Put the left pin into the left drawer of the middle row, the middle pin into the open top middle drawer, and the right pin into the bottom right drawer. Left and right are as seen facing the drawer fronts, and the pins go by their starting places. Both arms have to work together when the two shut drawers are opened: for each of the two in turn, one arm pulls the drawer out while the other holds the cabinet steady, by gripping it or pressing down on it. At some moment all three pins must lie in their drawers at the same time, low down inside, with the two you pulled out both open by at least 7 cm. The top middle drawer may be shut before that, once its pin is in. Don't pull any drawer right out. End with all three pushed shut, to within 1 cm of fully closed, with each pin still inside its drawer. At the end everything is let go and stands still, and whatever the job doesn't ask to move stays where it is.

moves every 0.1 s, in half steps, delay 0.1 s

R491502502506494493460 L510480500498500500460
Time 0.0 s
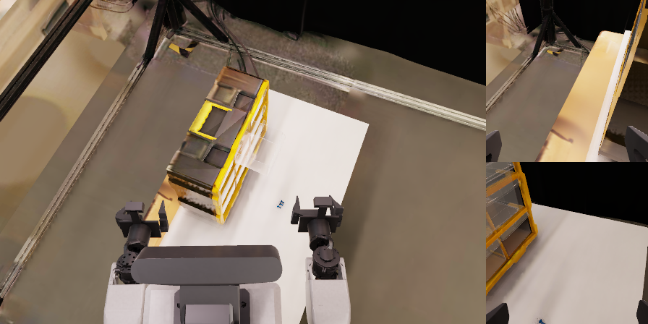C565 R552790357498537593600503501089e549778198 L434791355502538592600498499089e440778197

R485506503512488484460 L510462500498500501460
R469512503523478471460 L530420503496500501460
R463520502528470461470 L542394504495500503460
R448526502534462450486 L564378517496502501461e509524560
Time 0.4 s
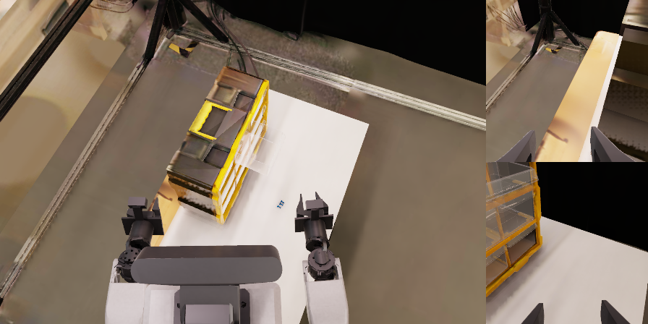C565 R546790359490522597598485513029e558777199 L441779355502542591600499498024e441780201

R445524506542458442500 L573378529494502501477e516532588
R441524507545454439500 L586418555491502502500
R442522511545454439500 L593454575493502503500
R471512510527474463500 L563484556
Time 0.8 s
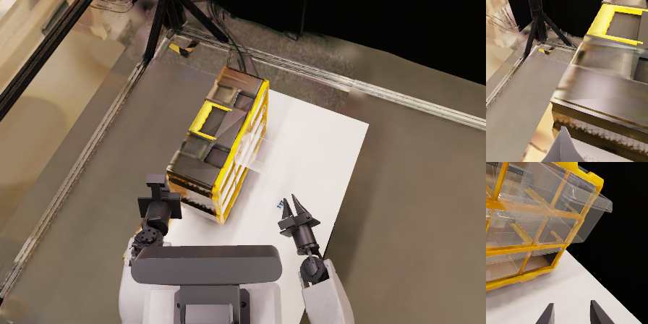C565 R532794359465501594575441529025e573776202 L458762363503545589600501496000e447784214

R496506507509492490500 L523500524e511506531
R507498504 L484506498494494501500e475502500
L485514494493496503500e455506498
L491510496493498503500e454506502
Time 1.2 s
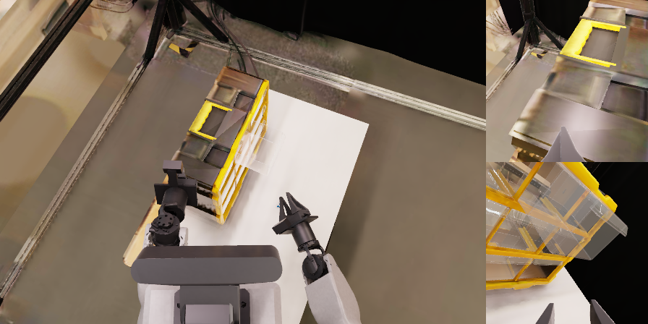C565 R532794361462499592571435529025e579776206 L463761367505545589600499495000e455784221

L494506499e458506503
L498504500e460506503
Le462506505
Le462506505
R492502500506494493500 L510504509500506500500
R484504500512488484500 L518508519500514500500
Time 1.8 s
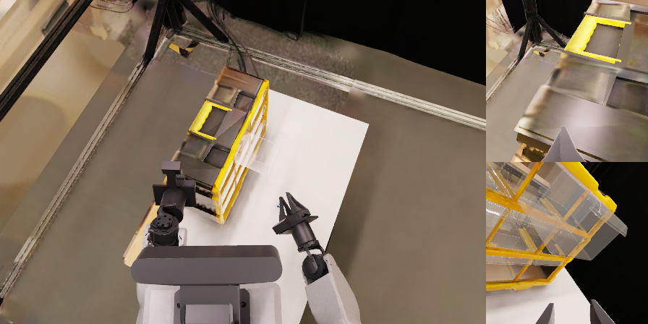C565 R531794360461498592571435529025e580776207 L462762366506545589600499494000e453785222

R469510503521478470500 L530514532502524500500
R463508510529472462500 L534512541504528501500
R454512514538464451500 L521518532503518503500e435510534
R447512514544458444500 L510524519501508502500e458504515
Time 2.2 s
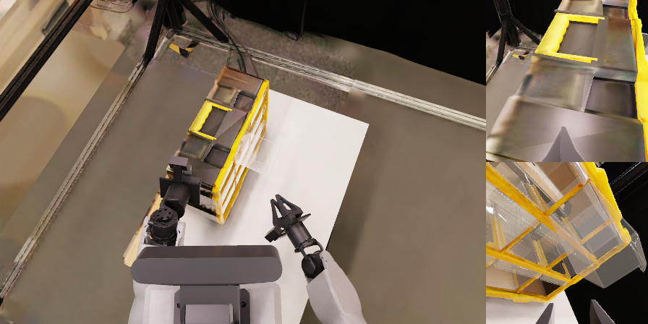C565 R522797360443494582546415526025e586776215 L468765372519545587598499479000e446786226

R451512515541460448500 L504526507
R461508520538466453500 L504532501
R467506517531472462500 L504520499
R471506512526476467500 L504508499
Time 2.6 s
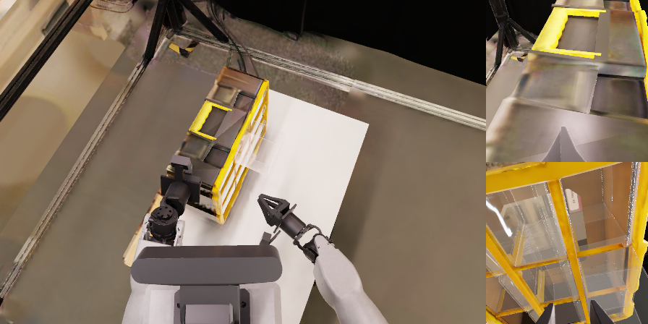C565 R512800361422497563511401509025e593776228 L467770373519545587598500478000e441787227

R474502513519484480500
R474500514511490486500
R474500516506496493500
R469496517 Le487500501
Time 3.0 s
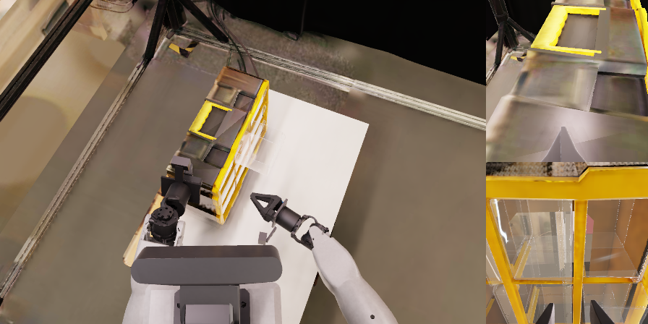C565 R507801363417501556499400500025e595776235 L467770373519545587598500478000e441786226

R481498512 Le487500501
R492500506
hold
R503502503
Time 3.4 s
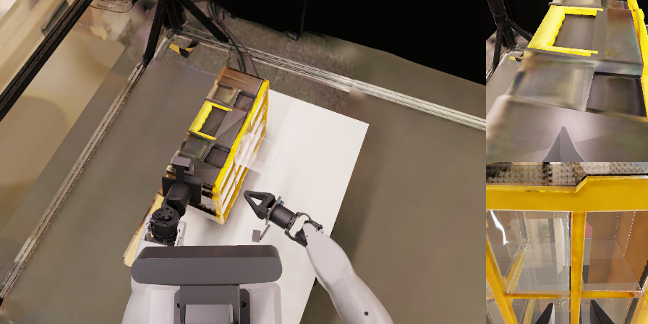C565 R504800364417500556500400500025e593777237 L468770373520544587598499478000e440786226

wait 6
L498510500
L500520500
L500518500
L498514500
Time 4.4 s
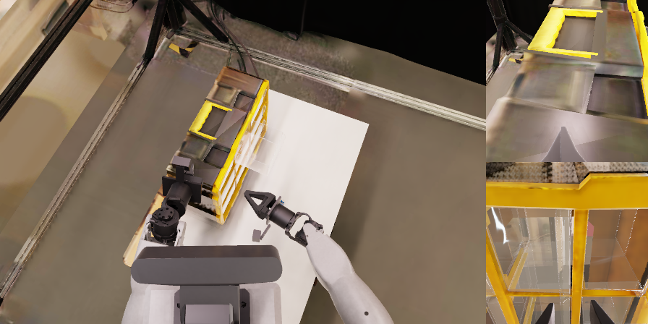C565 R504800364417500556500400500025e593777237 L468770374520543588598499478000e440786226

L499514498
L499514498
L499514498
L499514498
L499514498
L499512498
L500512498
L500512498
L499512498
L499512498
L499512498
R487502511 L499514498
R475502521 L500516498
R457504535500502502500 L500516498
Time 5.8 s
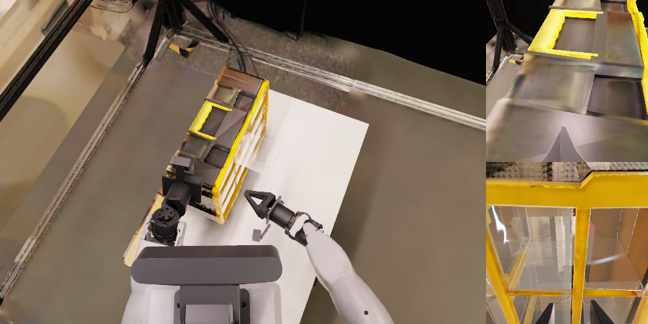C565 R503801366417501556499400500025e591778239 L468770374520543588598499478000e440786226

R441502542 L499516498
R449502533 L499516498
R464496522 L499516498
R476498513 L499516496
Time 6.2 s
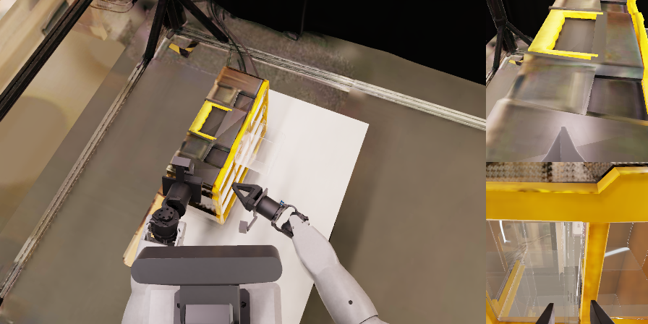C565 R493801372417499556501400500025e585781244 L468770374520542588598499478000e440786226

R481502512 L499516498
R486502507498500500475 L499516498
R487498501500500502475 L499516496
R494498499500500502487 L501516496e488500497
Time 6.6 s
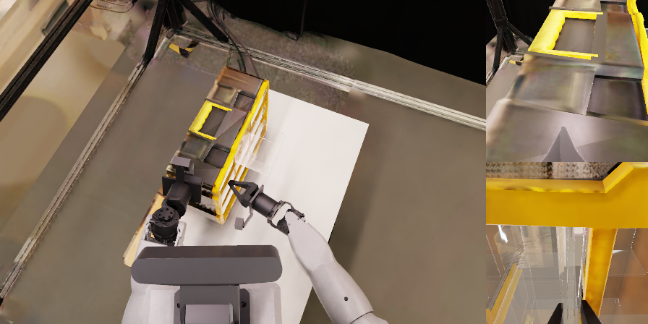C565 R492802374418501557499400500012e583781246 L468770374520542588598499478000e439786226

R496498499500500502488 L499516496e488500497
R503498495500500502488 L499516498
R512498491 L499516498
R535500483 L499516496
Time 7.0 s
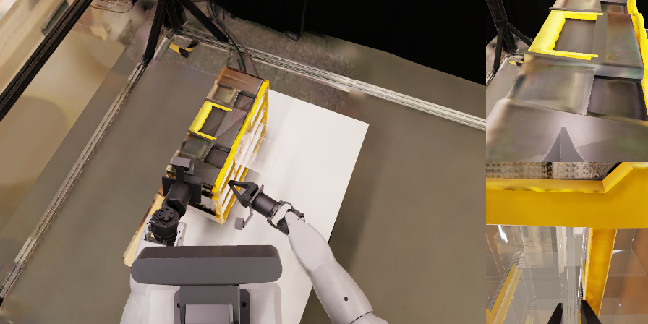C565 R492802373418501557499400500012e584781245 L468770374520542589598499478000e438786226

R549500474 L499516496
R563500469 L499516496
R567500468 L499516496
R565500470 L501516496
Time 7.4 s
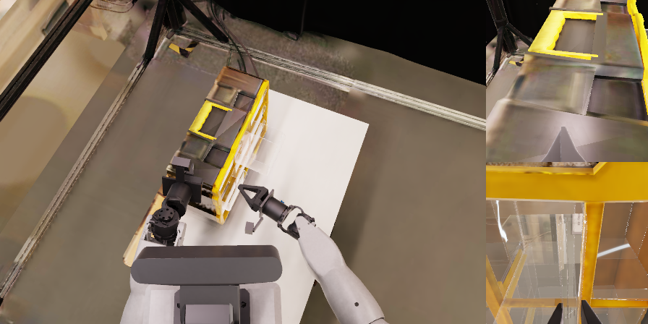C565 R503802369418500557500400500012e590778241 L468770374520542589598499478000e438786226

R560500471 L501516496
R544500479 L499516496
R533500483 L499516496
R516500491 L499506498
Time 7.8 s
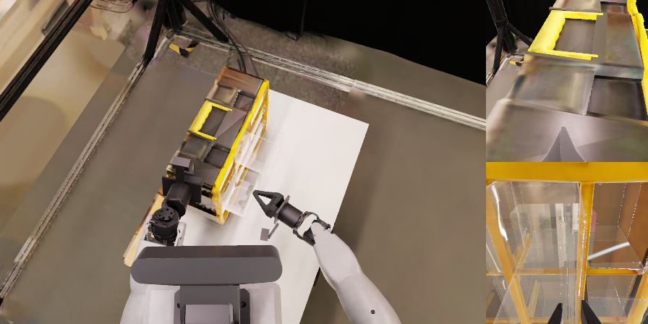C565 R511802365418500557500400500012e597775237 L468770374520542589598499478000e438786226

R507500496 L499496496
R503500497 L501498496e490500506
Le491500502
hold
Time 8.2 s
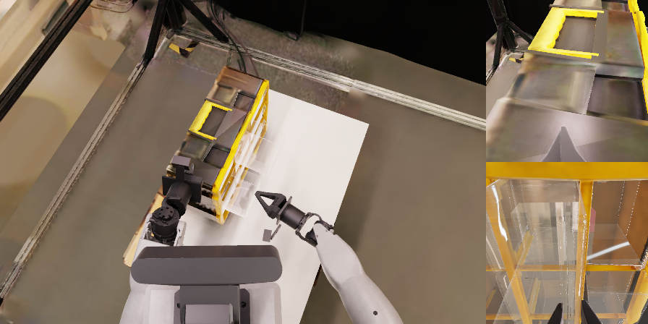C565 R512802365418500557500400500012e598775236 L468770374520544588598499478000e438787227

hold
hold
hold
hold
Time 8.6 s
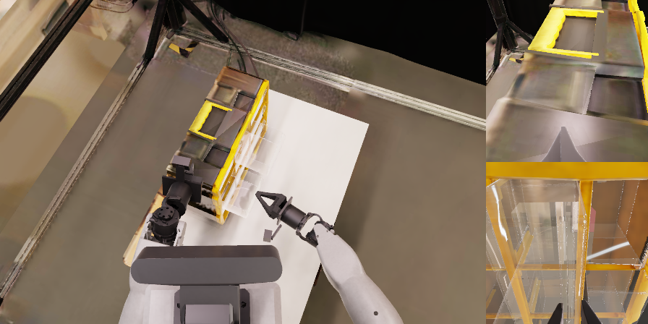C565 R512802365418500557500400500012e598775236 L468770374520544588598499478000e437787227

hold
R500500500500500500514
R498500500500500500514
R515502495500498500513
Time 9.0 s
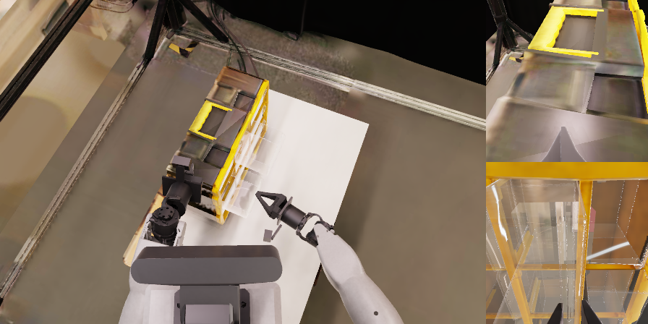C565 R512802364418500557500400500023e598774236 L468770373520544587598499478000e437787227

R532502493
R555520529500506498500
R565538566500512498500
R565556610499516498500
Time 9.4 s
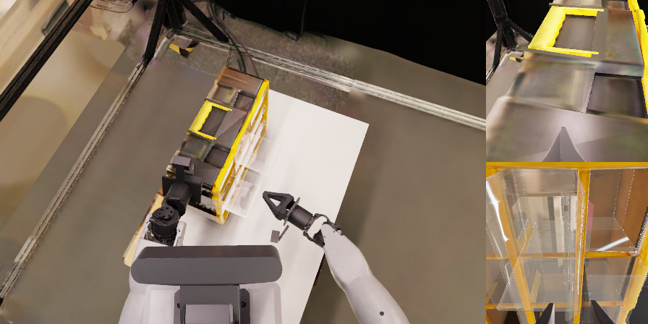C565 R521806368419500559500400501025e599774240 L468770373520544587598499478000e437787227

R556552636502518499500
R552548646502520499500
R529526595502512499500
R525528588502510499500
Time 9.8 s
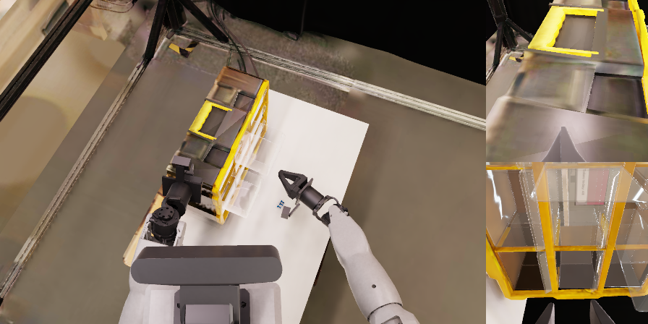C565 R532814389426500567500400501025e593777252 L468770373520544587598499478000e437787227

R513524557502506499500
R526544582497512495500
R524530600502514500500
R508534607500510498500
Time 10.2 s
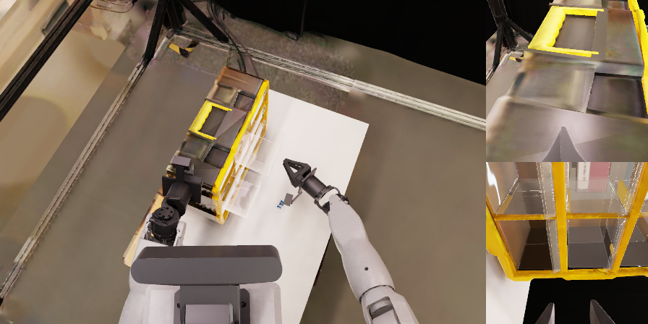C565 R537821402430500571501400501025e587777264 L468770373520544587598499478000e437787227

R481518598
R463504571
R457498552
R461498528
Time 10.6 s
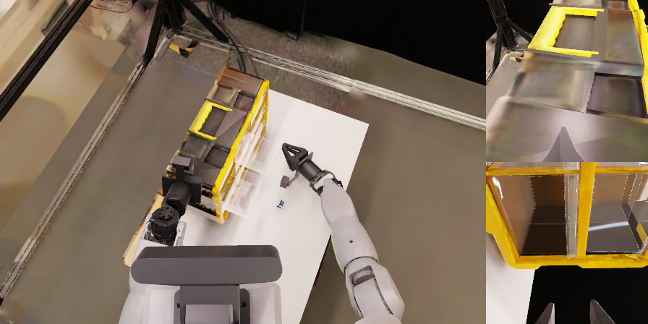C565 R534825418432500574501400500025e578776280 L468770373520544587598499478000e437787227

R467506517
R480506508
R490504506
R499500506
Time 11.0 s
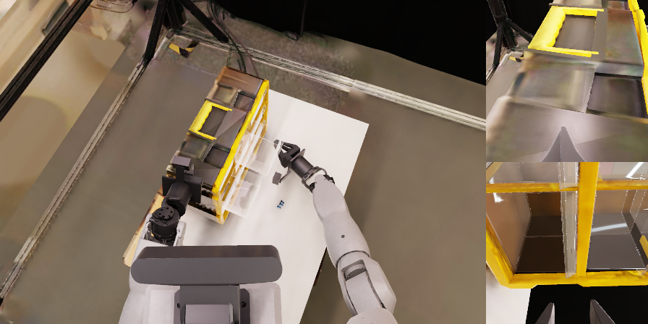C565 R529826420432499573502400501025e574775284 L468770373520544587598499478000e437787227

R499498506
R499500504
R501500504
hold
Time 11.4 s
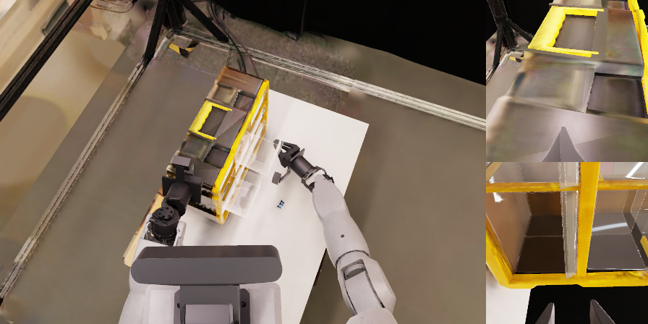C565 R529826420432500573501400500025e574775284 L468770373520544587598499478000e437787227

hold
hold
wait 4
R484500507 L500510500
R469500511 L500518500
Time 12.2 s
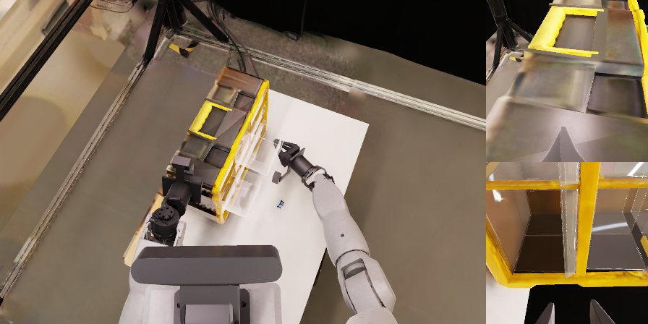C565 R529826420432500573500400500025e573775285 L468770373520544588598499478000e437787227

R448498521 L500518500
R428494526 L498516500
R439492523 L498516500
R457492517 L500516500
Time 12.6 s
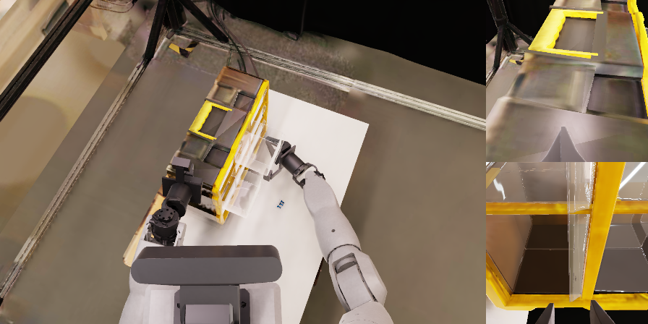C565 R520826424432501574500400501025e568775288 L468770373520542588598499478000e437786226

R474496513 L500516500
R485502511 L498516500
R490500506500502500475 L498514500
R493496504500500500475 L500514500
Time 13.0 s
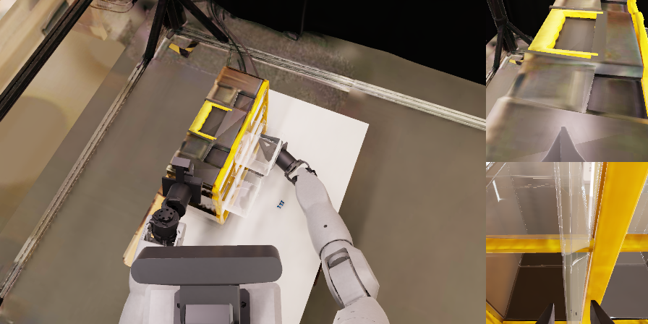C565 R516826426433500574500400500012e564774291 L468770373520542588598499478000e437786226

R494500501500500500487 L500516500e487500501
R496502499500500500488 L498516500e487500501
R503500497500500500488 L500516500
R512500493500500500488 L500514500
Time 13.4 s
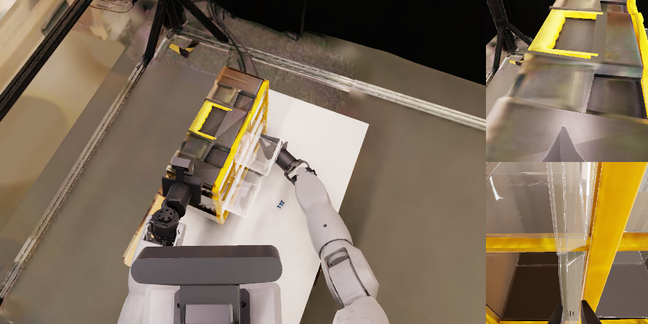C565 R516826426433500574500400500012e565774291 L468770373520542588598499478000e436786226

R532500485 L498514500
R551498477 L500516500
R565502468 L500516500
R571502467 L500516500
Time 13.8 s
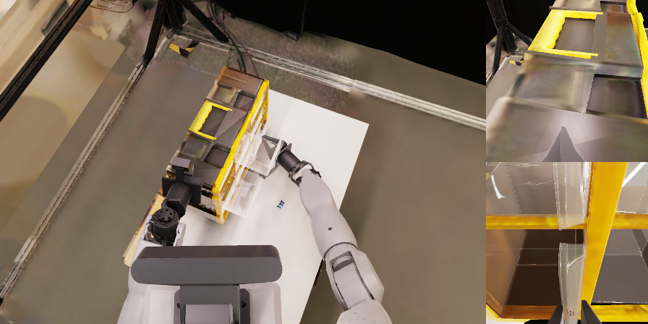C565 R521826424433501574499400500012e568775288 L468770373520542588598499478000e435786226

R569502469 L500516500
R565502470 L498514500e487500503
R551502477 L498516500e485500505
R537502482 L500516500
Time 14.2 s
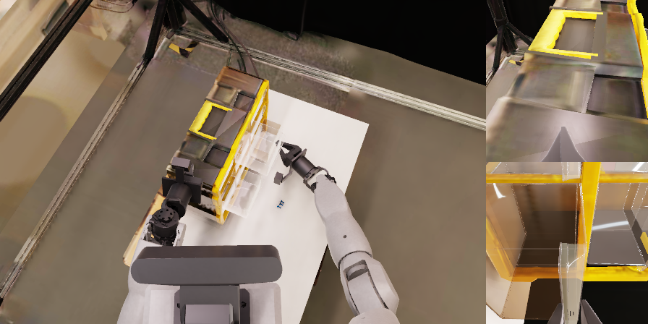C565 R533826419433500574499400500012e576775283 L468770373520542588598499478000e435786227

R521502490 L500506500
R510500494 L500496500
R505500497
R505500497
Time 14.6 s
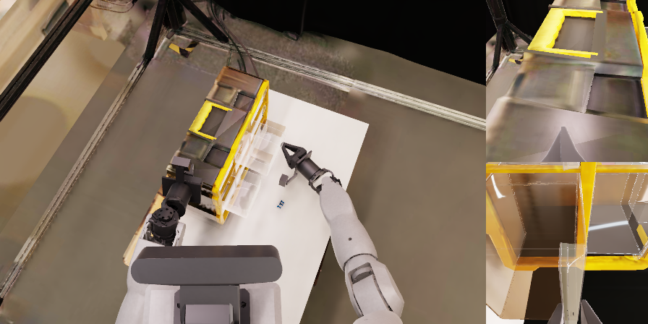C565 R535826418433500574499400500012e578775282 L468770373520544588597499478000e434786227

R505500497
R505500497
R505500497
R503502497
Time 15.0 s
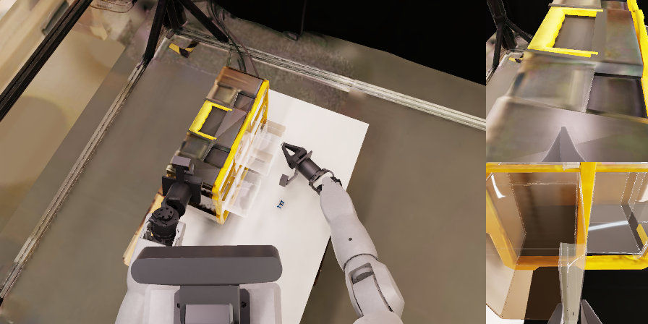C565 R535826418433500574499400500012e578775282 L468770373520544588598499478000e434787228

hold
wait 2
R498500500500500500514 L499488498
R498500500500500500513 L499474496
R515500489493504503512 L491452484502500500540
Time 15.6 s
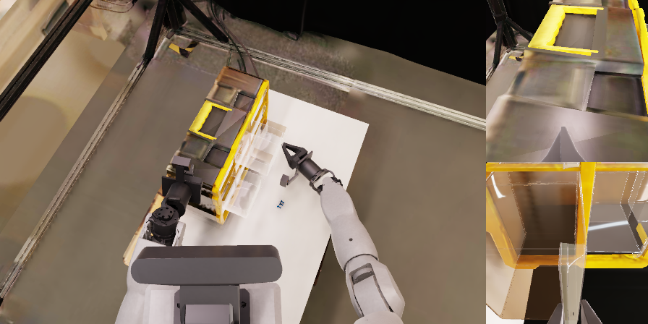C565 R536826418433500574499400500017e579775280 L468770373520546587598500478000e434787228

R529496480487508503500 L485430476506500499540
R539496464479514503492 L468434462509500498540
R533504463479512501491 L473458475509500498540
R528504451475514502494 L461482464504500501540e455490463
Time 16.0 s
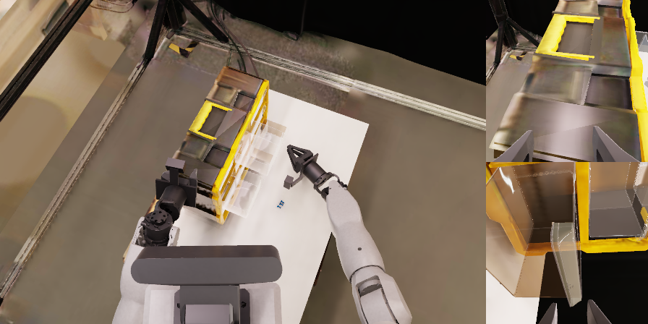C565 R541825414437507578502401511018e582777273 L465762367519546587598499478049e432786226

R521508464480510499500 L479486477502502499534e462492479
R507500463472518506500 L469476466506502499517
R502510474473516502500 L476478480506500499506
R498500463464524506500 L468476470506500499500
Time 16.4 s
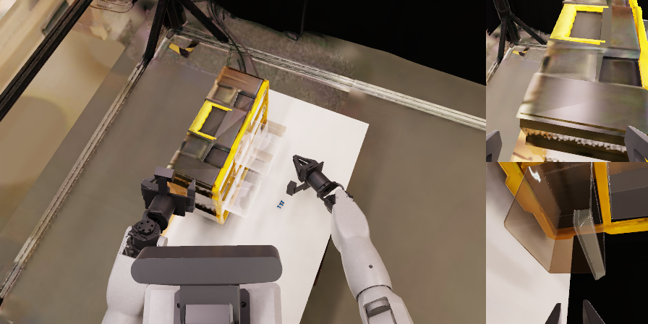C565 R546827406447523582506405531015e585779259 L457762360518547586598500479089e425784218

R490518446445530506500 L474474471507502497500
R486512435438540510500 L474472471506502499500e454484469
R479518429438538510500 L487480487506500499500e460488485
R479520431438538510500 L498480500508500500500
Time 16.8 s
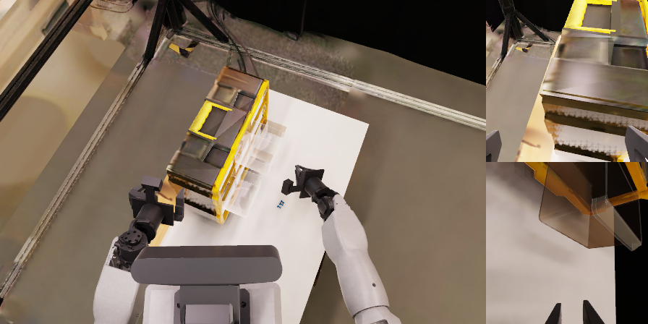C565 R546831396463552577518423561015e582781249 L453762355519548586598499479089e421782213

R482518434439538508500 L503478507509500498500
R487512440439538508500 L505478505509502498500
R488510444440538509500 L504478507509502498500e478496507
R488510446440538509500 L504478507509500498500e473496510
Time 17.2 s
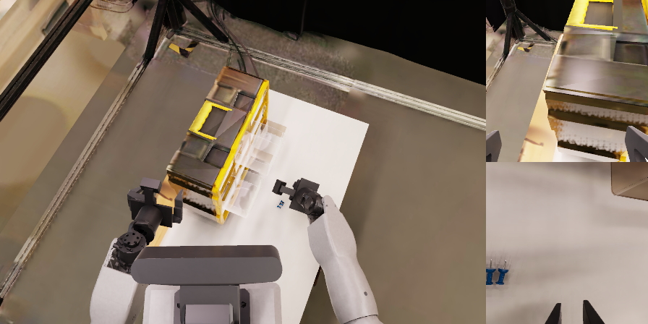C565 R544838379479584549543463582015e576783246 L453761355519547586598499479090e417781212

R489508450443536507500 L501486504
R490506456447534506500 L499488504
R494510472462524503500e472504531 L502494500
R500518484473516500500e461508520 Le468494507
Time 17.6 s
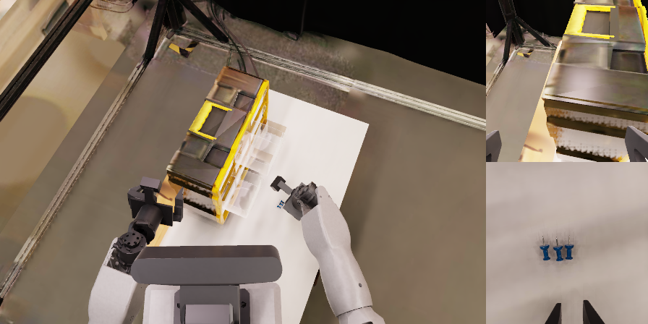C565 R542841368482597519562496578015e573784251 L453759355519545587598500478090e414781213

R495530495487510501500 Le463492510
R484538496495504503500
R491524502
R497506503e477504501
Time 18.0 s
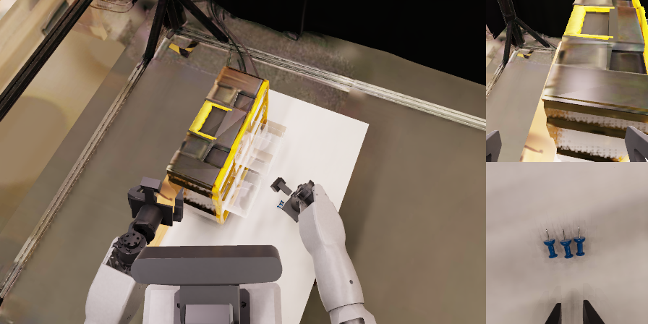C565 R542847367483598514565500576015e568785252 L453759355519545587598501478090e410780214

R499498504e484504500
R499496504
R491498502
R491498502
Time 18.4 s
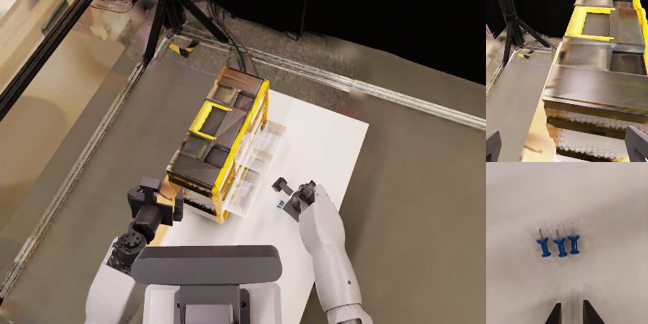C565 R543847367484598515566500575015e566785252 L453759355519545587598500479090e411780214

R495498503
hold
hold
hold
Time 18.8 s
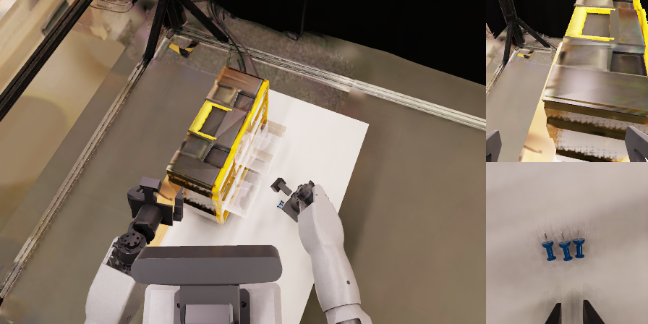C565 R542847367483597515566500575015e566785252 L453759355519545587598500479090e411780214

R500506500500492500500
R500512498500482500500
R498514500500486500500
R505510503e471504501
R501506506e459506501
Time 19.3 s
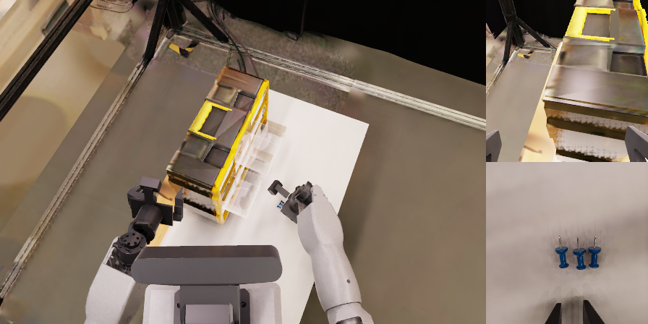C565 R542849367482598513559500581015e565785253 L453759355519545587598500479090e411780214

R488504507
R475504502
R486504505
R494500507e474502504
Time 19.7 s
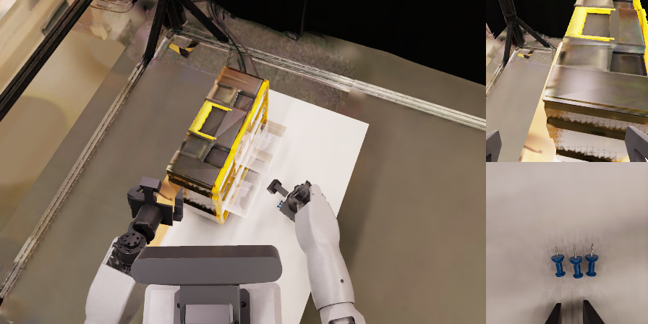C565 R539850368481597513559501580015e560786254 L453759355519545587598500479090e411780214

R501498504e477502501
hold
R492502498
hold
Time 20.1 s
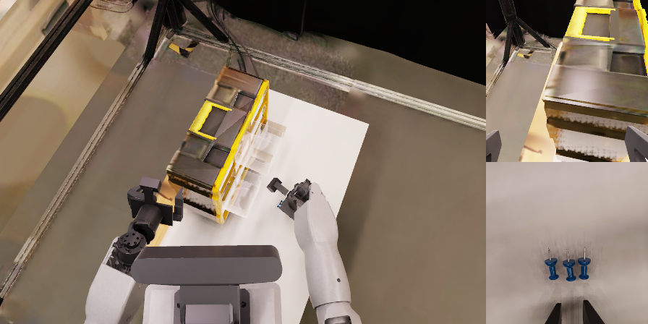C565 R540849369482597514560500580015e558786254 L453759355519545587598500479090e411780214

hold
R495504503
R488506507
R481504512
R476500517e459500515
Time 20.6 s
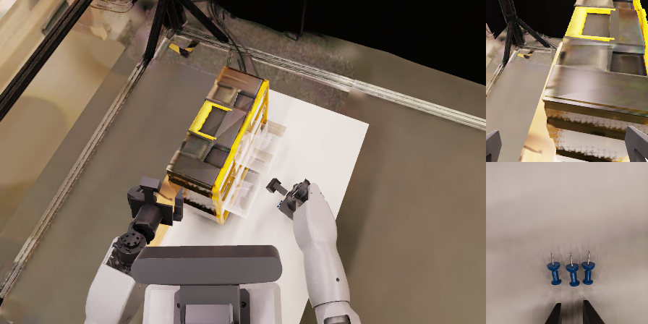C565 R539850369482597513560500580015e557786255 L453759355519545587598500479090e411780214

R475500519e453500516
R469498517
R477498511
R500500500
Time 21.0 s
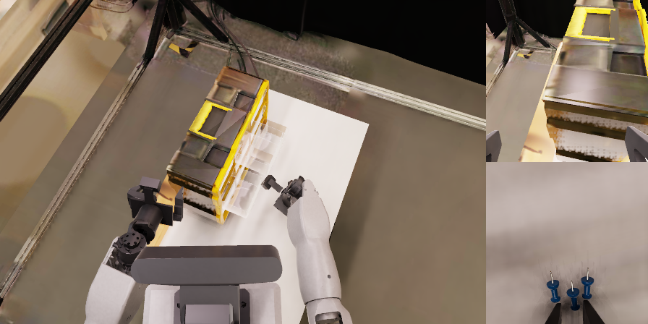C565 R536850372482597513559500580015e552786257 L453759355519545587598500479090e411780214

R500500500
hold
hold
hold
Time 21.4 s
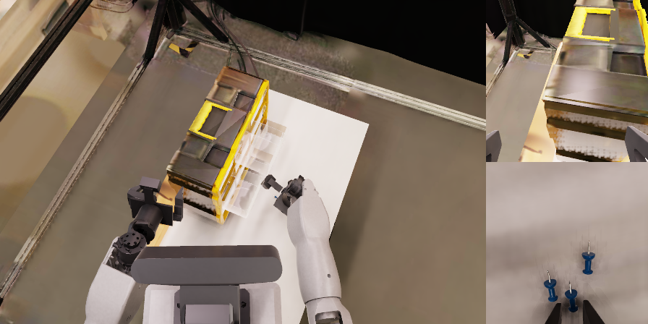C565 R535850372482597514560500580015e551786257 L453759355519545587598500479090e411780214

R497502503
R492506506
R492508506
R493508504e472500504
R493510503500500500485e471500501
R492508500500500500485
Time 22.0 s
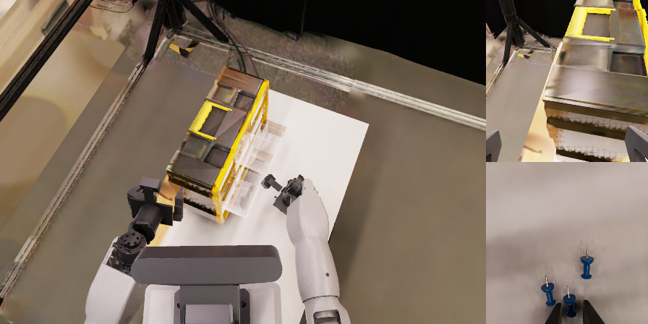C565 R535850373481597513560501580007e549786258 L453759355519545587598500479090e411780214

R496506501502498499494
R498506500500498498494
R510496494500496498494
R521484489500492498494
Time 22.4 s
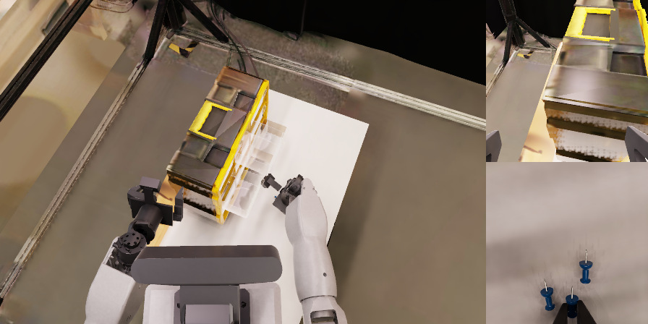C565 R535850373482597514560500580007e549786258 L453759355519545587598500479090e411780214

R544456479502486499494
R567434477505484497494e554500470
R564416488510470494494e574496480
R546410498510456492494
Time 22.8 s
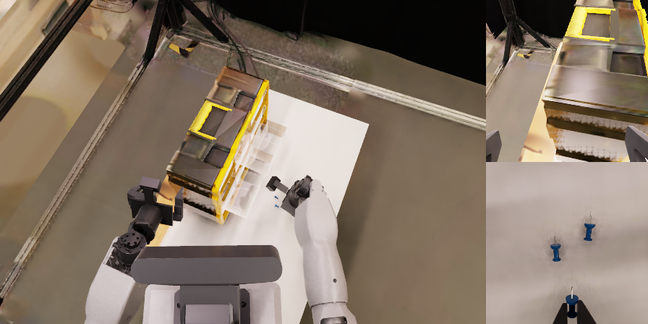C565 R543840369481597514548497588007e558786255 L453759355519545587598500479090e411780214

R523398507512442493494
R520384521514438493494
R516374526516436491494e612466547
R516372528516434491494e621454555
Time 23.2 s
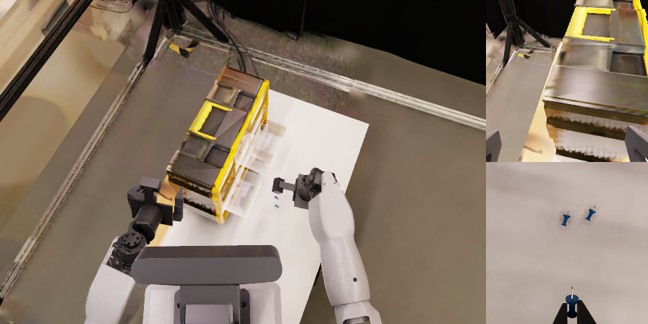C565 R545821370479597512509490599007e574782258 L453759355519545587598500479090e411780214

R519370523517430490494e624444560
R523362524517424490494e622434567
R524354528519424490494e618426575
R522354530519424490494e611416577
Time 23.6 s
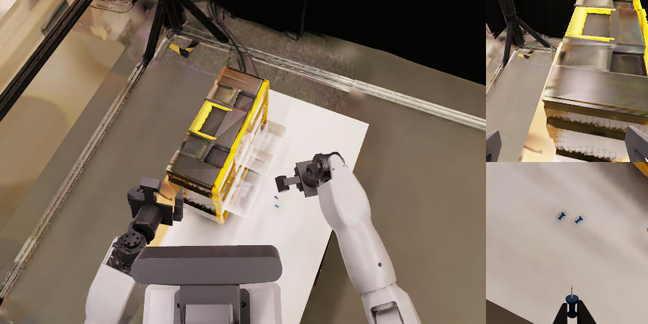C565 R545803372477597510470483594007e591775266 L453759355519545587598500479090e411780214

R518360529519424488494e601412579
R516364530519426488494e587410578
R490384541518436492494
R466404550516446493494
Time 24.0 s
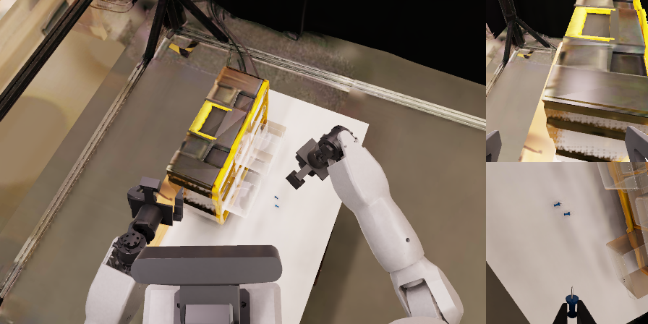C565 R547778377478597509425477562007e606760282 L453759355519545587598500479090e411780214

R420442559511462496494e487452598
R389474562507476497494e466456603
R384490567505482497494e452460602
R379488577507482497494e434464606
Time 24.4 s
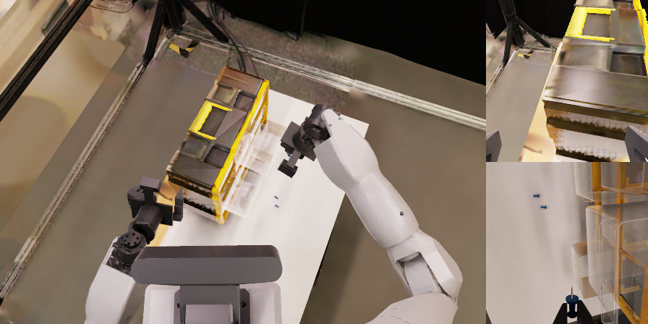C565 R532774385478597508414477545007e603753297 L453759355519545587598500479090e411780214

R394480568508484500494e444464592
R418480553506488499494e460464573
R464482531504494499494
R498484516
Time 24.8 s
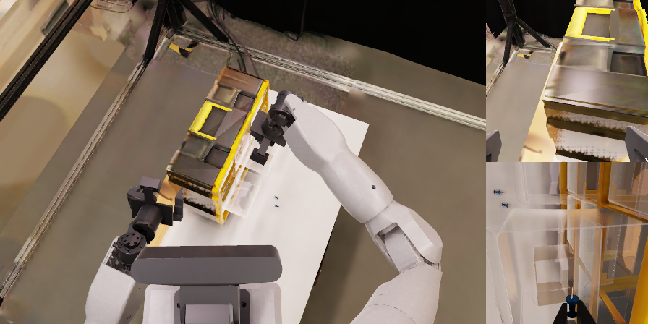C565 R515773393477597509410476537007e596749308 L453759355519545587598500479090e411780214

R511494507
R506500501
hold
hold
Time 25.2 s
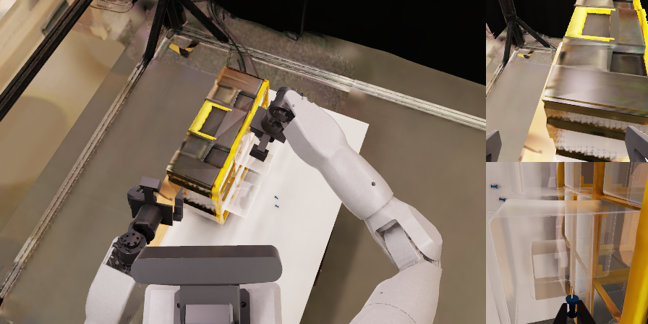C565 R516772395478597510410476537007e596748310 L453759355519545587598500479090e411780214

hold
R500510500
R500520502
R498544501e518486500
R498566500e521486499
R508570500
R512558509
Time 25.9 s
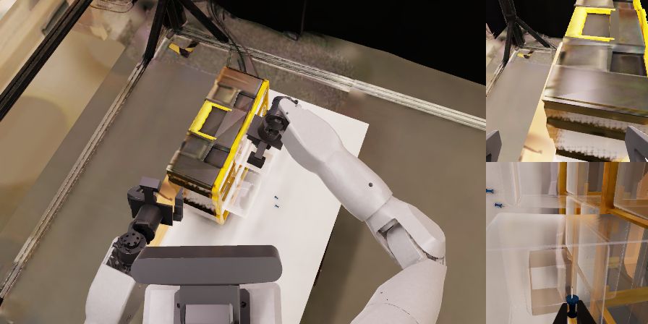C565 R515783394478597509410476536007e598747309 L453759355519545587598500479090e411780214

R505550503
R499544496
R497526493498500500514e506496499
R497510497500500500509e507490506
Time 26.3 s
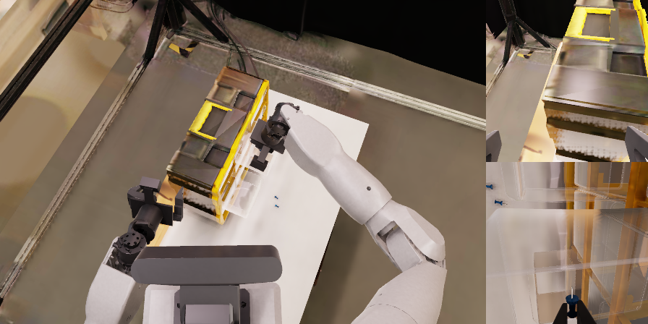C565 R516791394478597509410476537008e598748308 L453759355519545587598500479090e411780214

R499496504500502500507
R504490507
R501472504
R500458502
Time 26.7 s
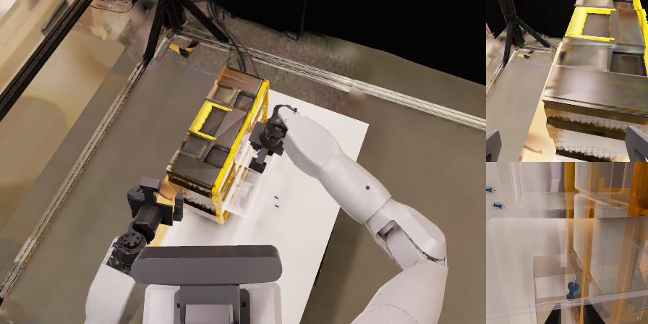C565 R516790394479597508410477537015e598747309 L453759355519545587598500479090e411780214

R499422504
R499392506
R535404492510500517500e569452485
R571430478516500530500e613458436
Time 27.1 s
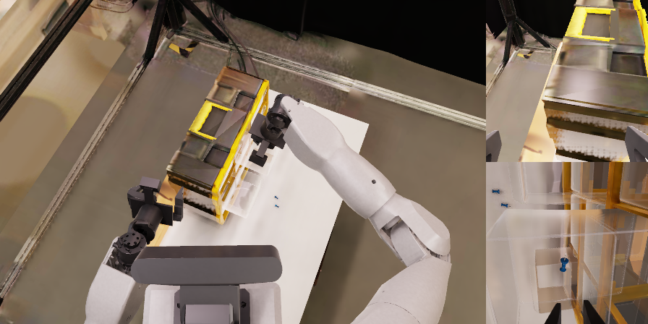C565 R515776394477597509410475537015e601743309 L453759355519545587598500479090e411780214

R607486463515502534500e632472393
R604518461510502527500e611484394
R592534456512500529500e599490385
R569534459507500524500e573492406
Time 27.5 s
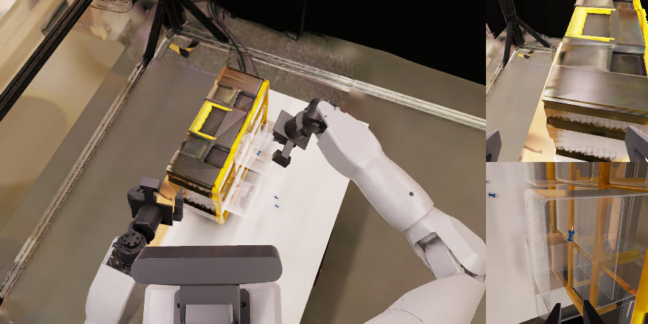C565 R530771391456588519419452533015e618739297 L453759355519545587598500479090e411780214

R542578471504500517500e535514430
R518616486504500511500
R469598501501500506500
R434564509
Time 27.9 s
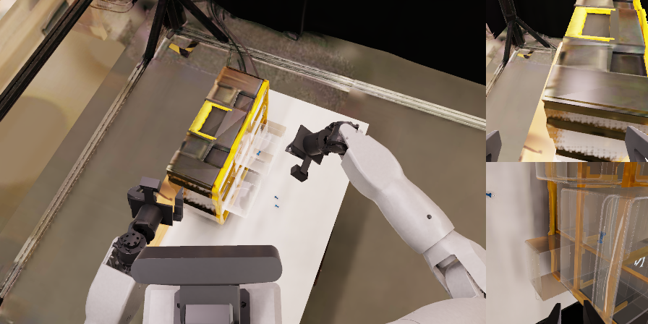C565 R535788388450583522423445532015e622742287 L453759355519545587598500479090e411780214

R407510530
R402484543503500505500
R405484546503500505500
R406488542
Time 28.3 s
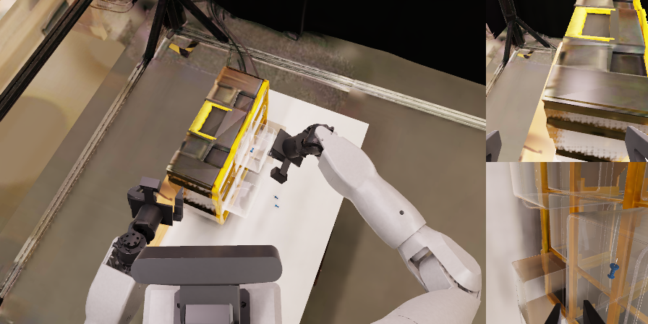C565 R519790393449583521423444532015e611749294 L453759355519545587598500479090e411780214

R416490536
R427490530
R446492522
R459492517
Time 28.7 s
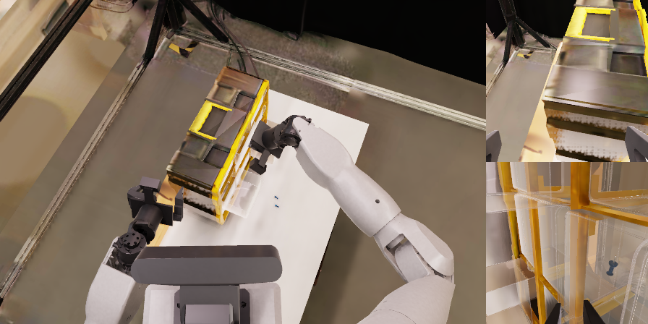C565 R506790399448583522424444532015e602752300 L453759355519545587598500479090e411780214

R475492511
R486494505
R493494503
R495496503
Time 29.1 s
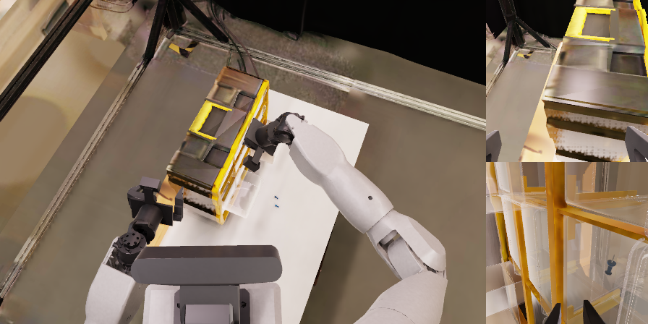C565 R504789400448583522424444532015e600752302 L453759355519545587598500479090e411780214

R496496501
R495496503
R496496501
R496496501
R496496501
R496498501
R498498501
R498498501
R498498501
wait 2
R514502491
R531504481
R567522458
R600544439
R603576436505476481507
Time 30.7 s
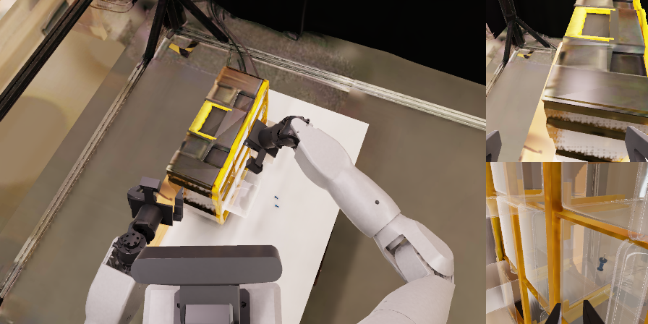C565 R509788395444579524426439529015e605751298 L453759355519545587598500479090e411780214

R584590440512454468507
R552592446516440465505
R536586453520436468500
R543594459523436464500
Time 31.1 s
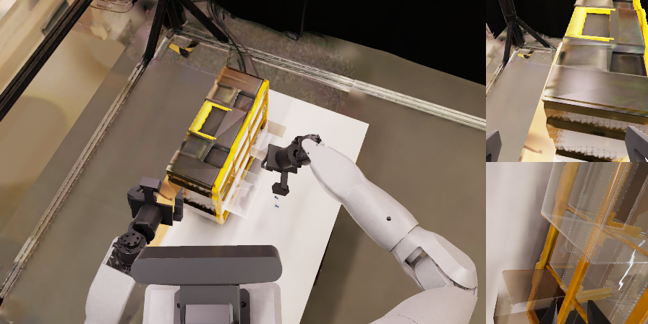C565 R519805385453587516412454490021e613748292 L453759355519545587598500479090e411780214

R549602456521438462500e527460515
R552604455522436460500e533446526
R557602458526428457500e531438536
R562592471530430458500e522442536
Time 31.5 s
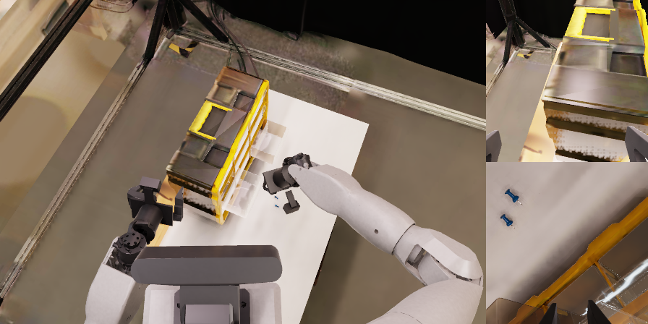C565 R523823375465593512417475450021e615744295 L453759355519545587598500479090e411780214

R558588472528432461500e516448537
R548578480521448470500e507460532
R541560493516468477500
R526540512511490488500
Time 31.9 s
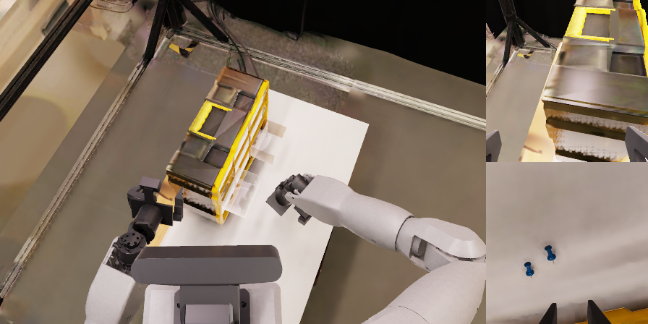C565 R530839368478597513438497421021e617738300 L453759355519545587598500479090e411780214

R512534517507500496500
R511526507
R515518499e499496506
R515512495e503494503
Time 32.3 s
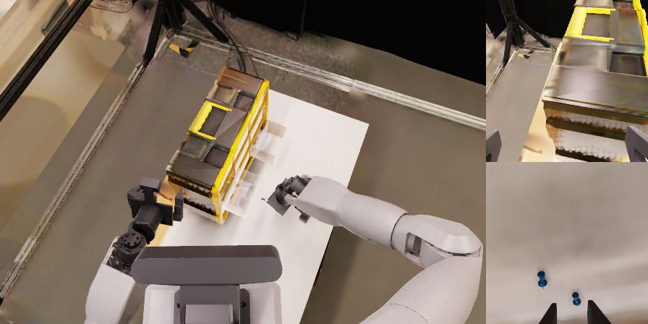C565 R529841371478596516439500421021e615738302 L453759355519545587598500479090e411780214

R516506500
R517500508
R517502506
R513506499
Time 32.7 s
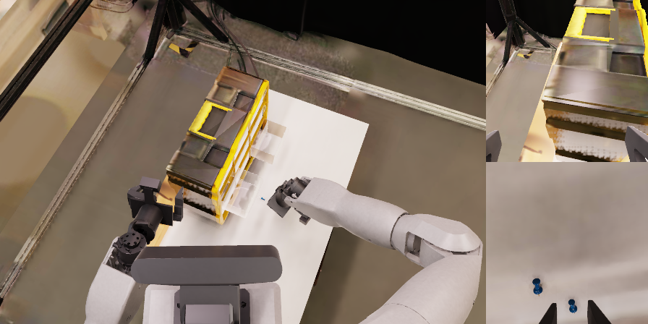C565 R529842371479596517439500421021e615737302 L453759355519545587598500479090e411780214

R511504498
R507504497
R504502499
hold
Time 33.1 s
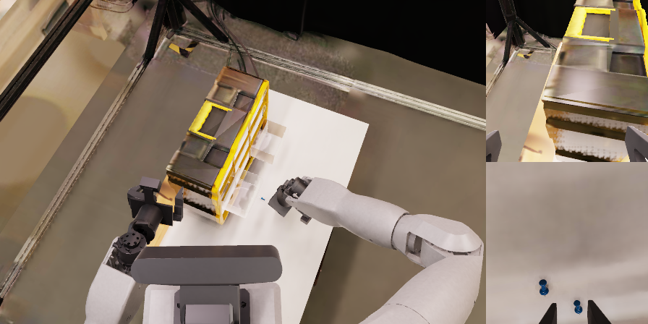C565 R530842371479596517439501421021e615737302 L453759355519545587598500479090e411780214

hold
R493504503501496502500
R486506507503494505500
R474508516508490510500
R461506526511488515500
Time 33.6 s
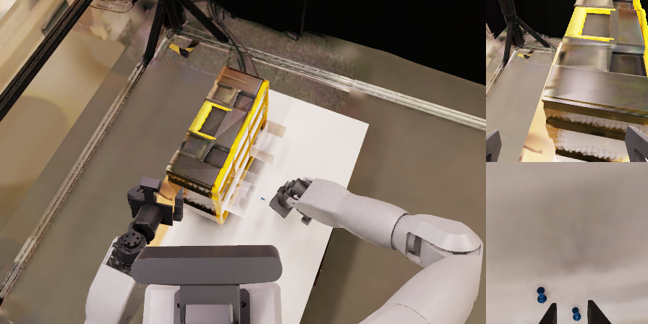C565 R530844371476596517441500419021e615737302 L453759355519545587598500479090e411780214

R462504524509490512500
R471504518506492508500
R484500509503496505500
R492498506
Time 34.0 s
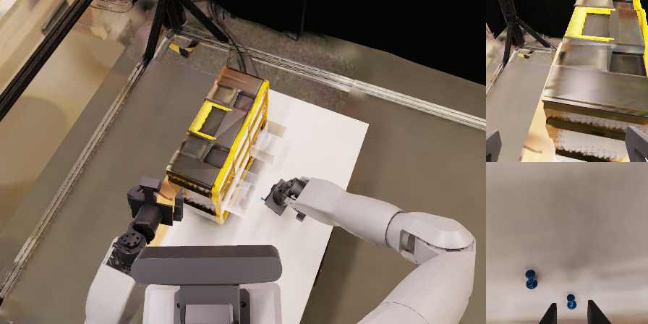C565 R524845374469593520445500416021e613738304 L453759355519545587598500479090e411780214

R497496505
R497496503
R497496503
R497496503
R495498503
R498498501
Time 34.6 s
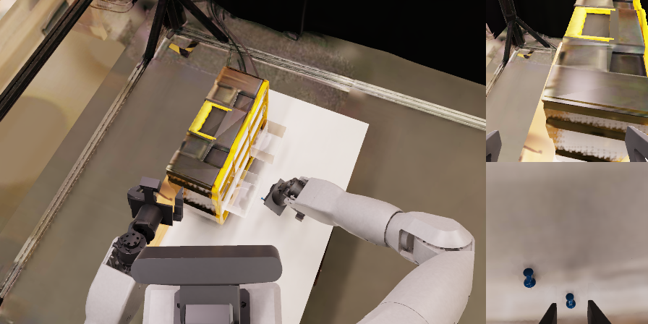C565 R524845374469593520446500416021e612739304 L453759355519545587598500479090e411780214

hold
R490504508
R479512511
R472518516
R466520515
R475522509
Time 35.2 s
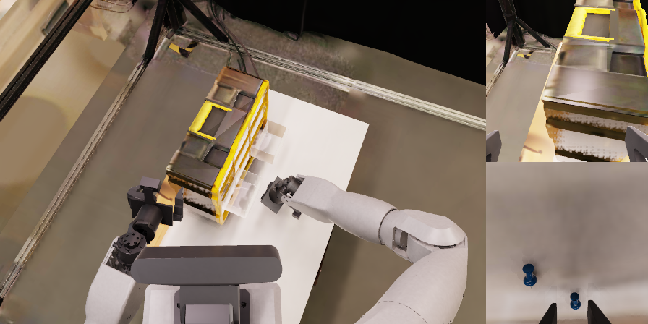C565 R520848378469593521445500416021e608740306 L453759355519545587598500479090e411780214

R487522503
R497516497500500500478
R501512494500500500478
R503508495500500498490
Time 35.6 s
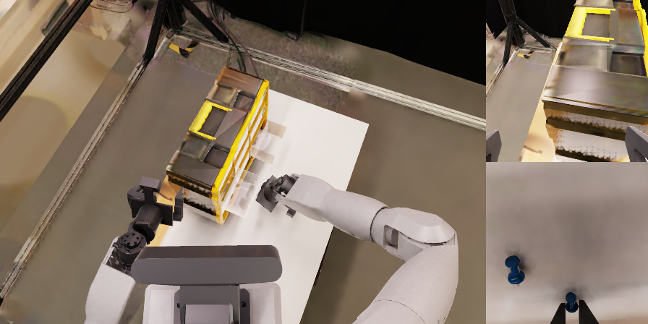C565 R517849379468592521446500416007e605742307 L453759355519545587598500479090e411780214

R503506497500500498493
R517496490498502500493
R530486484498502500493
R551464475496506499493
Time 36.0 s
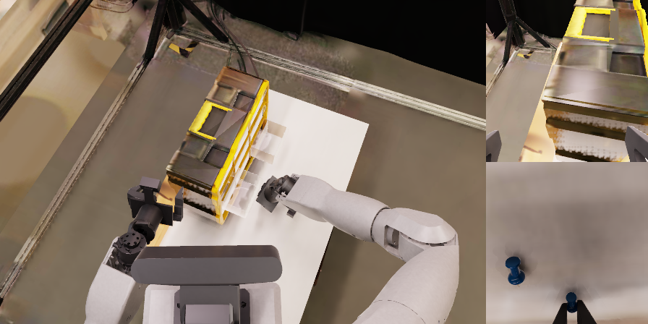C565 R519849378468592521446500416007e608741306 L453759355519545587598500479090e411780214

R566444470496510499493
R548420472489530504493
R530408478485548505493
R504394474480556508493
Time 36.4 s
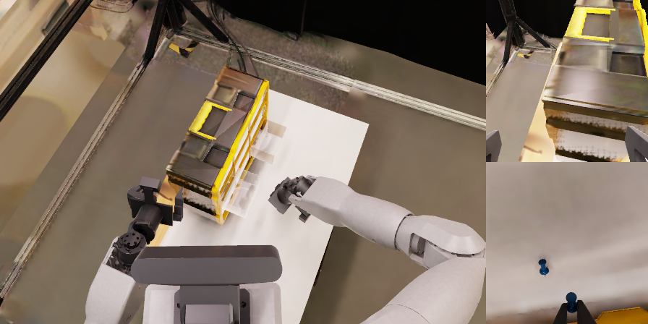C565 R530834375472594522429495430007e618737299 L453759355519545587598500479090e411780214

R486394454475556511493
R486392447471558510493
R489384450471562510493e530472486
R483376457471568510493e524462502
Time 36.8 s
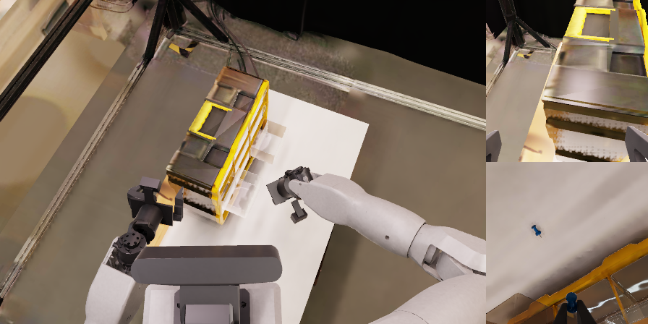C565 R527816369473595518410482460007e623736294 L453759355519545587598500479090e411780214

R477362468471576510493e518464510
R448374484471578510493e490488526
R422394490471576510493
R392440497471566510493e430540553
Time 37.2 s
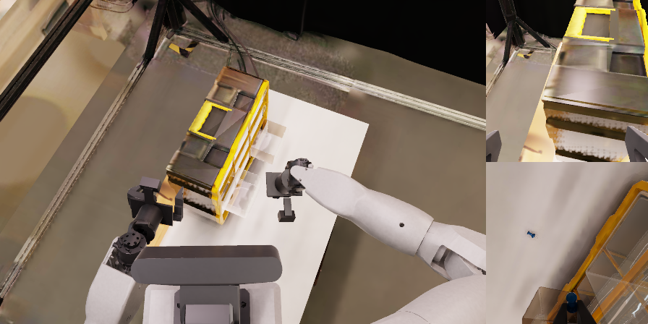C565 R524800367477596516403476500007e623734295 L453759355519545587598500479090e411780214

R370478504479546511493
R406502505488524507493
R440508500491516504493
R462506503493516503493
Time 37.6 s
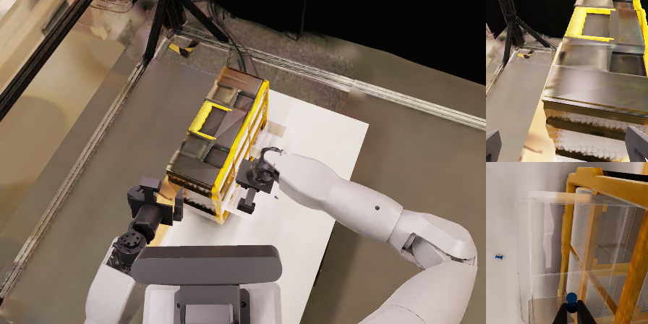C565 R505794368475596512409472530007e611740304 L453759355519545587598500479090e411780214

R478504507496512501493
R485500501
R495500497
hold
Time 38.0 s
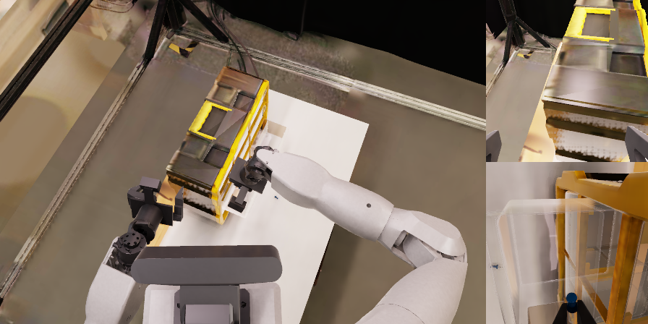C565 R501795369475596511411472537007e607742305 L453759355519545587598500479090e411780214

hold
R496512499
R494522501
R492546500
R492562500
R493574496
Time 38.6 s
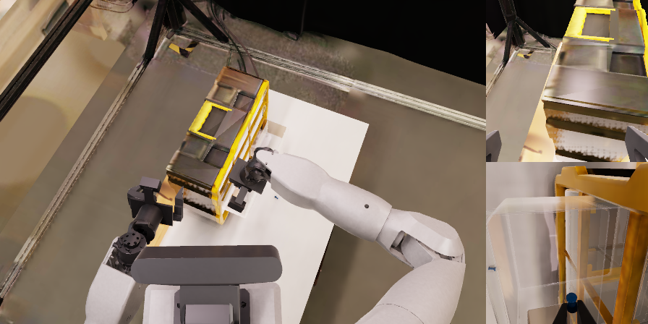C565 R500801370475596512412472537007e606744305 L453759355519545587598500479090e411780214

R497574495
R499556498
R499540498
R498520500500498500514
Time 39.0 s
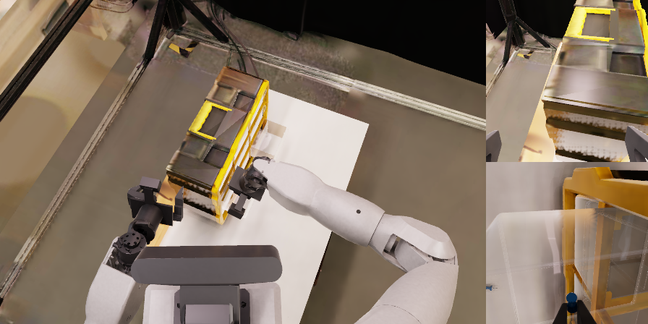C565 R500812369475596511411473538007e604748303 L453759355519545587598500479090e411780214

R498508500500498500509
R498502500500498500507
hold
R498484500
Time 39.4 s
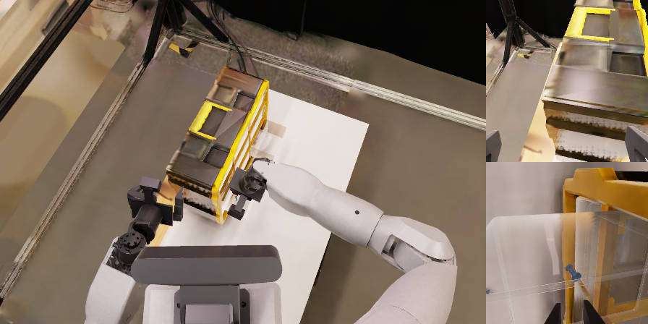C565 R500813369474596511411472537015e603748303 L453759355519545587598500479090e411780214

R500464500
R500428502
R497396505
R538404503506490499500e543468494
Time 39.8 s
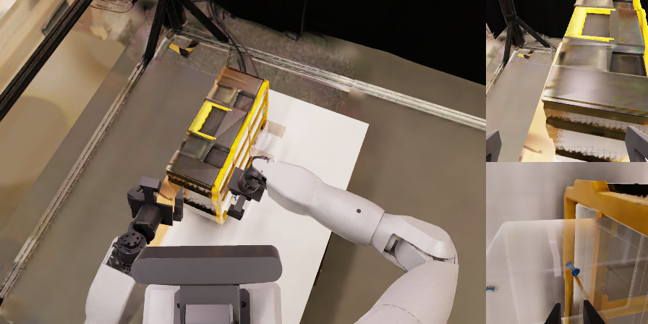C565 R500803367476597509411474536015e607745303 L453759355519545587598500479090e411780214

R578428493511480498500e570458471
R618482478510472494500
R595512481504480493500
R594518483506478493500
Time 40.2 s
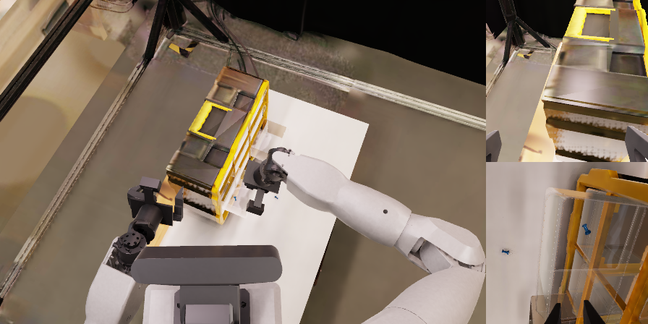C565 R516794366476596511406474521015e617738299 L453759355519545587598500479090e411780214

R556508488505482497500
R552532496508464494507
R555562511515448489507
R538592521518434486500
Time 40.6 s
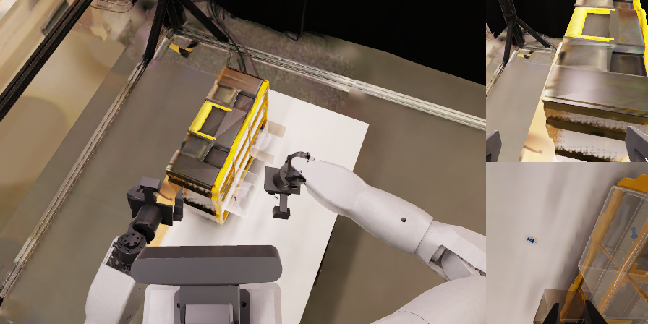C565 R526800367476596513403477493021e623735294 L453759355519545587598500479090e411780214

R524604528518434486500
R516612537516432485500
R508616537517426488500
R510618537518424486500e468472568
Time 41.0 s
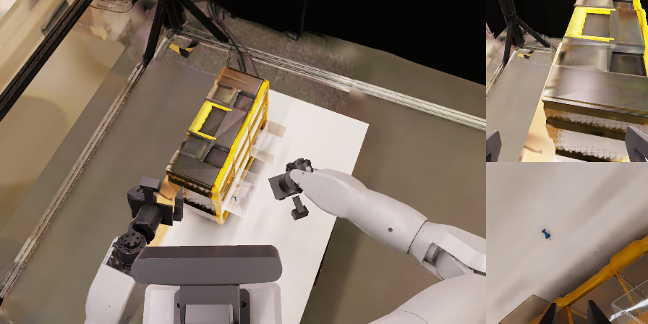C565 R529816371478596515410486458021e621736295 L453759355519545587598500479090e411780214

R516620545521420482500e463462580
R519602550520432484500e462468573
R517584551517444488500e462484559
R509560541512468493500e467500537
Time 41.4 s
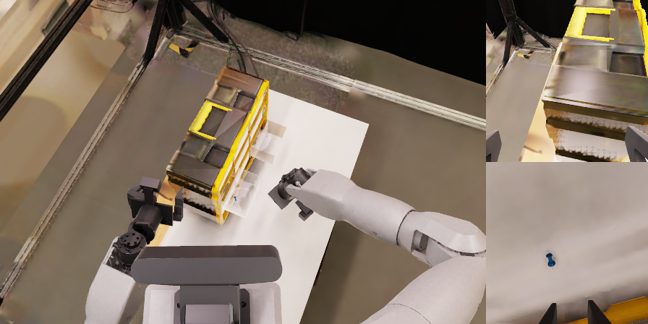C565 R531835374479597514432496427021e617735302 L453759355519545587598500479090e411780214

R500540525505492497500
R488516506
R494508499
R497502497
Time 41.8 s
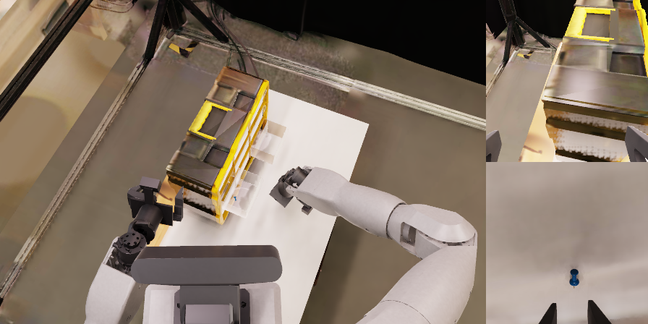C565 R532842379480597516438501421021e612735307 L453759355519545587598500479090e411780214

hold
hold
R498512500
R496524501
R496534501
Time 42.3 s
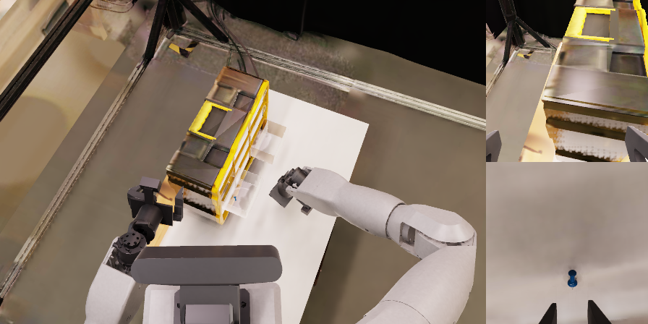C565 R531844379480597517438501422021e611736307 L453759355519545587598500479090e411780214

R492538498
R495534497
R496528499
R500516500500498500478
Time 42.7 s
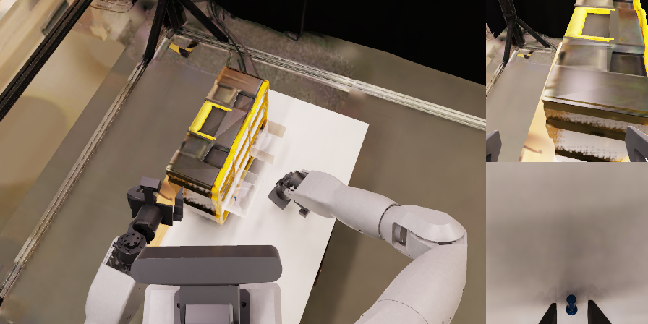C565 R530850379480597516438500421021e609738307 L453759355519545587598500479090e411780214

R500506502500498500478e497512493
R505504505505500497490e498512491
R508508500503502497493
R503486495498500500493
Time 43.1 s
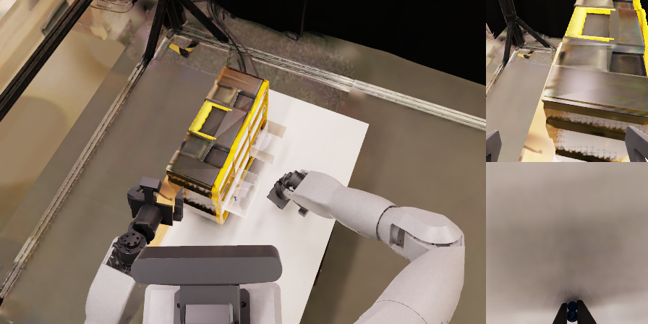C565 R530850380479596517439501421007e609740307 L453759355519545587598500479090e411780214

R501468494498500500493
R507440506498508501493
R513420526500516502493
R522420548496538507493
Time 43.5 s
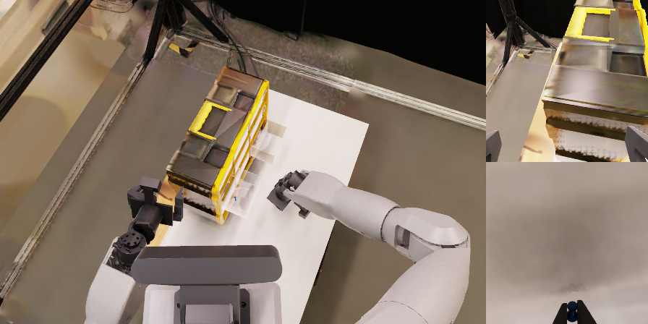C565 R530843378479597515435498424007e611739305 L453759355519545587598500479090e411780214

R528432556493558511493
R533448553489566512493
R536466537485566513493e506500493
R535472535485566513493e505490503
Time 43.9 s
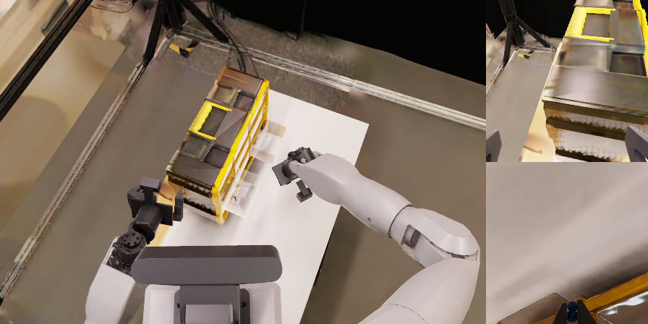C565 R535829390478596519410487459007e613739303 L453759355519545587598500479090e411780214

R537456554487570513493
R527438578491574514493
R517442578492572515493
R485468573491556510493e459506536
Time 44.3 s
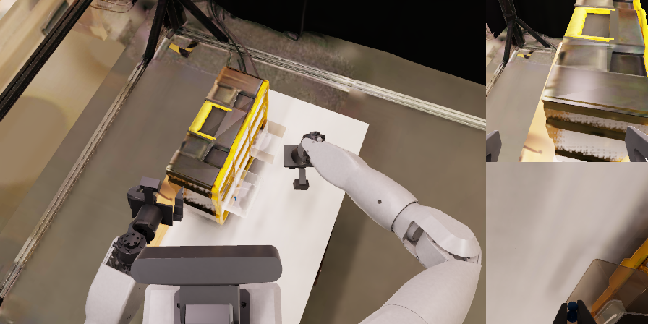C565 R542821401480596521402479503007e612739304 L453759355519545587598500479090e411780214

R456486572489542510493e435512550
R424490587494528507493
R408484594501520506493
R430486564501512504493
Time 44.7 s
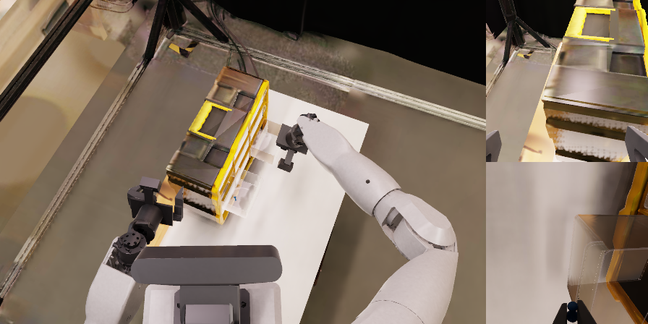C565 R535820415481596521408475531007e600741312 L453759355519545587598500479090e411780214

R447492541499508504493
R466498533500506502493
R492502527500506498493
R495494513
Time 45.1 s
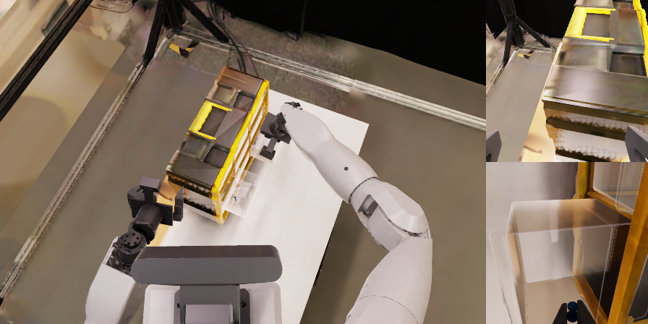C565 R525820423480596522411473537007e589742319 L453759355519545587598500479090e411780214

R497490505
R501492504
R501494504
R501494504
R501494504
R501494504
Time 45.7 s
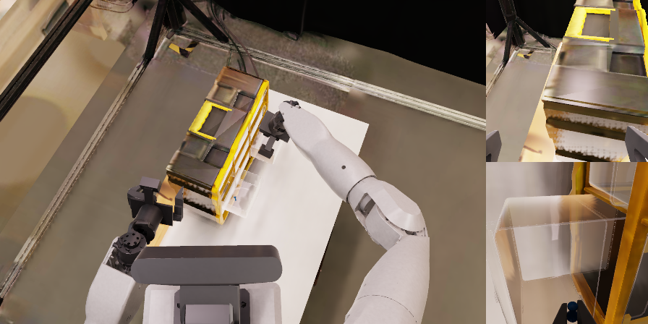C565 R524819423480596522411473537007e587742319 L453759355519545587598500479090e411780214

R501496502
hold
hold
hold
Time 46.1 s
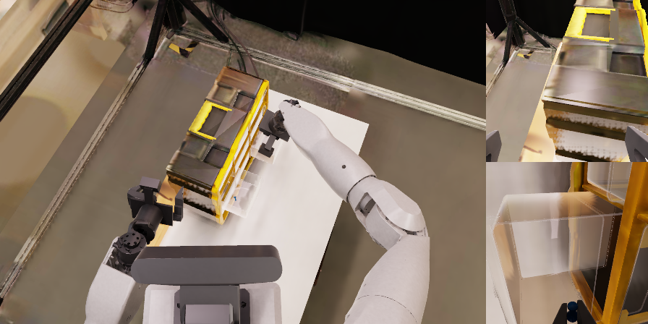C565 R524818424480595522411473537007e587742320 L453759355519545587598500479090e411780214

hold
R498512500
R496524501
R494546501
R490564498
R490576491
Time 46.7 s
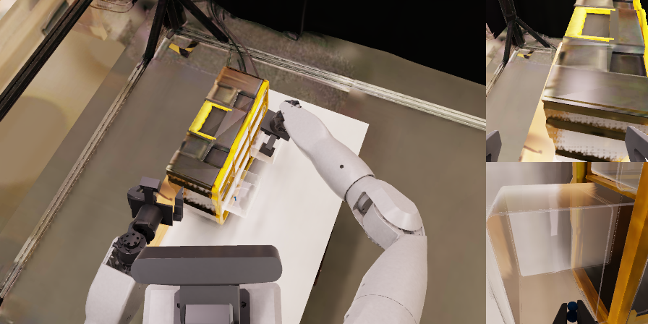C565 R525823426480595524411472537007e584743320 L453759355519545587598500479090e411780214

R493580488
R496564491
R497546495
R495522497498500501514
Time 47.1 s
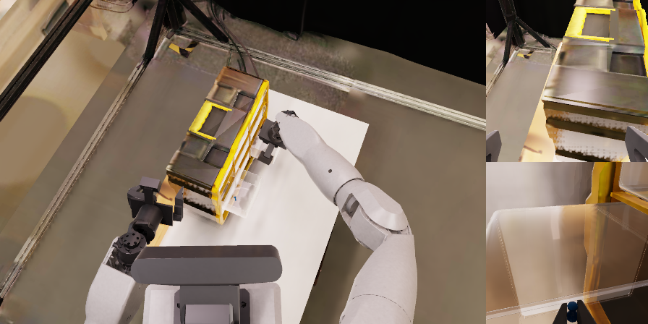C565 R524835425481595523411473537007e579746320 L453759355519545587598500479090e411780214

R495510497498500501509
R497504497500500502507
R500504498
R500486498
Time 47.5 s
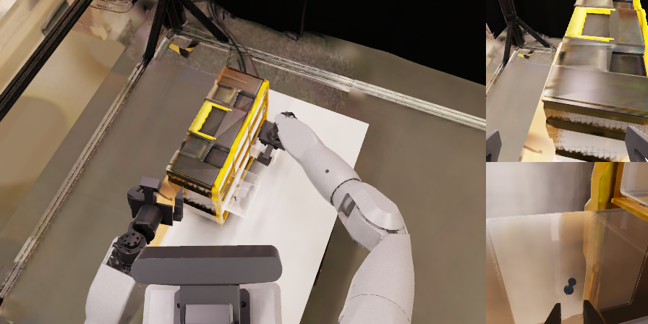C565 R523836425480595523411472537016e578747320 L453759355519545587598500479090e411780214

R499470496
R499434498
R501406502
R525412498506500510500
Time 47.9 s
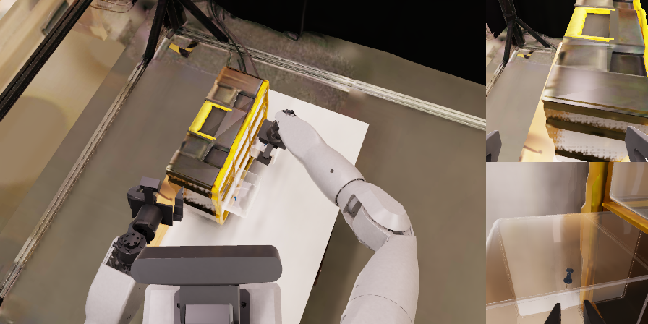C565 R523827423480596521411474537016e584745319 L453759355519545587598500479090e411780214

R533444499508500510500
R561468484507502514500
R551494477504502509500
R559510467508502520500
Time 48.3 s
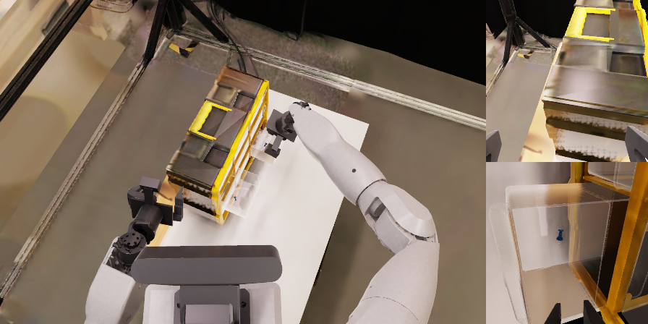C565 R529817423472592526413464535016e594742316 L453759355519545587598500479090e411780214

R551514477509502516500
R570522463511502525500
R564570472510502521500e532528444
R549614474507502516500e495544460
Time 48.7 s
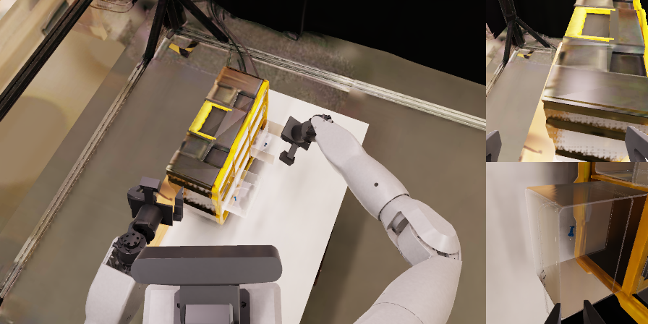C565 R539818419455582536423444530016e603744307 L453759355519545587598500479090e411780214

R502616490
R439582496497498505500
R398526523501498506500
R398492542503498505500
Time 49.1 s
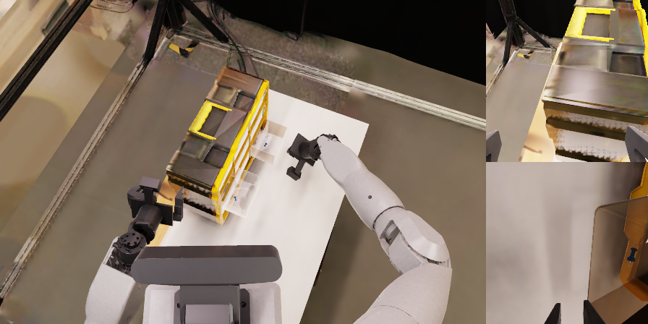C565 R539837417455583535423445533016e599750304 L453759355519545587598500479090e411780214

R411488545
R412488541
R420490535
R430492529
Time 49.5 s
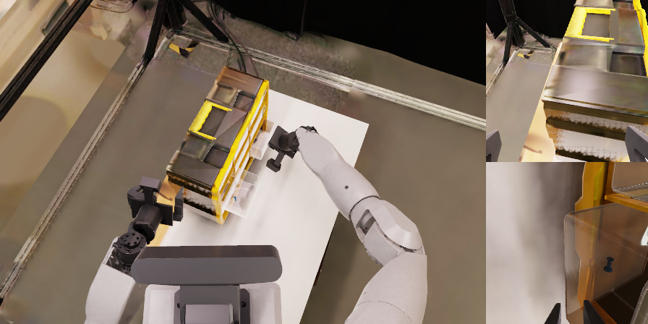C565 R523837425455582535423445532016e586752312 L453759355519545587598500479090e411780214

R448492521
R459492515
R475494509
R486494505
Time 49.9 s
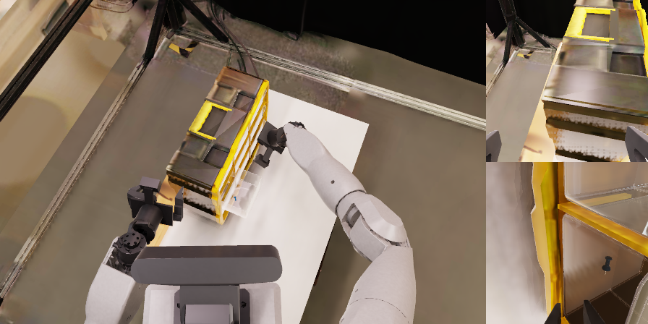C565 R516836428455582535423444532016e580752315 L453759355519545587598500479090e411780214

R491496504
R491496504
R491494504
R489494504
R491494504
R493496503
R493496503
R494496501
R496498501
R496498501
R496498499
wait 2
R511496486
R526490475
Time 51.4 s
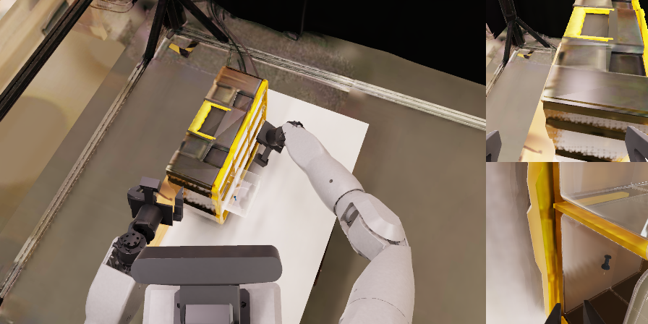C565 R516836428455582536423444531015e581752314 L453759355519545587598500479090e411780214

R554486453
R561496461
R584500450
R577508462497504493500
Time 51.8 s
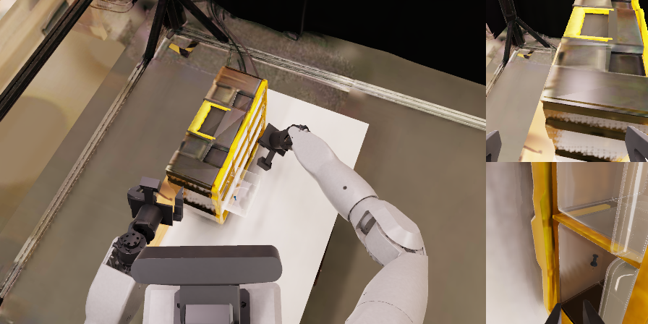C565 R520831422452580536424442530015e591751309 L453759355519545587598500479090e411780214

R566496439
R560500446497504495500
R559492423
R563500441495502495500
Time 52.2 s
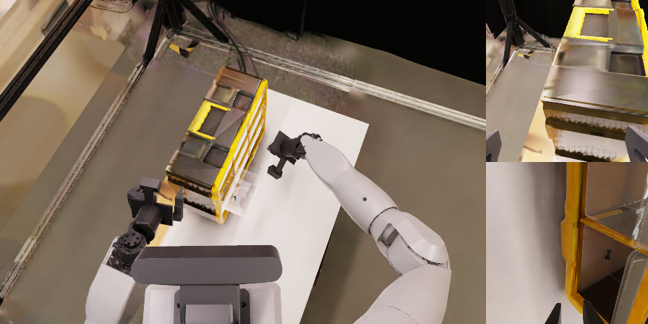C565 R526827413451579537425441529015e602750302 L453759355519545587598500479090e411780214

R540486407490498498500
R524478378488496497500
R487462353487490501500
R484472348486492499500
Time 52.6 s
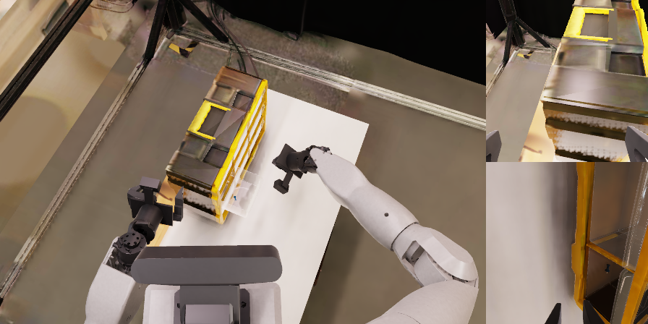C565 R527819392448580531425440530015e615747290 L453759355519545587598500479090e411780214

R483474354486494499500e551490430
R476470357488492499500e545490432
R465484393492496498500
R451498429495498497500
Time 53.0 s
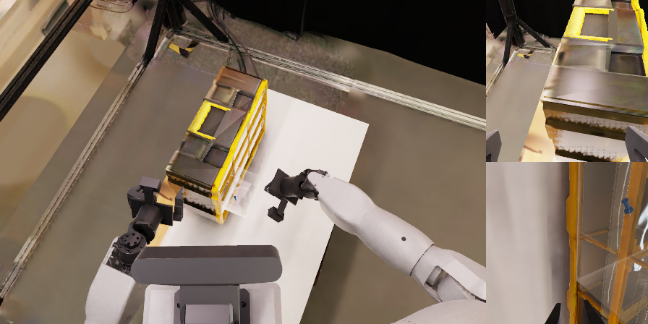C565 R520812369446581524425441530015e623746281 L453759355519545587598500479090e411780214

R442506484497502495500
R431506515
R425506530
R426506534
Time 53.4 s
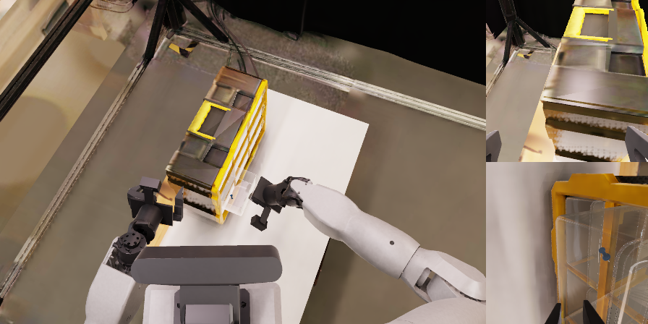C565 R505811366446582522425442532015e616751284 L453759355519545587598500479090e411780214

R440506529
R449506525
R469506517
R480508514
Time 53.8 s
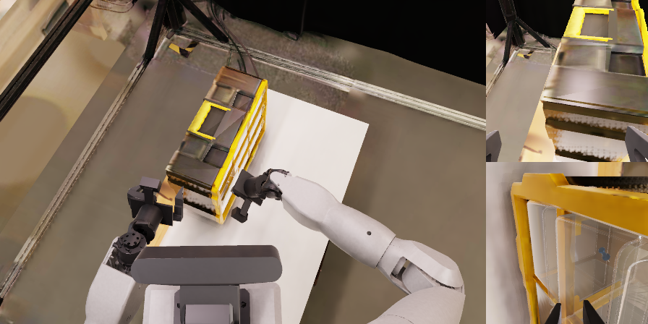C565 R493811371446581522425442531015e607755290 L453759355519545587598500479090e411780214

R496508507e485510501
R507510504e493508496
R510510500
R510512500
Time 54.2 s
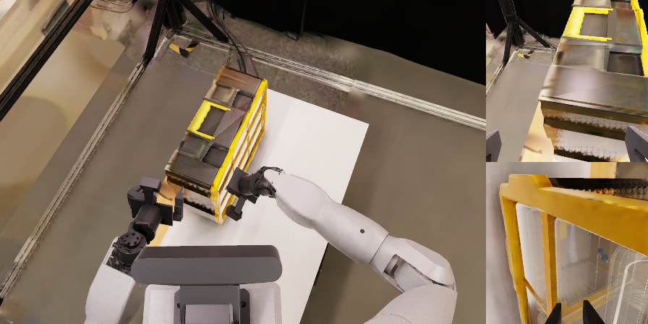C565 R491811372446581522425442531015e604757291 L453759355519545587598500479090e411780214

R510510500
R510510500
R510510502
R508508500
R508506500
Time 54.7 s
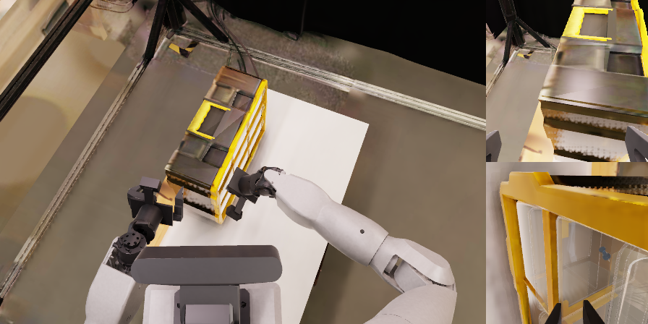C565 R492812372447582522425442531015e604757291 L453759355519545587598500479090e411780214

R504502499
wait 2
R514496491503502505500
R528490486506504510500
R557486468510510519525
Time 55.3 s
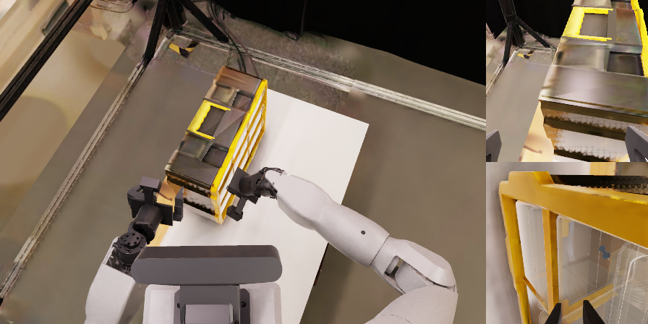C565 R493810371443579525427438530015e607756287 L453759355519545587598500479090e411780214

R554494472507510514525
R565494460509510516515
R544494471505508514500
R550482460510510521500
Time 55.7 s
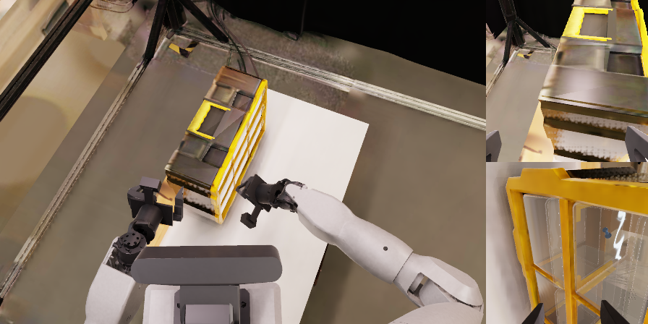C565 R503806366436569534438428530039e618752277 L453759355519545587598500479090e411780214

R543492473507508514500
R555488459508510518500
R544496469505508514500
R538494468506506512500
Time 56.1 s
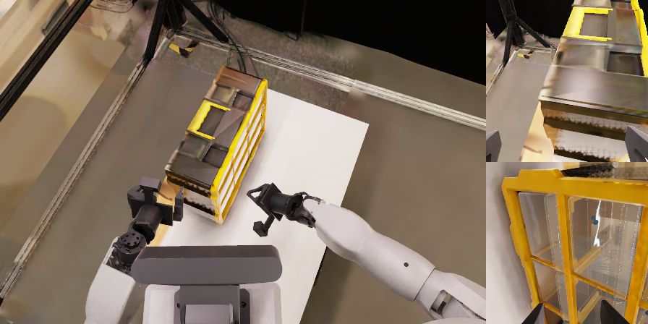C565 R511803361430557542450418529039e627747267 L453759355519545587598500479090e411780214

R538496476506508512500
R522492485504506509500
R511504486
R503502497
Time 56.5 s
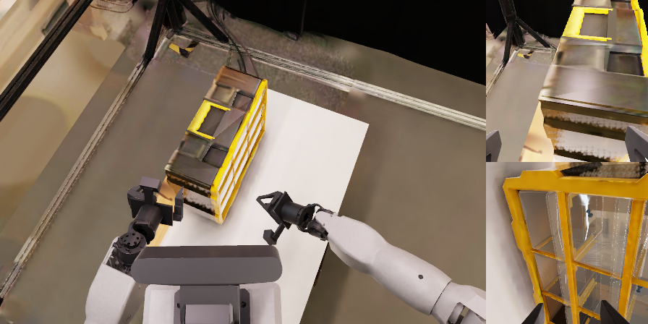C565 R516803357429554546454416529039e631744261 L453759355519545587598500479090e411780214

R498498501
R498498501
hold
hold
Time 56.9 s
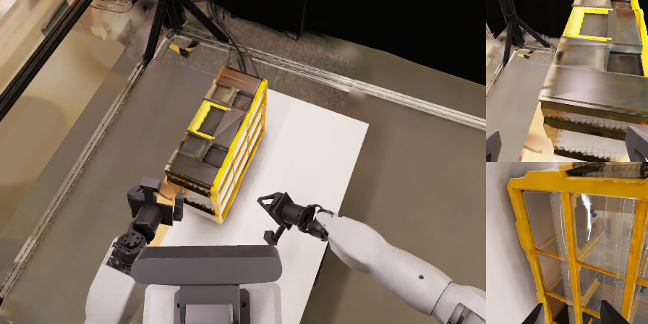C565 R516803358429553546455415529039e631744261 L453759355519545587598500479090e411780214

hold
hold
hold
hold
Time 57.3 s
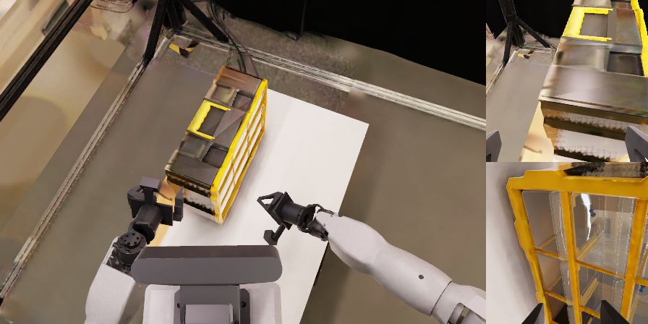C565 R516803358429553546455415529039e631744261 L453759355519545587598500479090e411780214

hold
hold
hold
hold
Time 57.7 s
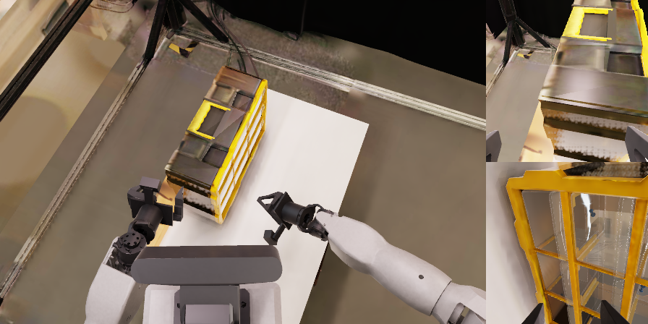C565 R516803358429553546455415529039e631744261 L453759355519545587598500479090e411780214

done
